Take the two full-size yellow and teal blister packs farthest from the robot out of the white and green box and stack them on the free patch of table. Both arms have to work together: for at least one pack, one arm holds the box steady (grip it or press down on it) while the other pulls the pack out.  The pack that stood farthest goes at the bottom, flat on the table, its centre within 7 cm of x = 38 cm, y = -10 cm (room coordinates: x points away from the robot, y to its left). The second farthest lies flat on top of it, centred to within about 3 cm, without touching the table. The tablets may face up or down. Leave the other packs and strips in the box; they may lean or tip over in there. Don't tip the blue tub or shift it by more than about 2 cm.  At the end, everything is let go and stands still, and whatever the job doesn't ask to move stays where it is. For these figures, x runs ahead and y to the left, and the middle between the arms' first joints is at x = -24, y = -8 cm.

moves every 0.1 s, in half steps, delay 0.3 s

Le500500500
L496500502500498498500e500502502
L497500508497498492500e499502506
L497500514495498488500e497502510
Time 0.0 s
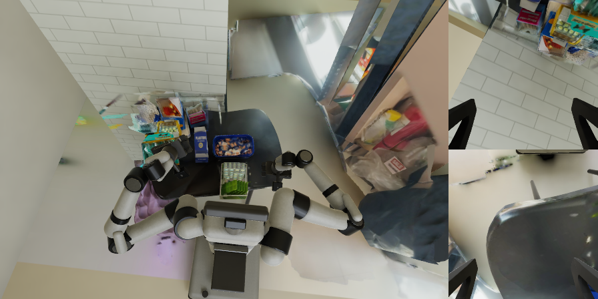C563 R563803369501600502401501511089e615745302 L455723373508561579410538480089e407752289

L496498519495498486500e497502514
L496498520494498482500e498502516
L494496525494498480500e498504518
L495496529494498477500e496504522
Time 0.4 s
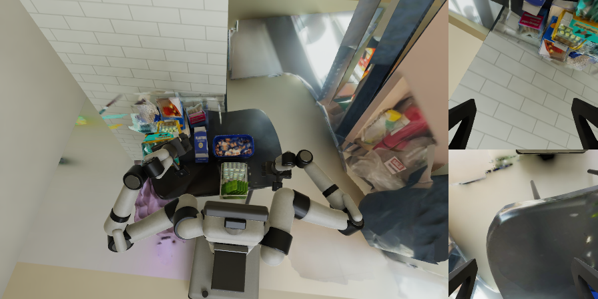C563 R563803369501600502401501511089e615745302 L455723375511563577412542479089e407753290

L495494533491498475500e496502524
L498496536489498473500e495502529
L500498538487498473500e495500531
L504498540487498471500e497500532
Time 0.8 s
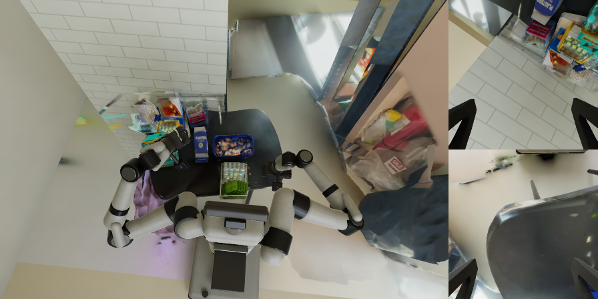C563 R563803369501600502401501511089e615745302 L455724381521566573419553475089e406753294

L504498542487496469500e497502534
L508502543483498470500e498500536
L512504543481498470500e498498538
L516504543481498472500e498496538
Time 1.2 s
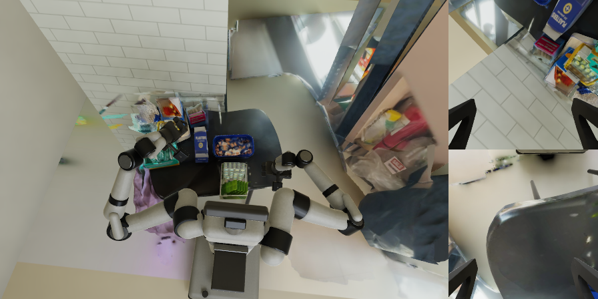C563 R563803369501600502401501511089e615745302 L456725388534568565431565468089e405753301

L522506542479498472500e500494538
L526510542477498472500e500494540
L530514539475500474500e502492540
L536516537476500476500e502490542
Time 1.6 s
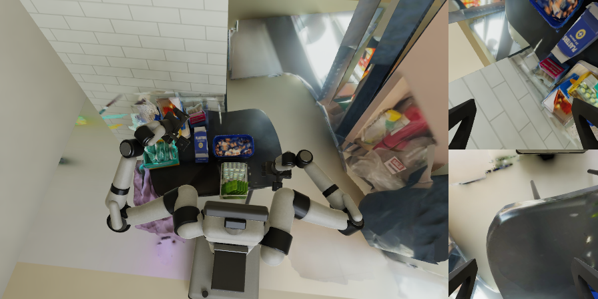C563 R563803369501600502401501511089e615745302 L460729397548569554446572456089e405752308

L540518534474500478500e504488540
L545520528472500483500e506486540
L549524523470500485500e506486540
L552526517473500487500e508484537
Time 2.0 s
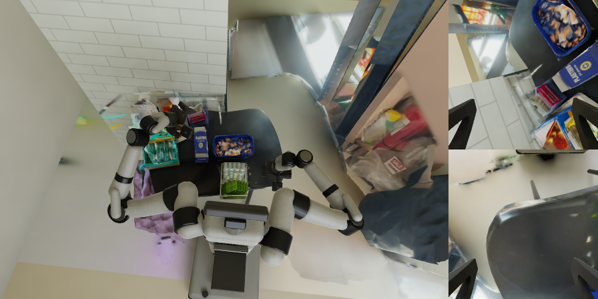C563 R563803369501600502401501511089e615745302 L467734405561569539458570442089e405750316

L552530513471500489500e507484533
L553532505469500493500e509482533
L554534499471500495500e509480531
L554534495474500499500e509478529
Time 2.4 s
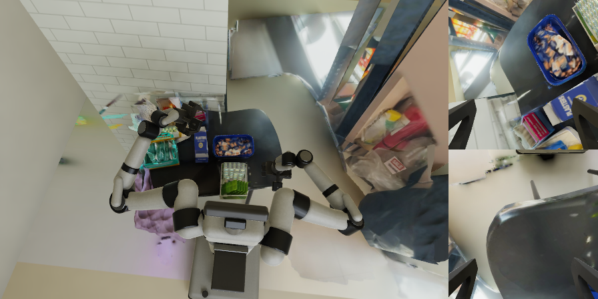C563 R563803369501600502401501511089e615745302 L478742408569569522464558427089e406747324

L549540489472500501500e511478529
L547540483472502503500e511478527
L544540478474502505500e510478523
L540540474477500506500e510480521
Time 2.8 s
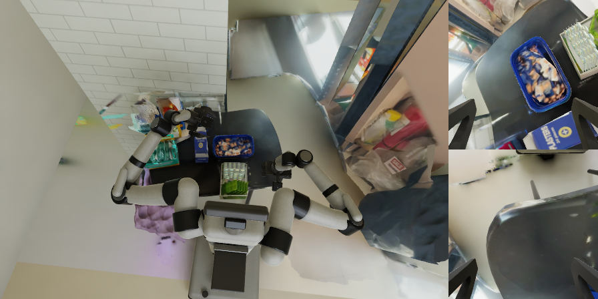C563 R563803369501600502401501511089e615745302 L488750407571571507465543417089e407744329

L533538473477500508500e510480519
L529540471479500510500e510480517
L525538469481500512500e510480515
L521534468483500512500e509482513
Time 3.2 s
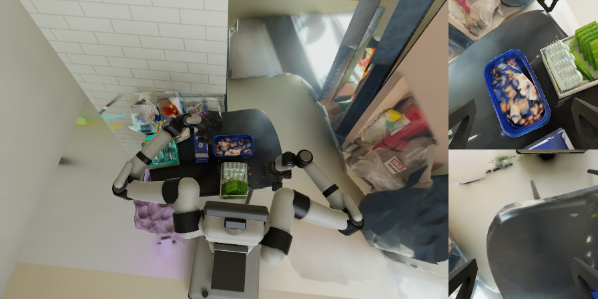C563 R563803369501600502401501511089e615745302 L498762401568573489463521409089e410739334

L515532470485500512500e509484511
L512530475487500509500e507484509
L510526477489500509500e507486507
L506520481491500509500e507490507
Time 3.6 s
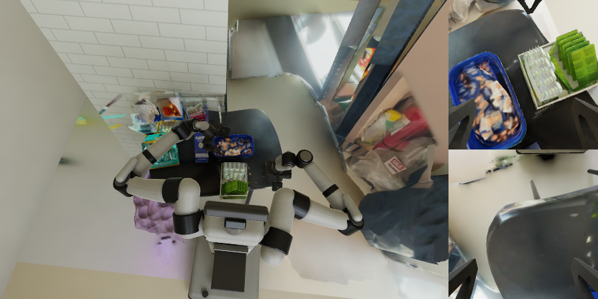C563 R563803369501600502401501511089e615745302 L502771393562575477462503408089e411735336

L507514485495500507500e505492506
L503512490496500504500e502494504
L501506494e502496502
Le502498502
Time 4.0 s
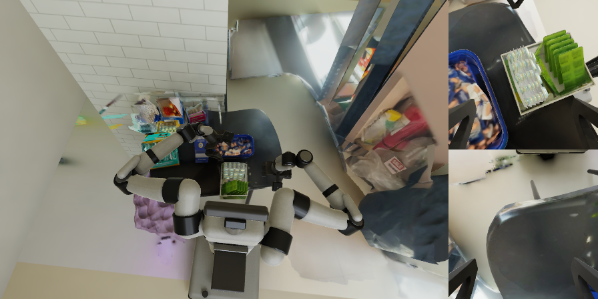C563 R563803369501600502401501511089e615745302 L504776388557577470461493408089e412733337

hold
hold
hold
hold
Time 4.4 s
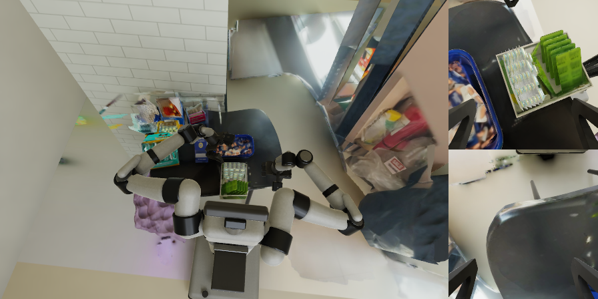C563 R563803369501600502401501511089e615745302 L504778386556577469461491408089e413732338

L510512501503490514478
L518524498507482527478
L529520491511482529466
L532516497513482527479
L528518499511482527467
L530518497511482527479e551486545
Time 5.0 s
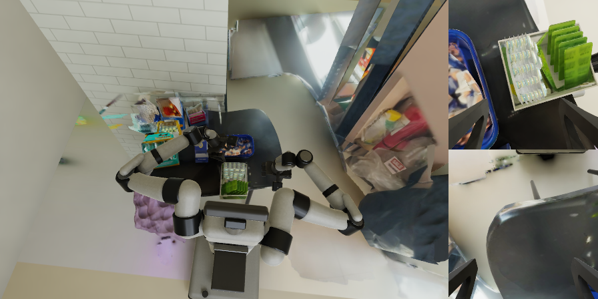C563 R563803369501600502401501511089e615745302 L505782386548585476473488405060e415732340

L530518497511484525467e555484545
L526518501510484523479
L520522502506490516492
L516528498503496508500
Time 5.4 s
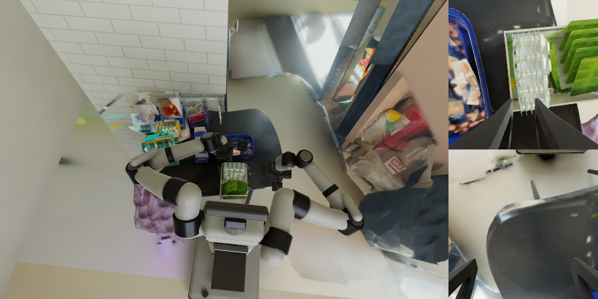C563 R563803369501600502401501511089e615745302 L510788385531594488488491401014e423731347

L506522501
L502518502
L502510500
L502506498e502492502
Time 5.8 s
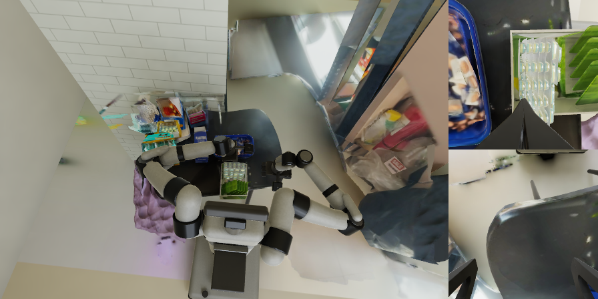C563 R563803369501600502401501511089e615745302 L513792385522597494496495400000e430732353

Le502490502
hold
hold
hold
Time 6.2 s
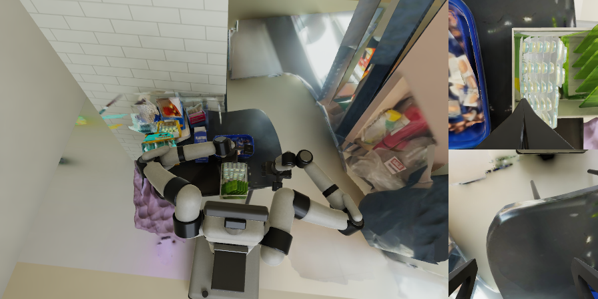C563 R563803369501600502401501511089e615745302 L512794385522597494497495400000e430732353

hold
L506502501
L508506503
L510508501
L508510497
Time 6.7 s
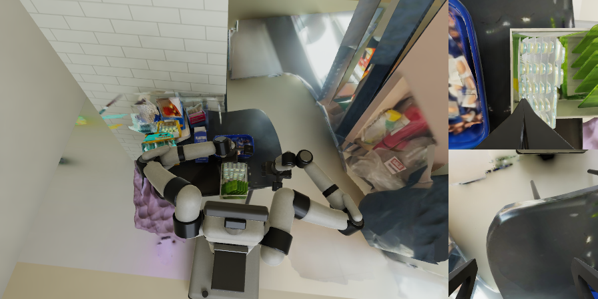C563 R563803369501600502401501511089e615745302 L512794385522597494497494400000e431732353

L504510498
L502510498e502492502
L502510498e502490502
L502506498
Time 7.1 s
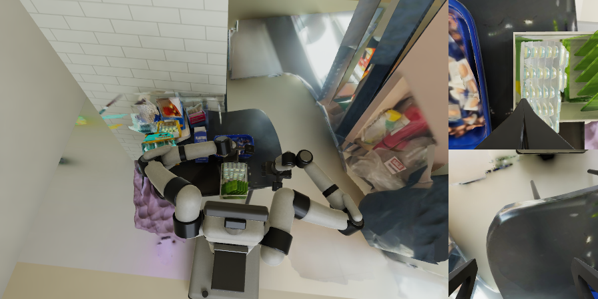C563 R563803369501600502401501511089e615745302 L514795386522597494497494400000e432732353

L502504500
L502508498
L504508496
L502508498
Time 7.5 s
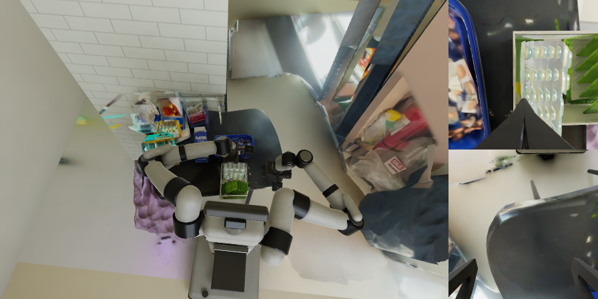C563 R563803369501600502401501511089e615745302 L513797386522597494497495400000e432731354

L502508496
L502508496
L501508494
L500500500500500500500
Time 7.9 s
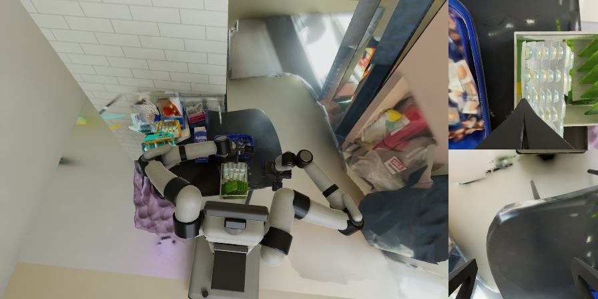C563 R563803369501600502401501511089e615745302 L514797386522597494497495400000e432732354

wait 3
L500500502
L501500506
L501500512
L500500516
L501492510
L500484504
L502482498500500500518
L501482494500500500518
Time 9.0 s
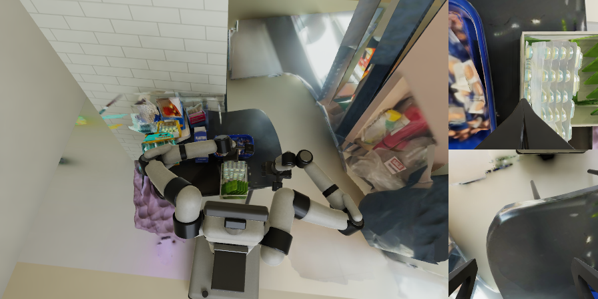C563 R563803369501600502401501511089e615745302 L514797388522597495497496400000e432731354

L501490494498500500514e500484500
L502494496e502486502
L500494502
hold
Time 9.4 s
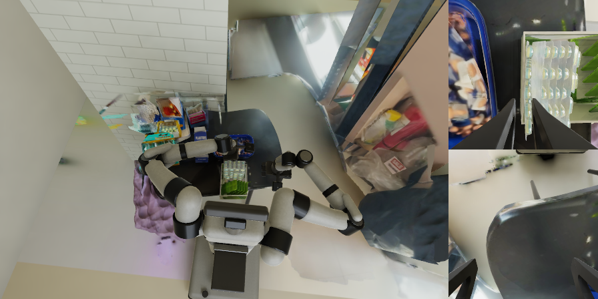C563 R563803369501600502401501511089e615745302 L514795388522597495497495400016e432730354

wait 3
L500508500
L500512502
L500512502
L500512502
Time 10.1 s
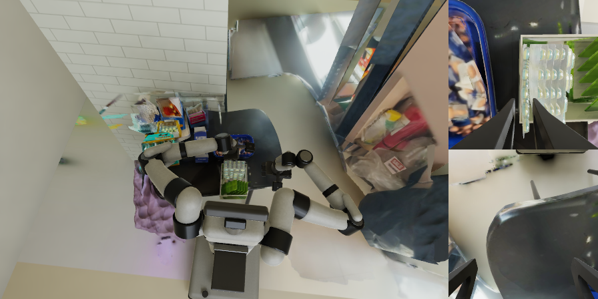C563 R563803369501600502401501511089e615745302 L514794388522597494497495400016e433728354

L502512502
L502512502
L502510502
L502510502
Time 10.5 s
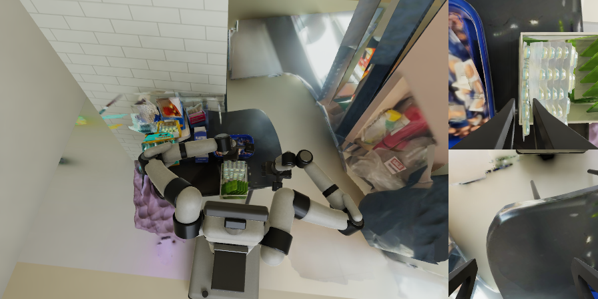C563 R563803369501600502401501511089e615745302 L514796388522597494497494400016e433729354

L502508504
L502510502
L502510502
L502508502e502494500
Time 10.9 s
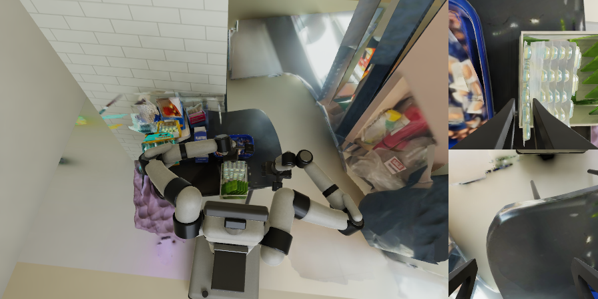C563 R563803369501600502401501511089e615745302 L514797388522597494497494400016e433730354

L502504504e502492502
hold
L504496504
L504498502
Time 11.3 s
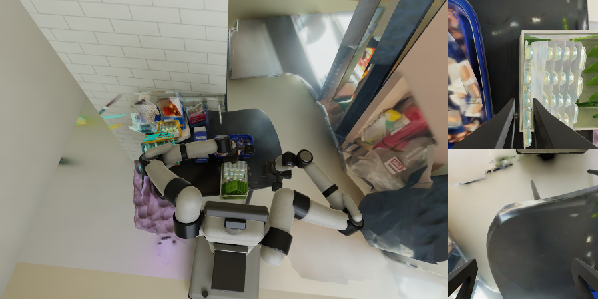C563 R563803369501600502401501511089e615745302 L513800388522597494497494400016e433730354

L504498502
L502498502
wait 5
L502506498500500500495
L502512496500500500495
L499510492500500500493
L499508488
L497506492500500500495
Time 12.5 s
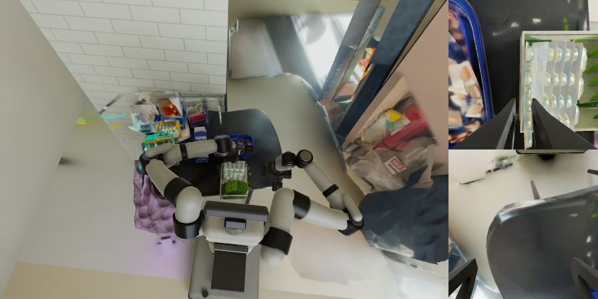C563 R563803369501600502401501511089e615745302 L514800388522597495497495400015e433730354

L497506494500500500495
L496504496498500500495
L494506499498500502495
L494506497498500502495
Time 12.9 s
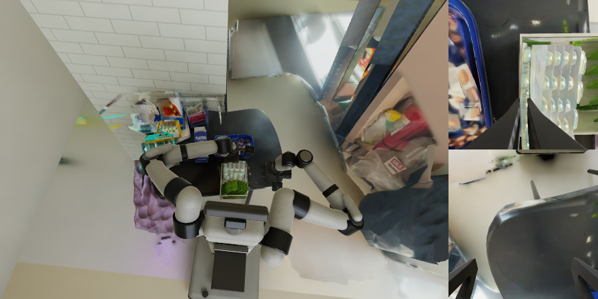C563 R563803369501600502401501511089e615745302 L514800388522597495497496400006e433731354

L495504494498500500505
L497496492
L495486494500500502500
L493468495
L496452496504500502500
L496436498
L496424500504500500500
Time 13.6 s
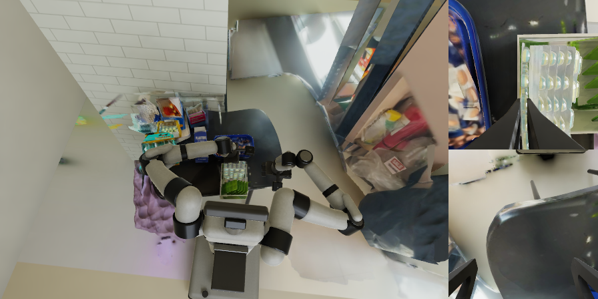C563 R563803369501600502401501511089e615745302 L515799387522597495496496400006e433730354

L494422503
L494428503e497438492
L494430505502498502500e501436490
L495426511
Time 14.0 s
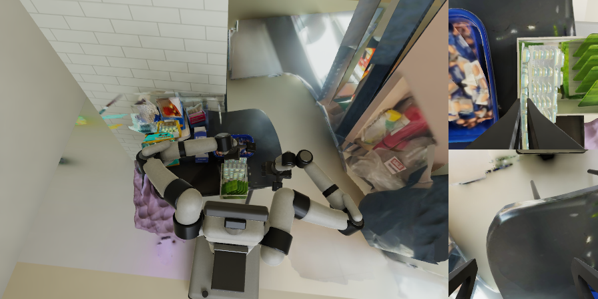C563 R563803369501600502401501511089e615745302 L515788387522597498496499400006e432724354

L493456509
L494484503
L494502497
L496502496
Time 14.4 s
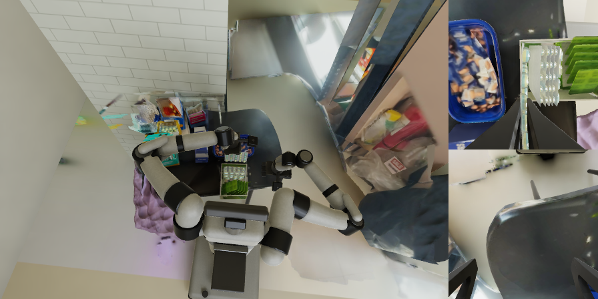C563 R563803369501600502401501511089e615745302 L515773387522597500495501400006e432713352

L496504496
L496504496
L496504496
L496502496
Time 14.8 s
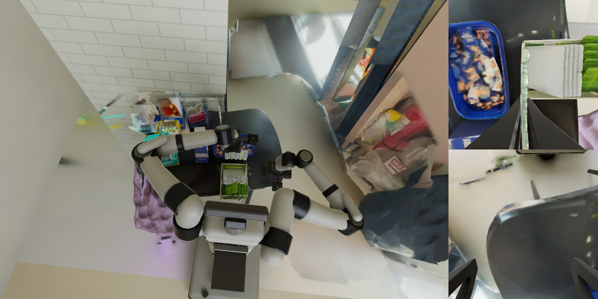C563 R563803369501600502401501511089e615745302 L515771388522597501495502400006e432711352

L496502496
L496502498
L496504498
L496502498
hold
hold
L498502498
L498502498
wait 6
L504502536512510495500
L507502574523518490500
L505502594529520491500
L507500592529520491500
L511504587529522491500
L509506588529520489500
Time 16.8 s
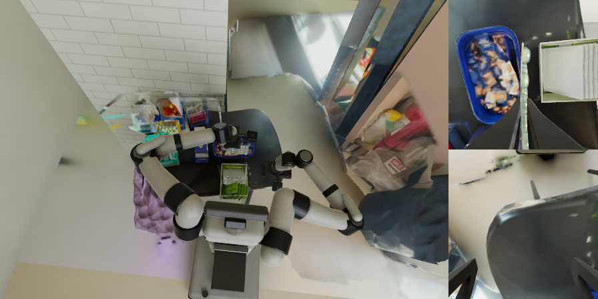C563 R563803369501600502401501511089e615745302 L516771397527596508488511401006e431711351

L511504589529520489500
L513502589529522489500
L517496593531522489500
L521496588531522487500
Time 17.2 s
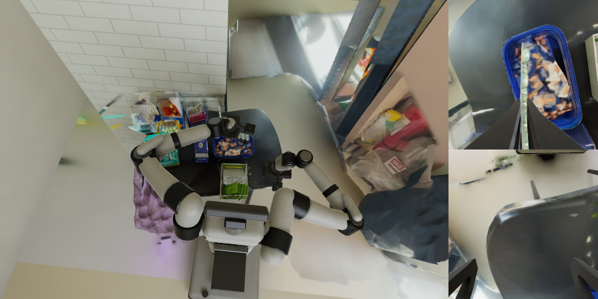C563 R563803369501600502401501511089e615745302 L517773414535591521475530408006e431715352

L521500588531522487500
L519500589531522487500
L521500586531522489500
L524500584529522489500
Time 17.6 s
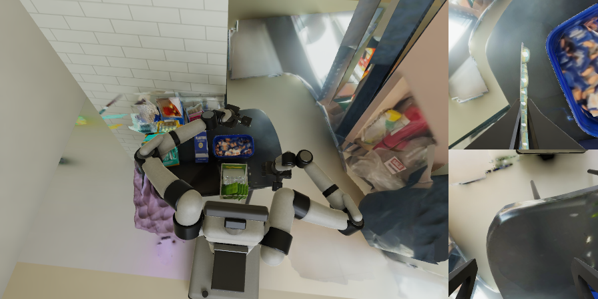C563 R563803369501600502401501511089e615745302 L519773433546583532465550421006e433721354

L527508574525520489500
L529516565521518488500
L530542539513512493500
L530558521506506495500
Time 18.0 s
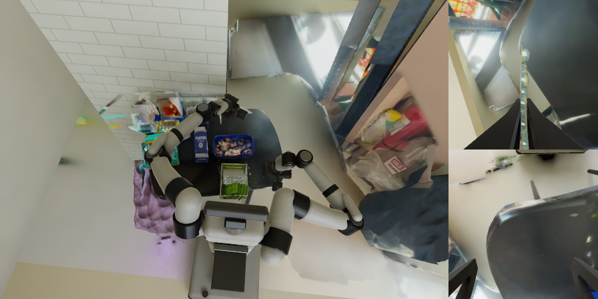C563 R563803369501600502401501511089e615745302 L520774451556572541458567439006e439729359

L527550505
L522528500
L508508501
L504494504
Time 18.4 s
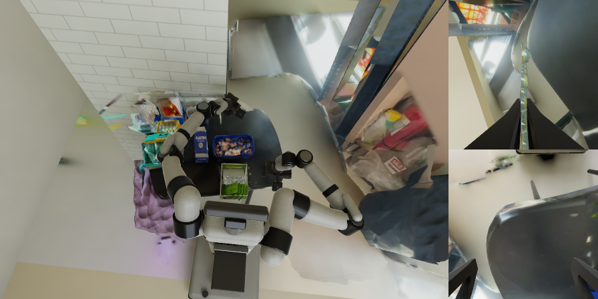C563 R563803369501600502401501511089e615745302 L523783459561567542457572446006e449736363

L510490501
L510490501
L510490501
L510490501
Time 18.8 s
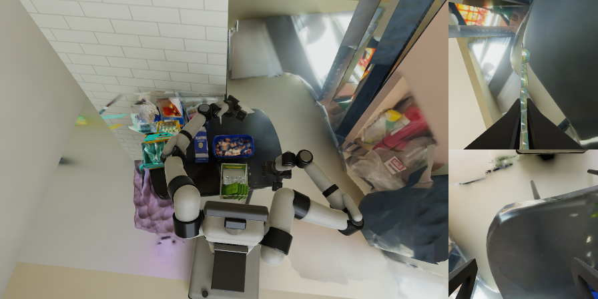C563 R563803369501600502401501511089e615745302 L523787459561567541457572446006e451738363

L508490501
L508490501
L510490501
L508490501
L508490501
L508490501
L508490501
L508490501
L508492501
L506496499
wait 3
L500530500
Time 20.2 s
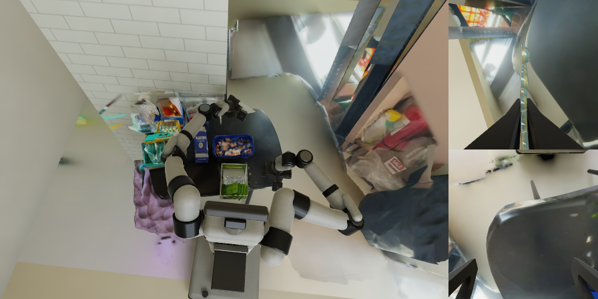C563 R563803369501600502401501511089e615745302 L524786459562566542457573447006e451738363

L500560500
L502572496
L503576494
L504570500
L508558497
L509542493
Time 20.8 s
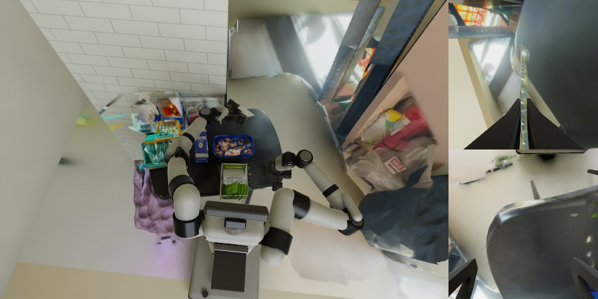C563 R563803369501600502401501511089e615745302 L524796460562566542457573447006e455742363

L508526495
L504518500
L504520500
L504522496500500500519
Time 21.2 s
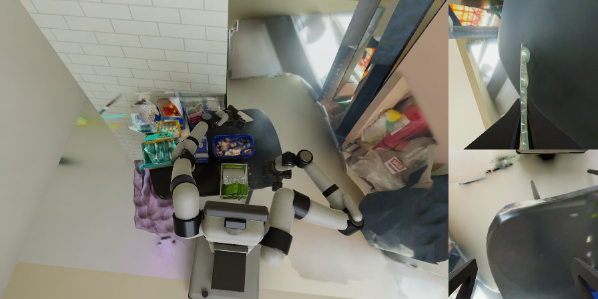C563 R563803369501600502401501511089e615745302 L524806459562566542457573447006e460746364

L503518492500500500519
L499516492500500500531
L495518494498500500520
L494520499498498500529
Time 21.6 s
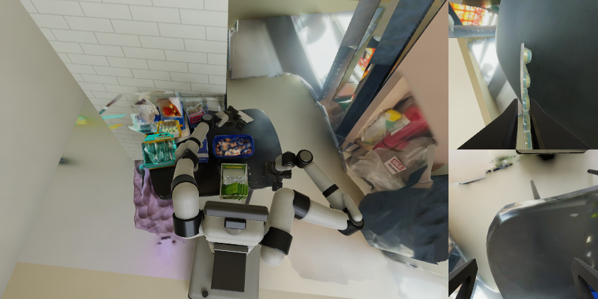C563 R563803369501600502401501511089e615745302 L524809460562566543458574448017e463747364

L498518500500498500519
L508520497500500500529
L508520499498502498520
L497512486498502498511
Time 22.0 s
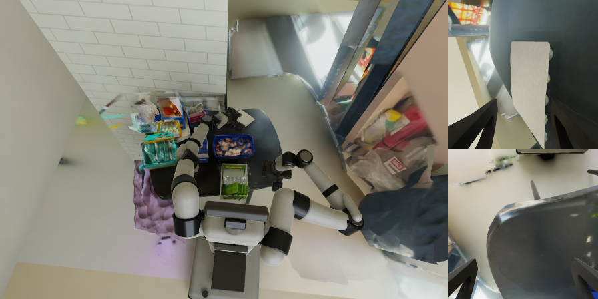C563 R563803369501600502401501511089e615745302 L523812459562566543457574448054e463748364

L491508469
L472500477
L454488505502492504500e447498491
L476472500e447496489
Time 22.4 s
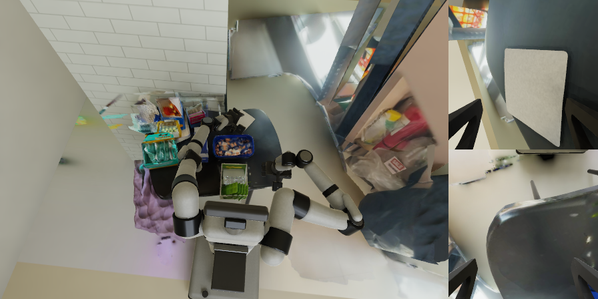C563 R563803369501600502401501511089e615745302 L526815456564565540457574448077e464748364

L491462489
L489480489
L482490504
L488504503
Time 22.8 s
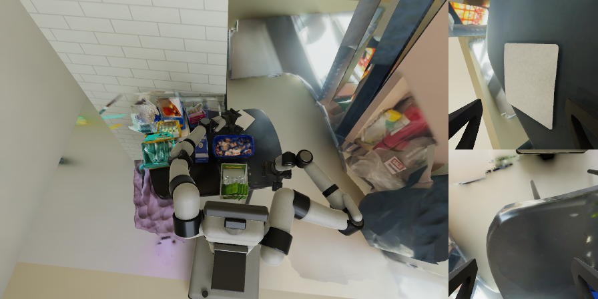C563 R563803369501600502401501511089e615745302 L521812456563565544459575448077e456746363

L494504499
L496506498
L496504498
L496504498
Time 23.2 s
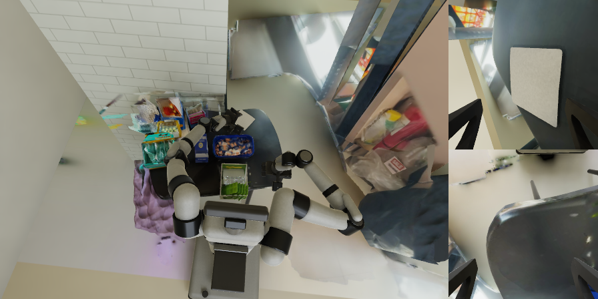C563 R563803369501600502401501511089e615745302 L521808454563565543458575449077e453744362

L494504501
L494506499
L498506496
L496504498
L496504500
L496504498
L498504498
L498504498
L498504498
L496506496
L496506496
L496502500
L496502500
hold
L500504498
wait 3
L498458498
L498412498
Re505470506 L493388495500500500500
Re505462508 L489394489498496502500
R504496504 L482438456490490505495
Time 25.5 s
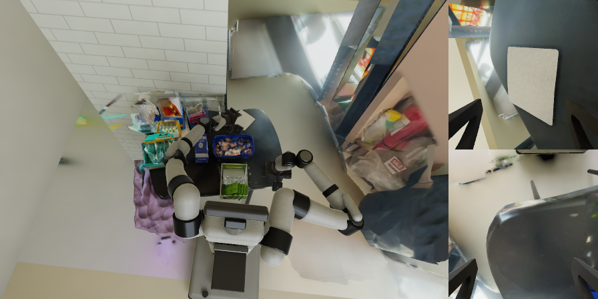C563 R563803369501600502401501511089e615744302 L521806453562566541458573446077e450742361

R505494508 L481464430484486506495
R484496504504502516488e504474498 L475486408479484506490
R468494505505504532488e507470491 L470492402477480506490
R469492507505506534482 L474492396475480507490
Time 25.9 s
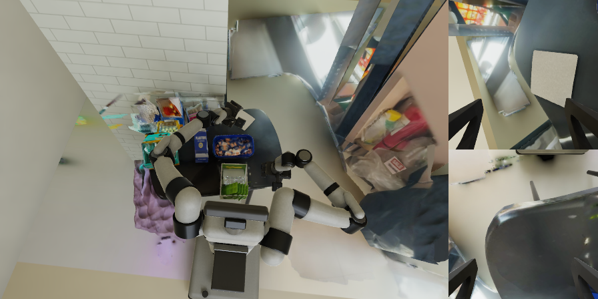C563 R562802369501600502400501509089e616740303 L521787447560568542461571442074e440730358

R467494507505506534488 L475494394475480507490
R462502500504504538482 L475492394475480507490e460468464
R464500502504504538489 L478494396477480506490e466474465
R464498500504504536482 L477498392475480507490
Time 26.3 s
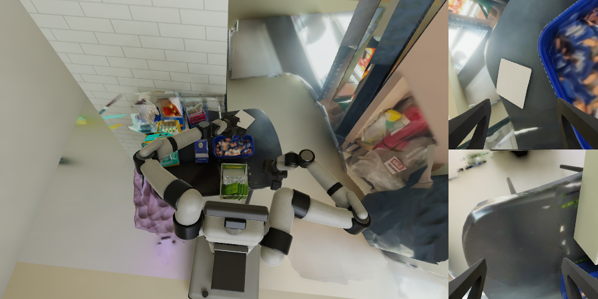C563 R556800371480598506403480512068e616737302 L517786426553577536467558425059e429721351

R464498500504504536488 L479500390475478507490
R464500502504506536481 L482492395477478506490
R462500502504506538489 L482494395477480506490
R460498504504504538482 L481496393477480506490
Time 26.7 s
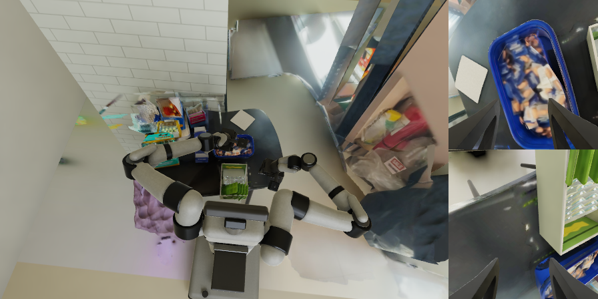C563 R548799372455589511412454513044e617739299 L514786404544585527477540412043e423716345

R460496506504504538489 L481498393476480504490
R462494506506504536484e486554485 L485512413480484504490
R462498502505504534491e482556484 L486530437486486503490e502492496
R466504501503504528489 L492556465492492503490e511502505
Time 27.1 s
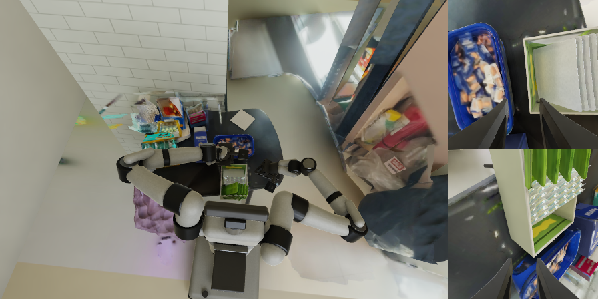C563 R540798373434574515427433514019e616746296 L511785382538591517489523403027e420712341

R468508499500502522500 L497564492498498502491
R474512501501502514500 L505542508504502500493
R476516502501502508500 L504530498502500498495
R478520500 L504520500502500498495
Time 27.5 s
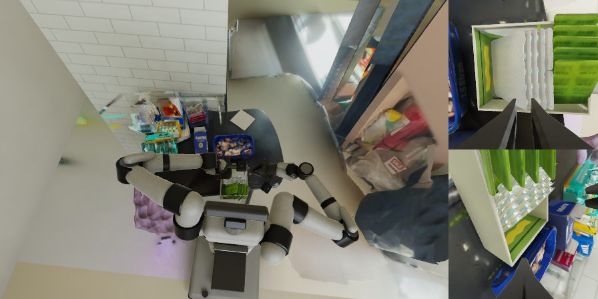C563 R534797374422560519442420513000e613756294 L508791368534594510496512401013e420712339

R480522502 L504518500e511492507
R490512503 L500514500e511486505
R496506500 L502500504
L505494506502500500505
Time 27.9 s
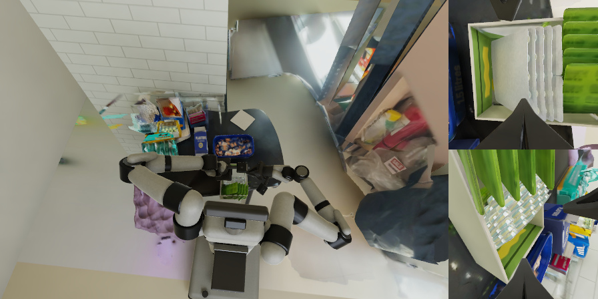C563 R529800374418554520448416513000e609763293 L508797370535593512496514401000e421716341

L502496504
L503496506
L503496506
L502498504
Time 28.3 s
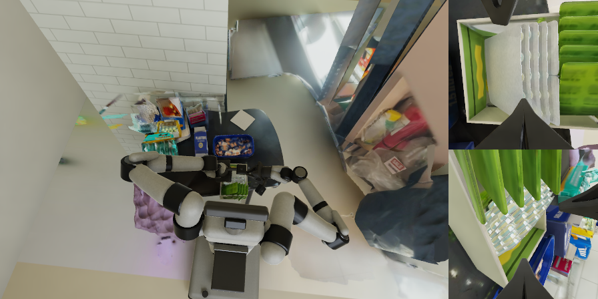C563 R527802373418554519448416514000e608765293 L508800369534593511496513401000e422714342

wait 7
R502502504
R505508506
R507512505
R504510504
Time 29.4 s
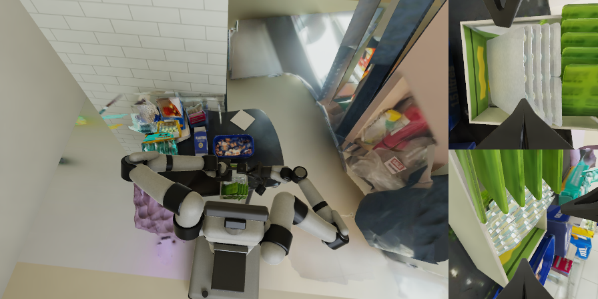C563 R527802374418554520448416513000e608765293 L509800369534593511496513401000e422714342

R500510500
R498512500
R496512498
R496512496
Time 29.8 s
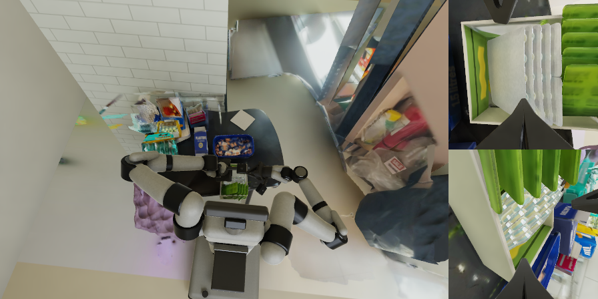C563 R529805375419555520447417513000e607766293 L509800369534593511496513401000e422714342

R496508496
R498510496
R498514496
R500514496
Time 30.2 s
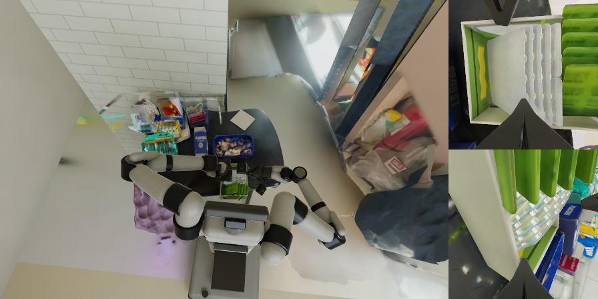C563 R529807375419555521447416513000e606768293 L509800369534593511496513401000e422714342

R500512496
R502510496
R502510496
R502510496
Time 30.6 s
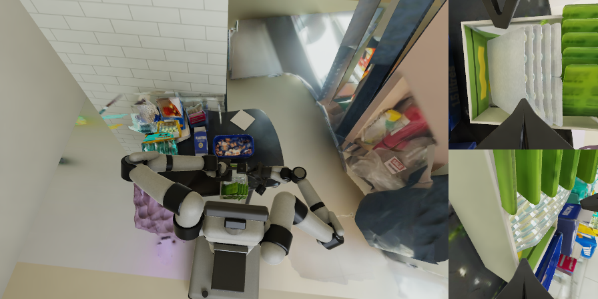C563 R529807376418553521448416512000e605769293 L509800369534593511496513401000e422714342

R502510496
R502510496
R502510496
R502508496
R502508496
R502508496
R502508496
R502508496 L500506498
R502508496 L500510498
R502508496 L500514498
R502508496 L500516496
R502508496 L500516496e506494503
R502506496 L500514496e508490503
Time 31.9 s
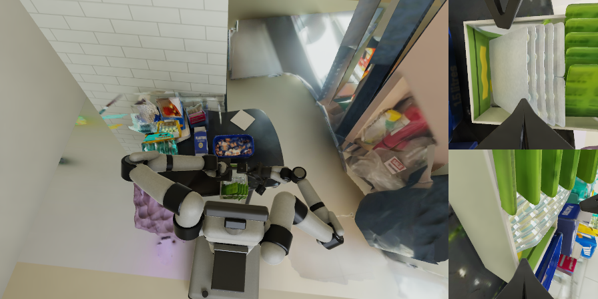C563 R528807376418553521448415512000e605769294 L509800370534593512497514401000e423714342

R502506496 L500508498
R502506496 L500506498
R502506496 L500508496
R502506496 L500510498
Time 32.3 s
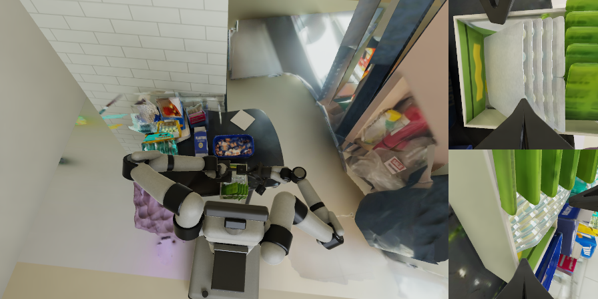C563 R528807376418553521448415512000e605769294 L508803370534593511497513401000e423714343

R502506496 L500510496
R502506496 L499512494
R502506496 L499512494e506494503
R502506496 L497514494e508492503
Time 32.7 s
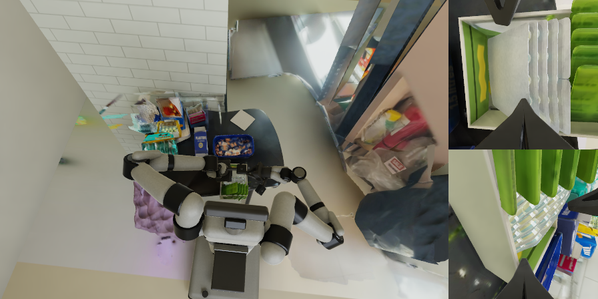C563 R528807376418553521448415512000e605769294 L509803371534593513497514401000e424714343

R502504496 L497508494
R502504496 L499506494
R502504496 L499504494
R502504496 L497504492
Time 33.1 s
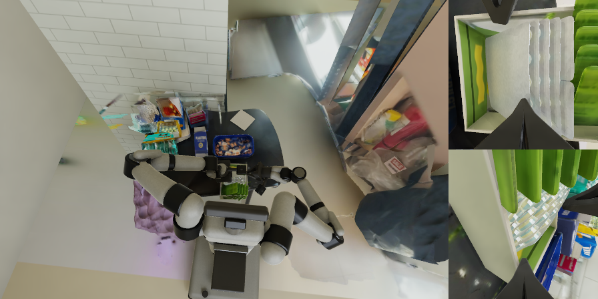C563 R528807376418553521448415512000e605769294 L509805371534593513497515401000e425714344

R502504496 L497504492
R502504496 L497504492
R502504496 L497504492
R502504496 L497504492
R502504496 L499504494
R502504496 L499504494
R502504496 L500502496
R502502496 L500502496
R502502496 L500502496
R502502498 L500502496
R500504498 L500502496
R500504498 L500502496
R500504498
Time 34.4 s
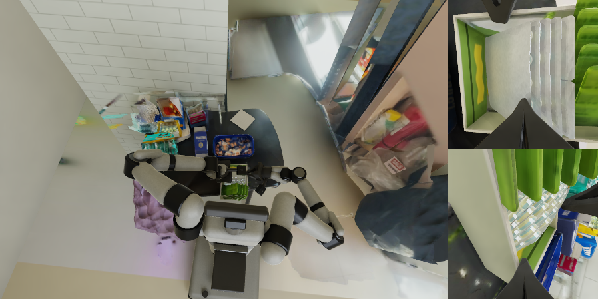C563 R528807376418553521448415512000e605769294 L509805370534593512496515401000e425713344

R502504498
hold
R500504498 L494502499
R500504498 L490502499
R502504498 L488500499
R502504498 L486500499
L484502502
R502504498 L486502501
R502504498 L490500501
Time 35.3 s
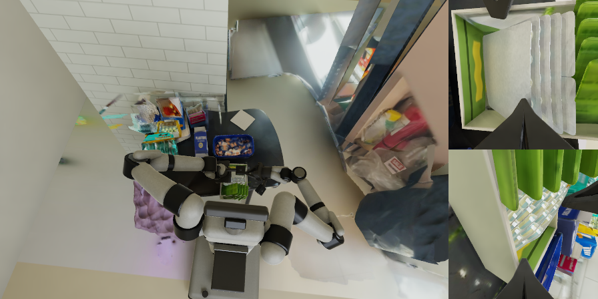C563 R528807376418553521448415512000e605769294 L508805370534593512497514401000e425713343

R502504498 L494500501
R500504498
hold
hold
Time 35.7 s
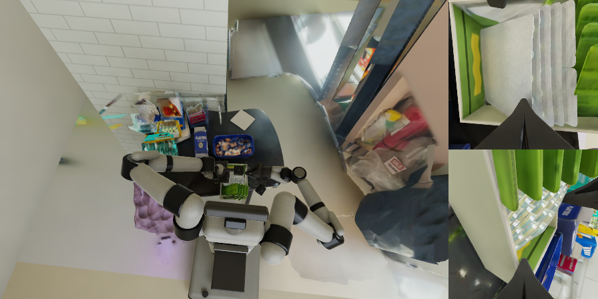C563 R528807376418553521448415512000e605769294 L506806370534593512497514401000e423712342

R502502498
hold
hold
hold
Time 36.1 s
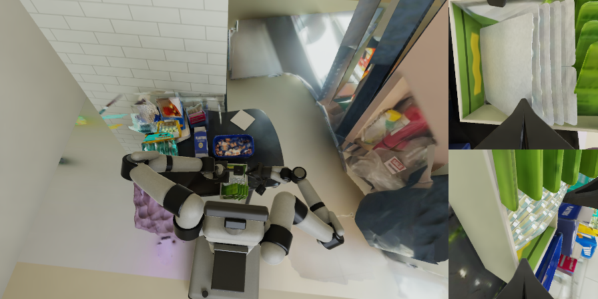C563 R528807376418553521448415512000e605769294 L505806370534593512497514401000e423712342

L496500500
L492500501
L492500501
R500500498 L494500501
L496484502
L498470504
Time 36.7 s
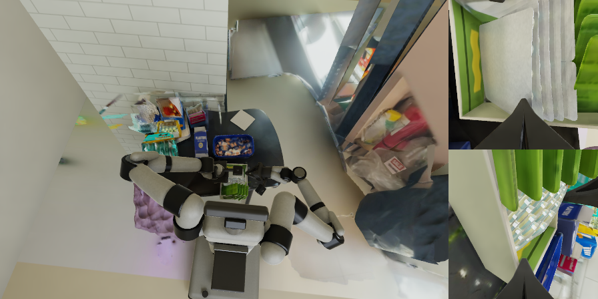C563 R528807375418553520448415513000e605769294 L504806370534593512497514401000e423711341

L495470507
L490478503
L484486504502500500515e498472482
L488492505502500498515e501474486
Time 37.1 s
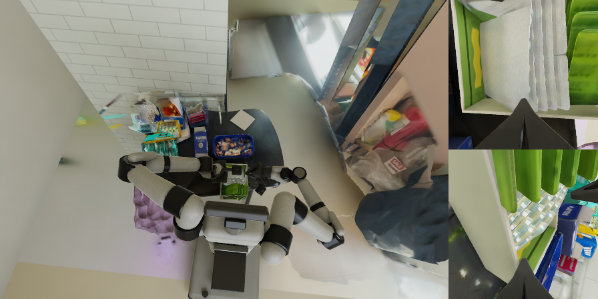C563 R529807375418553520448415513000e605769294 L503803370534593511496514401000e422709339

L488496505502498500511
L485498510502498500517
L484498504502498500516
L486498505502500500509
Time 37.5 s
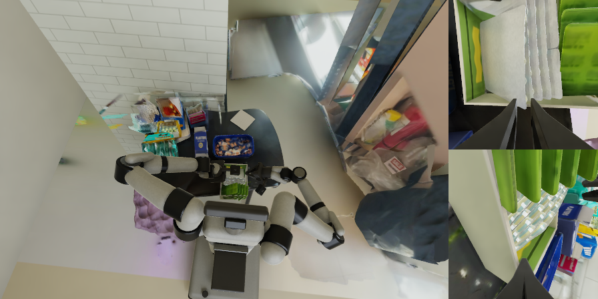C563 R529807375418553520448415513000e605769294 L502801369535593511495514401013e421705336

L491496507
L497496506
L501498506
R500498498 L503498506
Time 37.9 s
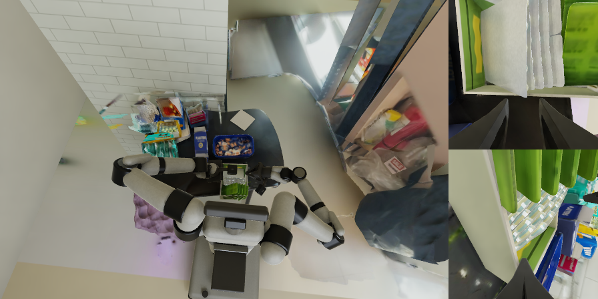C563 R529807375418553520448415513000e605769294 L498801369534593512496514401028e420704334

L503498506
L503498506
L502498504
L502496504
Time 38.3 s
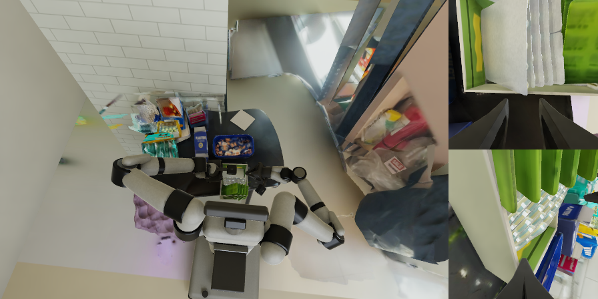C563 R529807375418553520448416513000e605769294 L498801369534593512496514401028e420704334

L502498504
L503498506
L503498506
L503498506
L502498504
L504498504
L502498504
L502498504
L502498504
L502498504
L501498506
L501498506
L502498504
L502498504
L500498504
L500498504
L502498504
L502498504
L502504504
L502512504
R500500500 L502520504
L504524502
L502524502
L502524502
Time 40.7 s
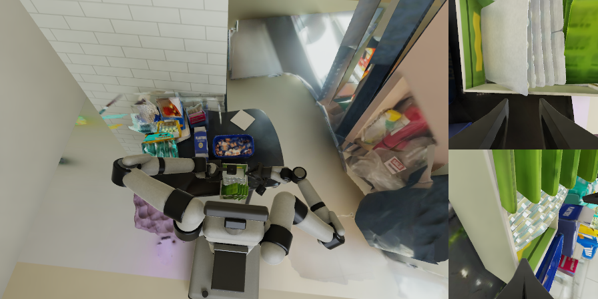C563 R529807375418554520448416513000e606768293 L498802369534593512496514401029e420704334

L501516510
L504508516
L504494524
L507488525
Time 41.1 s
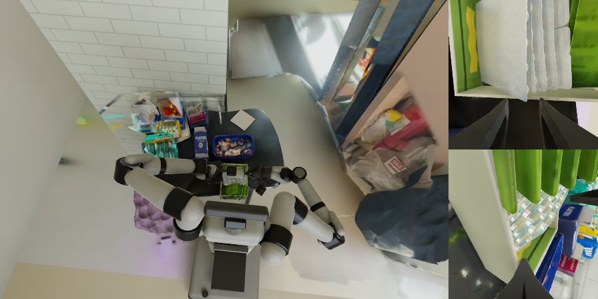C563 R529807375418554520448416513000e606768293 L498806370534593512496514401029e421707336

R500502500 L511482531
L512482535
L521484532
L529488525
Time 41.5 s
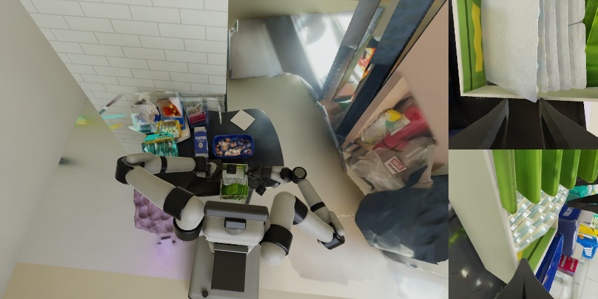C563 R529807375418554520448416513000e606768293 L498806373534593512496514401029e422707338

L536492517498500502500
L536494517498498504500
L535494513501498508500
L533496509501498508500
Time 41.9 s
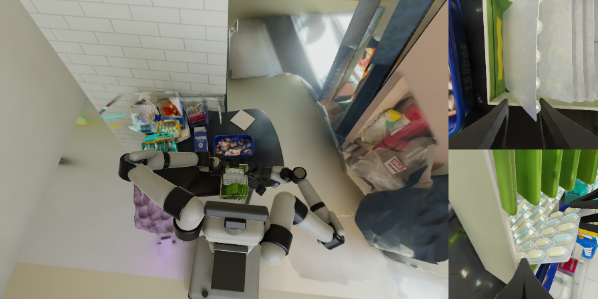C563 R529807375418554520448416513000e606769293 L502804379534593512496515401029e424707341

L531496509501500506500
L519496508
L515498507500498504500
L513498507501498506500
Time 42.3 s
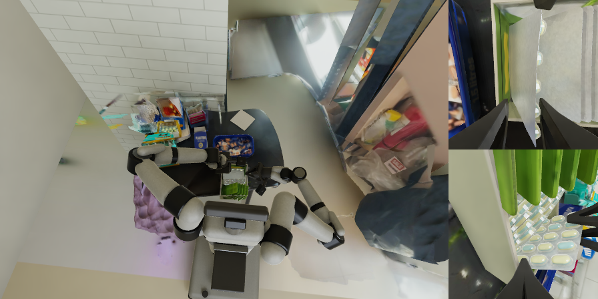C563 R529807375418554520448416513000e606769293 L507803381528595512495514401029e429709346

L519494508502498504500
L519496506502498504500
L519496510502498504500
L517496506500498504500
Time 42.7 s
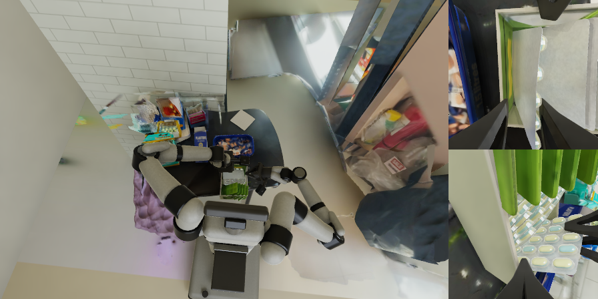C563 R529807375418554520448416513000e605769293 L510803381525596512495513401029e433710349

L512496503
L506498503
L502498504
L502498504
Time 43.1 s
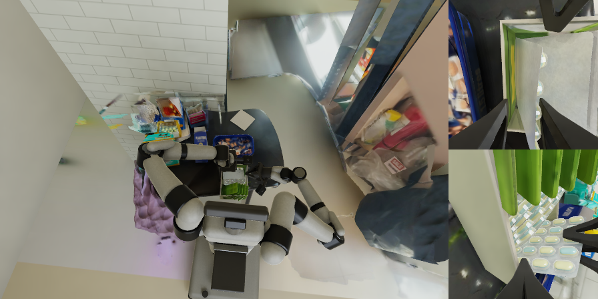C563 R529807375418554520448416513000e605769293 L512802382522597512496514401029e436711352

L502498504
L502498504
L502498504
L502498504
L502498504
L502500504
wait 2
R500500500
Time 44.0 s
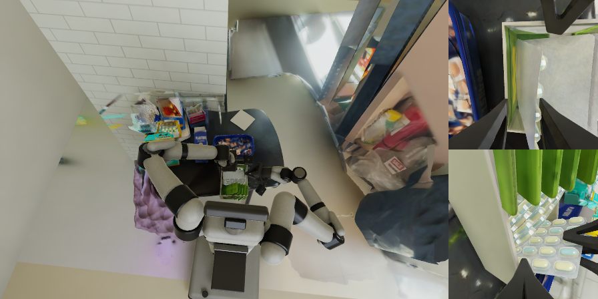C563 R529807375418554520448416513000e605769293 L512802382522597513496514401029e436711352

hold
L502498502500500500495
L501498506500500500495
L500500504500500500490
L500500502500502500490
L502498500500502500490
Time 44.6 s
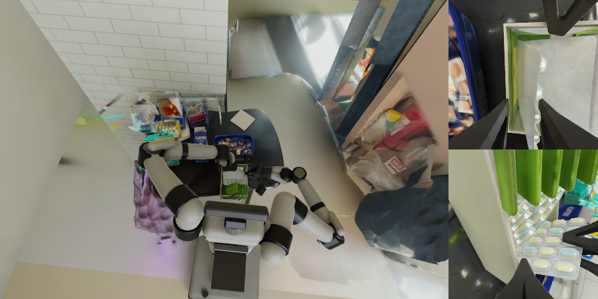C563 R529807375418554520448416513000e605769293 L513802383522597513496514401026e436711352

L500500500500502500492
L500500500500502500494
L500500500500500500495
L500502498498500500495
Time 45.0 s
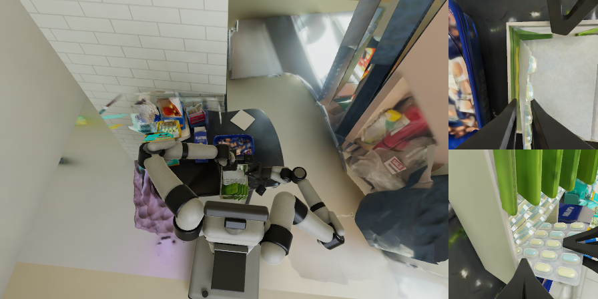C563 R529807375418554520448416513000e605769293 L513802383521597513496514401013e437711352

L500500500500502500495
L500498500500502500495
L499480494500500500505
L499464490
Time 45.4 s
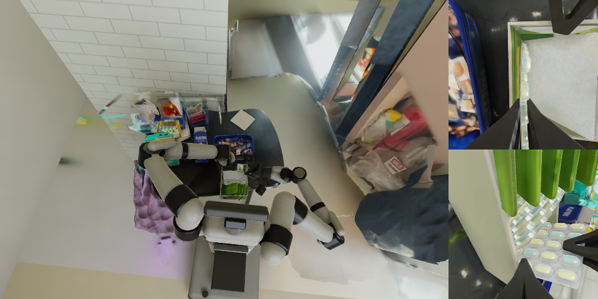C563 R529807375418554520448416513000e605769293 L512802384521597513496515401006e436711352

L499438494
L496426498
R500498500 L496418500
L496416498
L496416496
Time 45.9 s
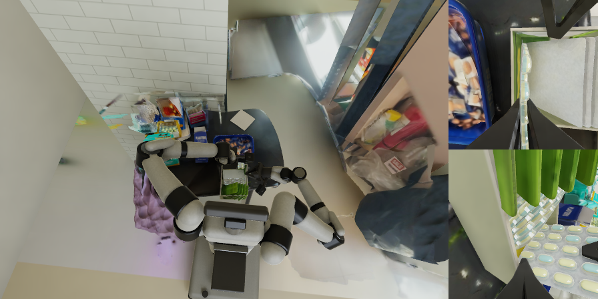C563 R529807375418554520448416513000e605769293 L513794383522597513497515401006e436706350

L496416496
L496450496
L496482498
L495502494
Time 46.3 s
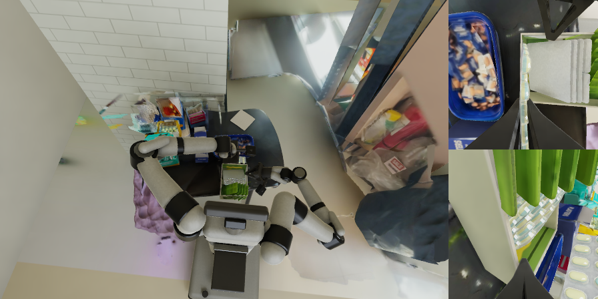C563 R529807375418554520448416513000e606769293 L513778383522597514497515401006e434697346

L495502494
L495502494
L495502494
L495502494
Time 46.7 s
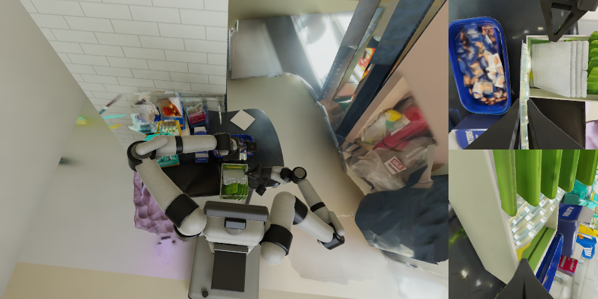C563 R529807375418554520448416513000e606769293 L514773384523596515497516401006e434694343

L495502494
L498502496
L498502496
hold
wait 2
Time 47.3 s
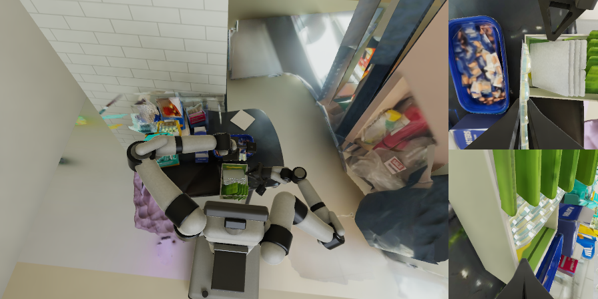C563 R529807375418554520448416513000e606768293 L513773383522596514497515401006e434694343

hold
R504480502 L506502544510510497500
R508462501 L515500591521520494500
R538446498502500500520 L516498621529522493500
R564436496502500504520 L519500613527524493500
R572448495502500504538 L523504606527526493500
R561466486498498504525 L521502608527524493500
R555474485498498504537 L521504608527524493500
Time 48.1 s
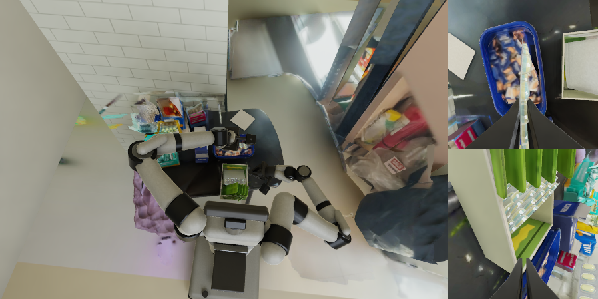C563 R535801375419556521446417514010e610761293 L515772400528593525485530406006e435696345

R553478491498500504525 L523502608527524491500e511550533
R547482489499500506537e498506484 L525498610527524491500e516556537
R547484489499500506525e494514484 L525502608527524491500
R528488497501502506514 L523508606525524493500
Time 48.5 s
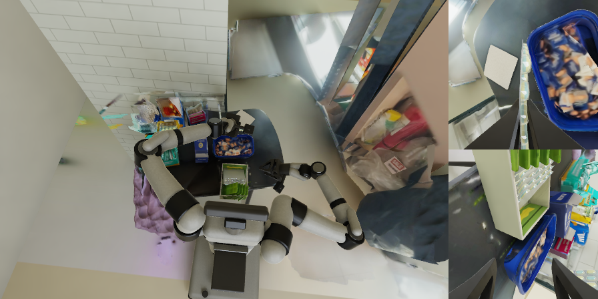C563 R547794374420556520445417512052e615751291 L517773420536586536473546415006e437700349

R506492499 L527502606527524491500
R494492501 L528508596525522491500
R494490501 L530520583521520492500
R494488503 L531548553512512495500
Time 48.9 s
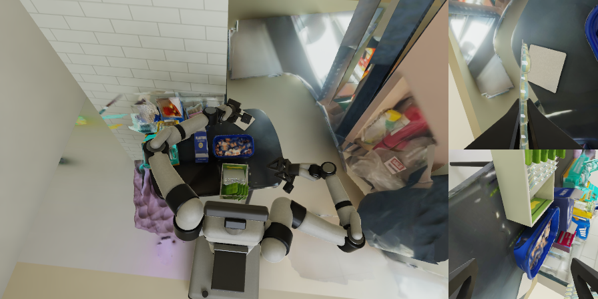C563 R557793373420556520445417514088e615751288 L520773442547576544462563432006e441711356

R494490501 L531566527506506495500
R494490501 L525558508
R494490501 L520540498
R494490501 L508510503
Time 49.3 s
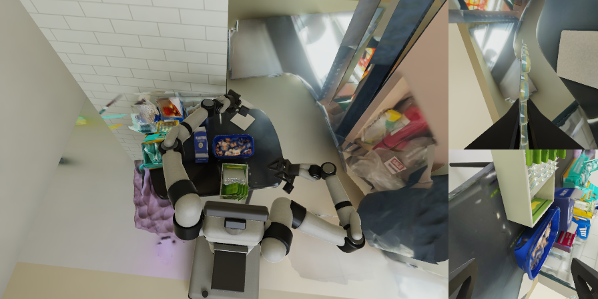C563 R557793372420556520446417514089e615751288 L523778461555568549458573446006e452722363

R494490501 L505496506
R496492500 L506492503
R498494500 L508492501
R498494500 L508494501
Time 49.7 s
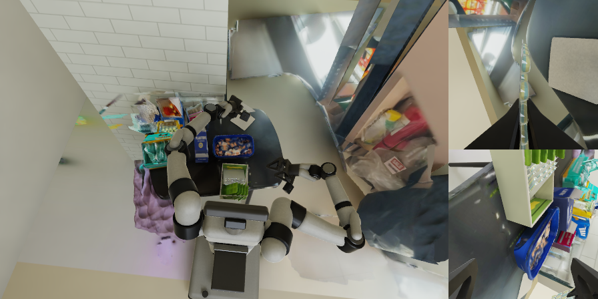C563 R557793372419556520446417514089e615751288 L525786461556568548457573447006e456727364

R498496500 L506494501
R498496500 L506494501
L504494504
L504496504
L508494501
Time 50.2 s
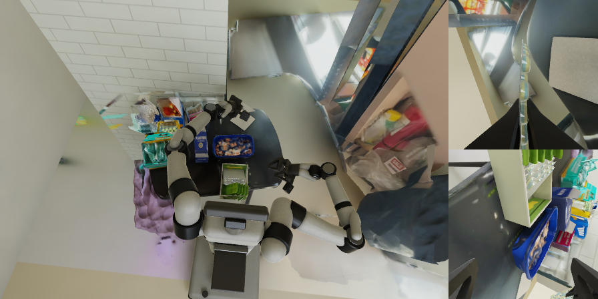C563 R557792372419555521447417514089e615751288 L525786461556568548457573447006e456727364

L506492501
L506492501
L502496504
L502496504
L504494504
L506494501
L506494501
L504494504
L502494504
L506492501
L506494501
L504494504
L502496504
L504494502
L506494501
L505524506
L505556506
L508568501
L514570499
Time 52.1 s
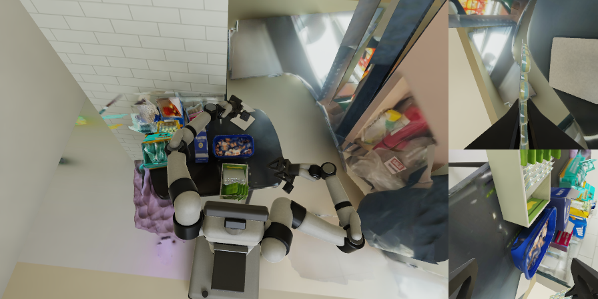C563 R557792372419554521447416514089e615751288 L525786461556567548457573447006e457728364

L516564502
L516550500
L516538494
L512522497
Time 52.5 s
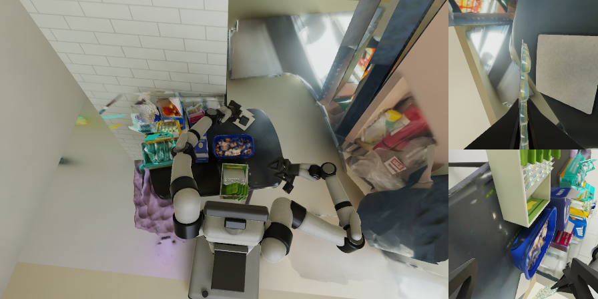C563 R557792372419554521447416514089e615751288 L525799462556567549457573447006e462734365

L510518499
L508518499
L508518495500500498518
L505514493500500498519
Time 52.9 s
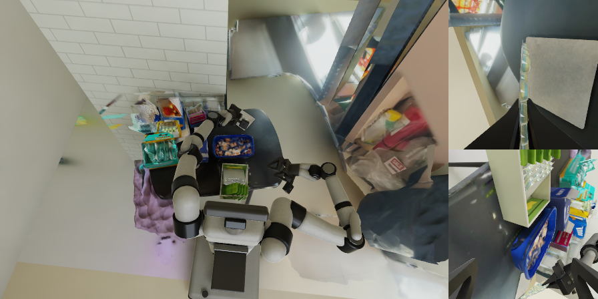C563 R557792372419554521447416514089e615751288 L526806462556567548457573447006e467738365

L504508496500500500531
L504508498502502500520
L504512500502500498529
L504516500500500498520
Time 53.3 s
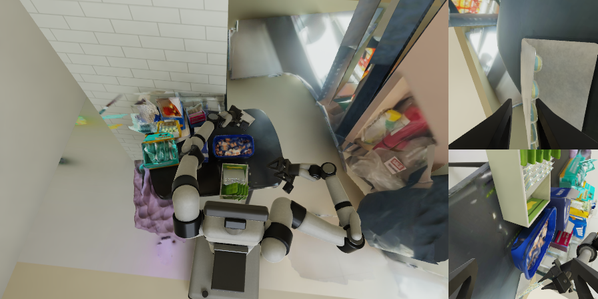C563 R557792372419554521447416514089e615751288 L526809462556567548458574447022e468740365

L508516499500502498529
L510516499500502498520
L498514480498502500511
L489508467
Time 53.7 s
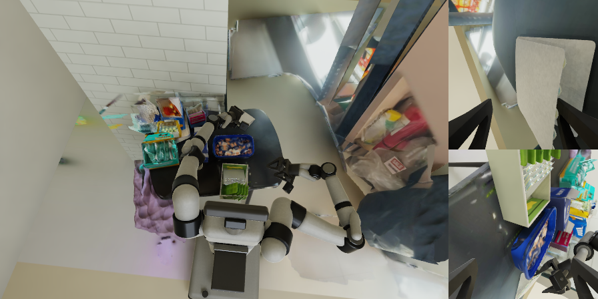C563 R557792372419554521447416514089e615751288 L526811463556567549458574448063e469742365

L474486480
L462474504506494499500e449482495
L476464500e447482495
L487458491
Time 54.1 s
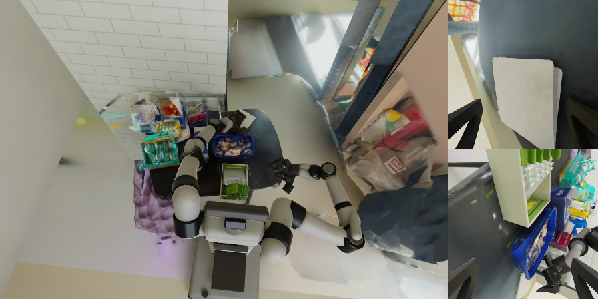C563 R557792372419554521447416514089e615751288 L528816456558569544456572447077e469742365

L491470495
L491480509
L496496504
hold
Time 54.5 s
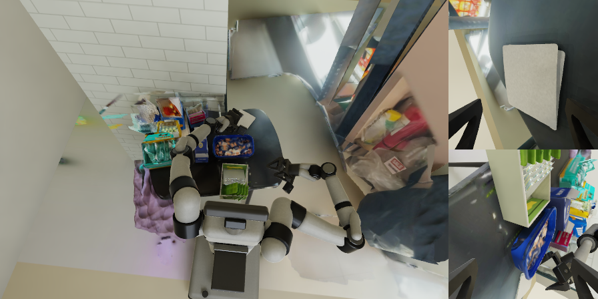C563 R557792372419554521447416514089e615751288 L523810455557567547458574447077e460737364

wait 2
L493464493
L484428483
L476400484502500500508
L473392491504498500508
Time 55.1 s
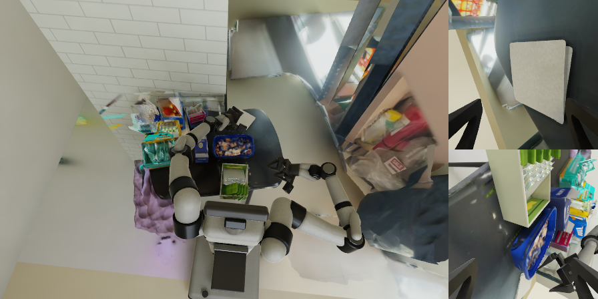C563 R557792372419554521447416514089e615751288 L523806455557567548458574447077e457734363

L473400487502500502509
L474408480502500502505
L481444490
L490478501
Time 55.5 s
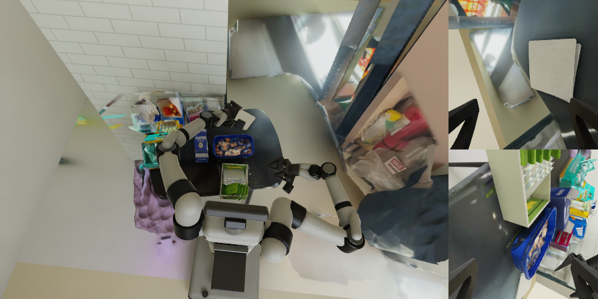C563 R557792372419554521447416514089e615751288 L519789451558566548459574447085e447723360

hold
L502504498
hold
hold
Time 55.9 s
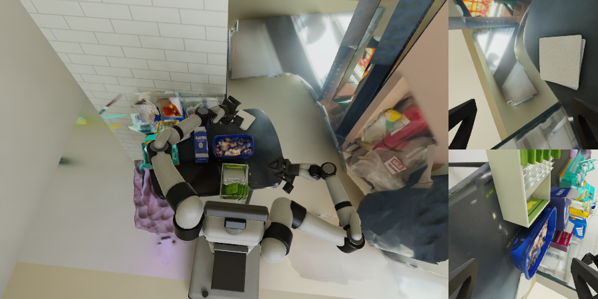C563 R557792372419554521447416514089e615751288 L517778449557566549458575449088e442716358

hold
hold
hold
hold
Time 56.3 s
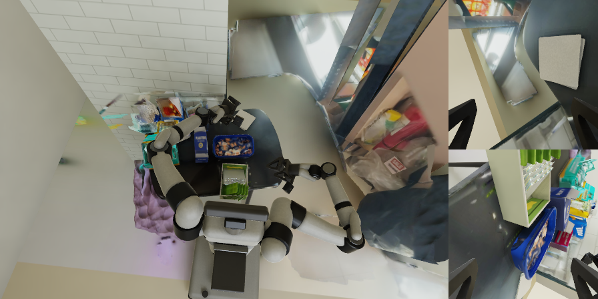C563 R557792372419554521447416514089e615751288 L517779449557566549458575448088e442716358

hold
hold
hold
hold
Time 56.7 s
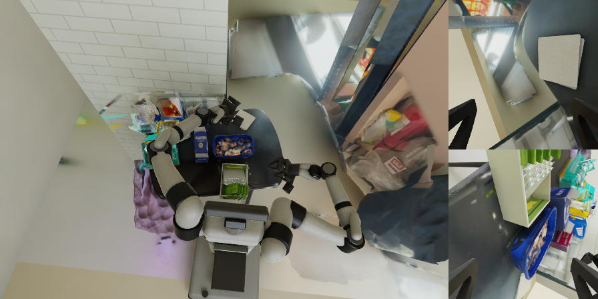C563 R557792372419554521447416514089e615751288 L516779449557566549458575448088e442716358

hold
hold
hold
hold
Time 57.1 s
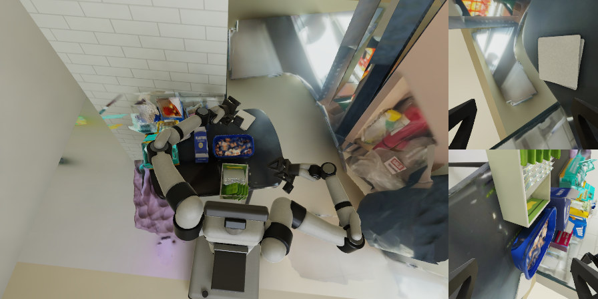C563 R557792372419554521447416514089e615751288 L517779449557566549458575448088e442716358

done
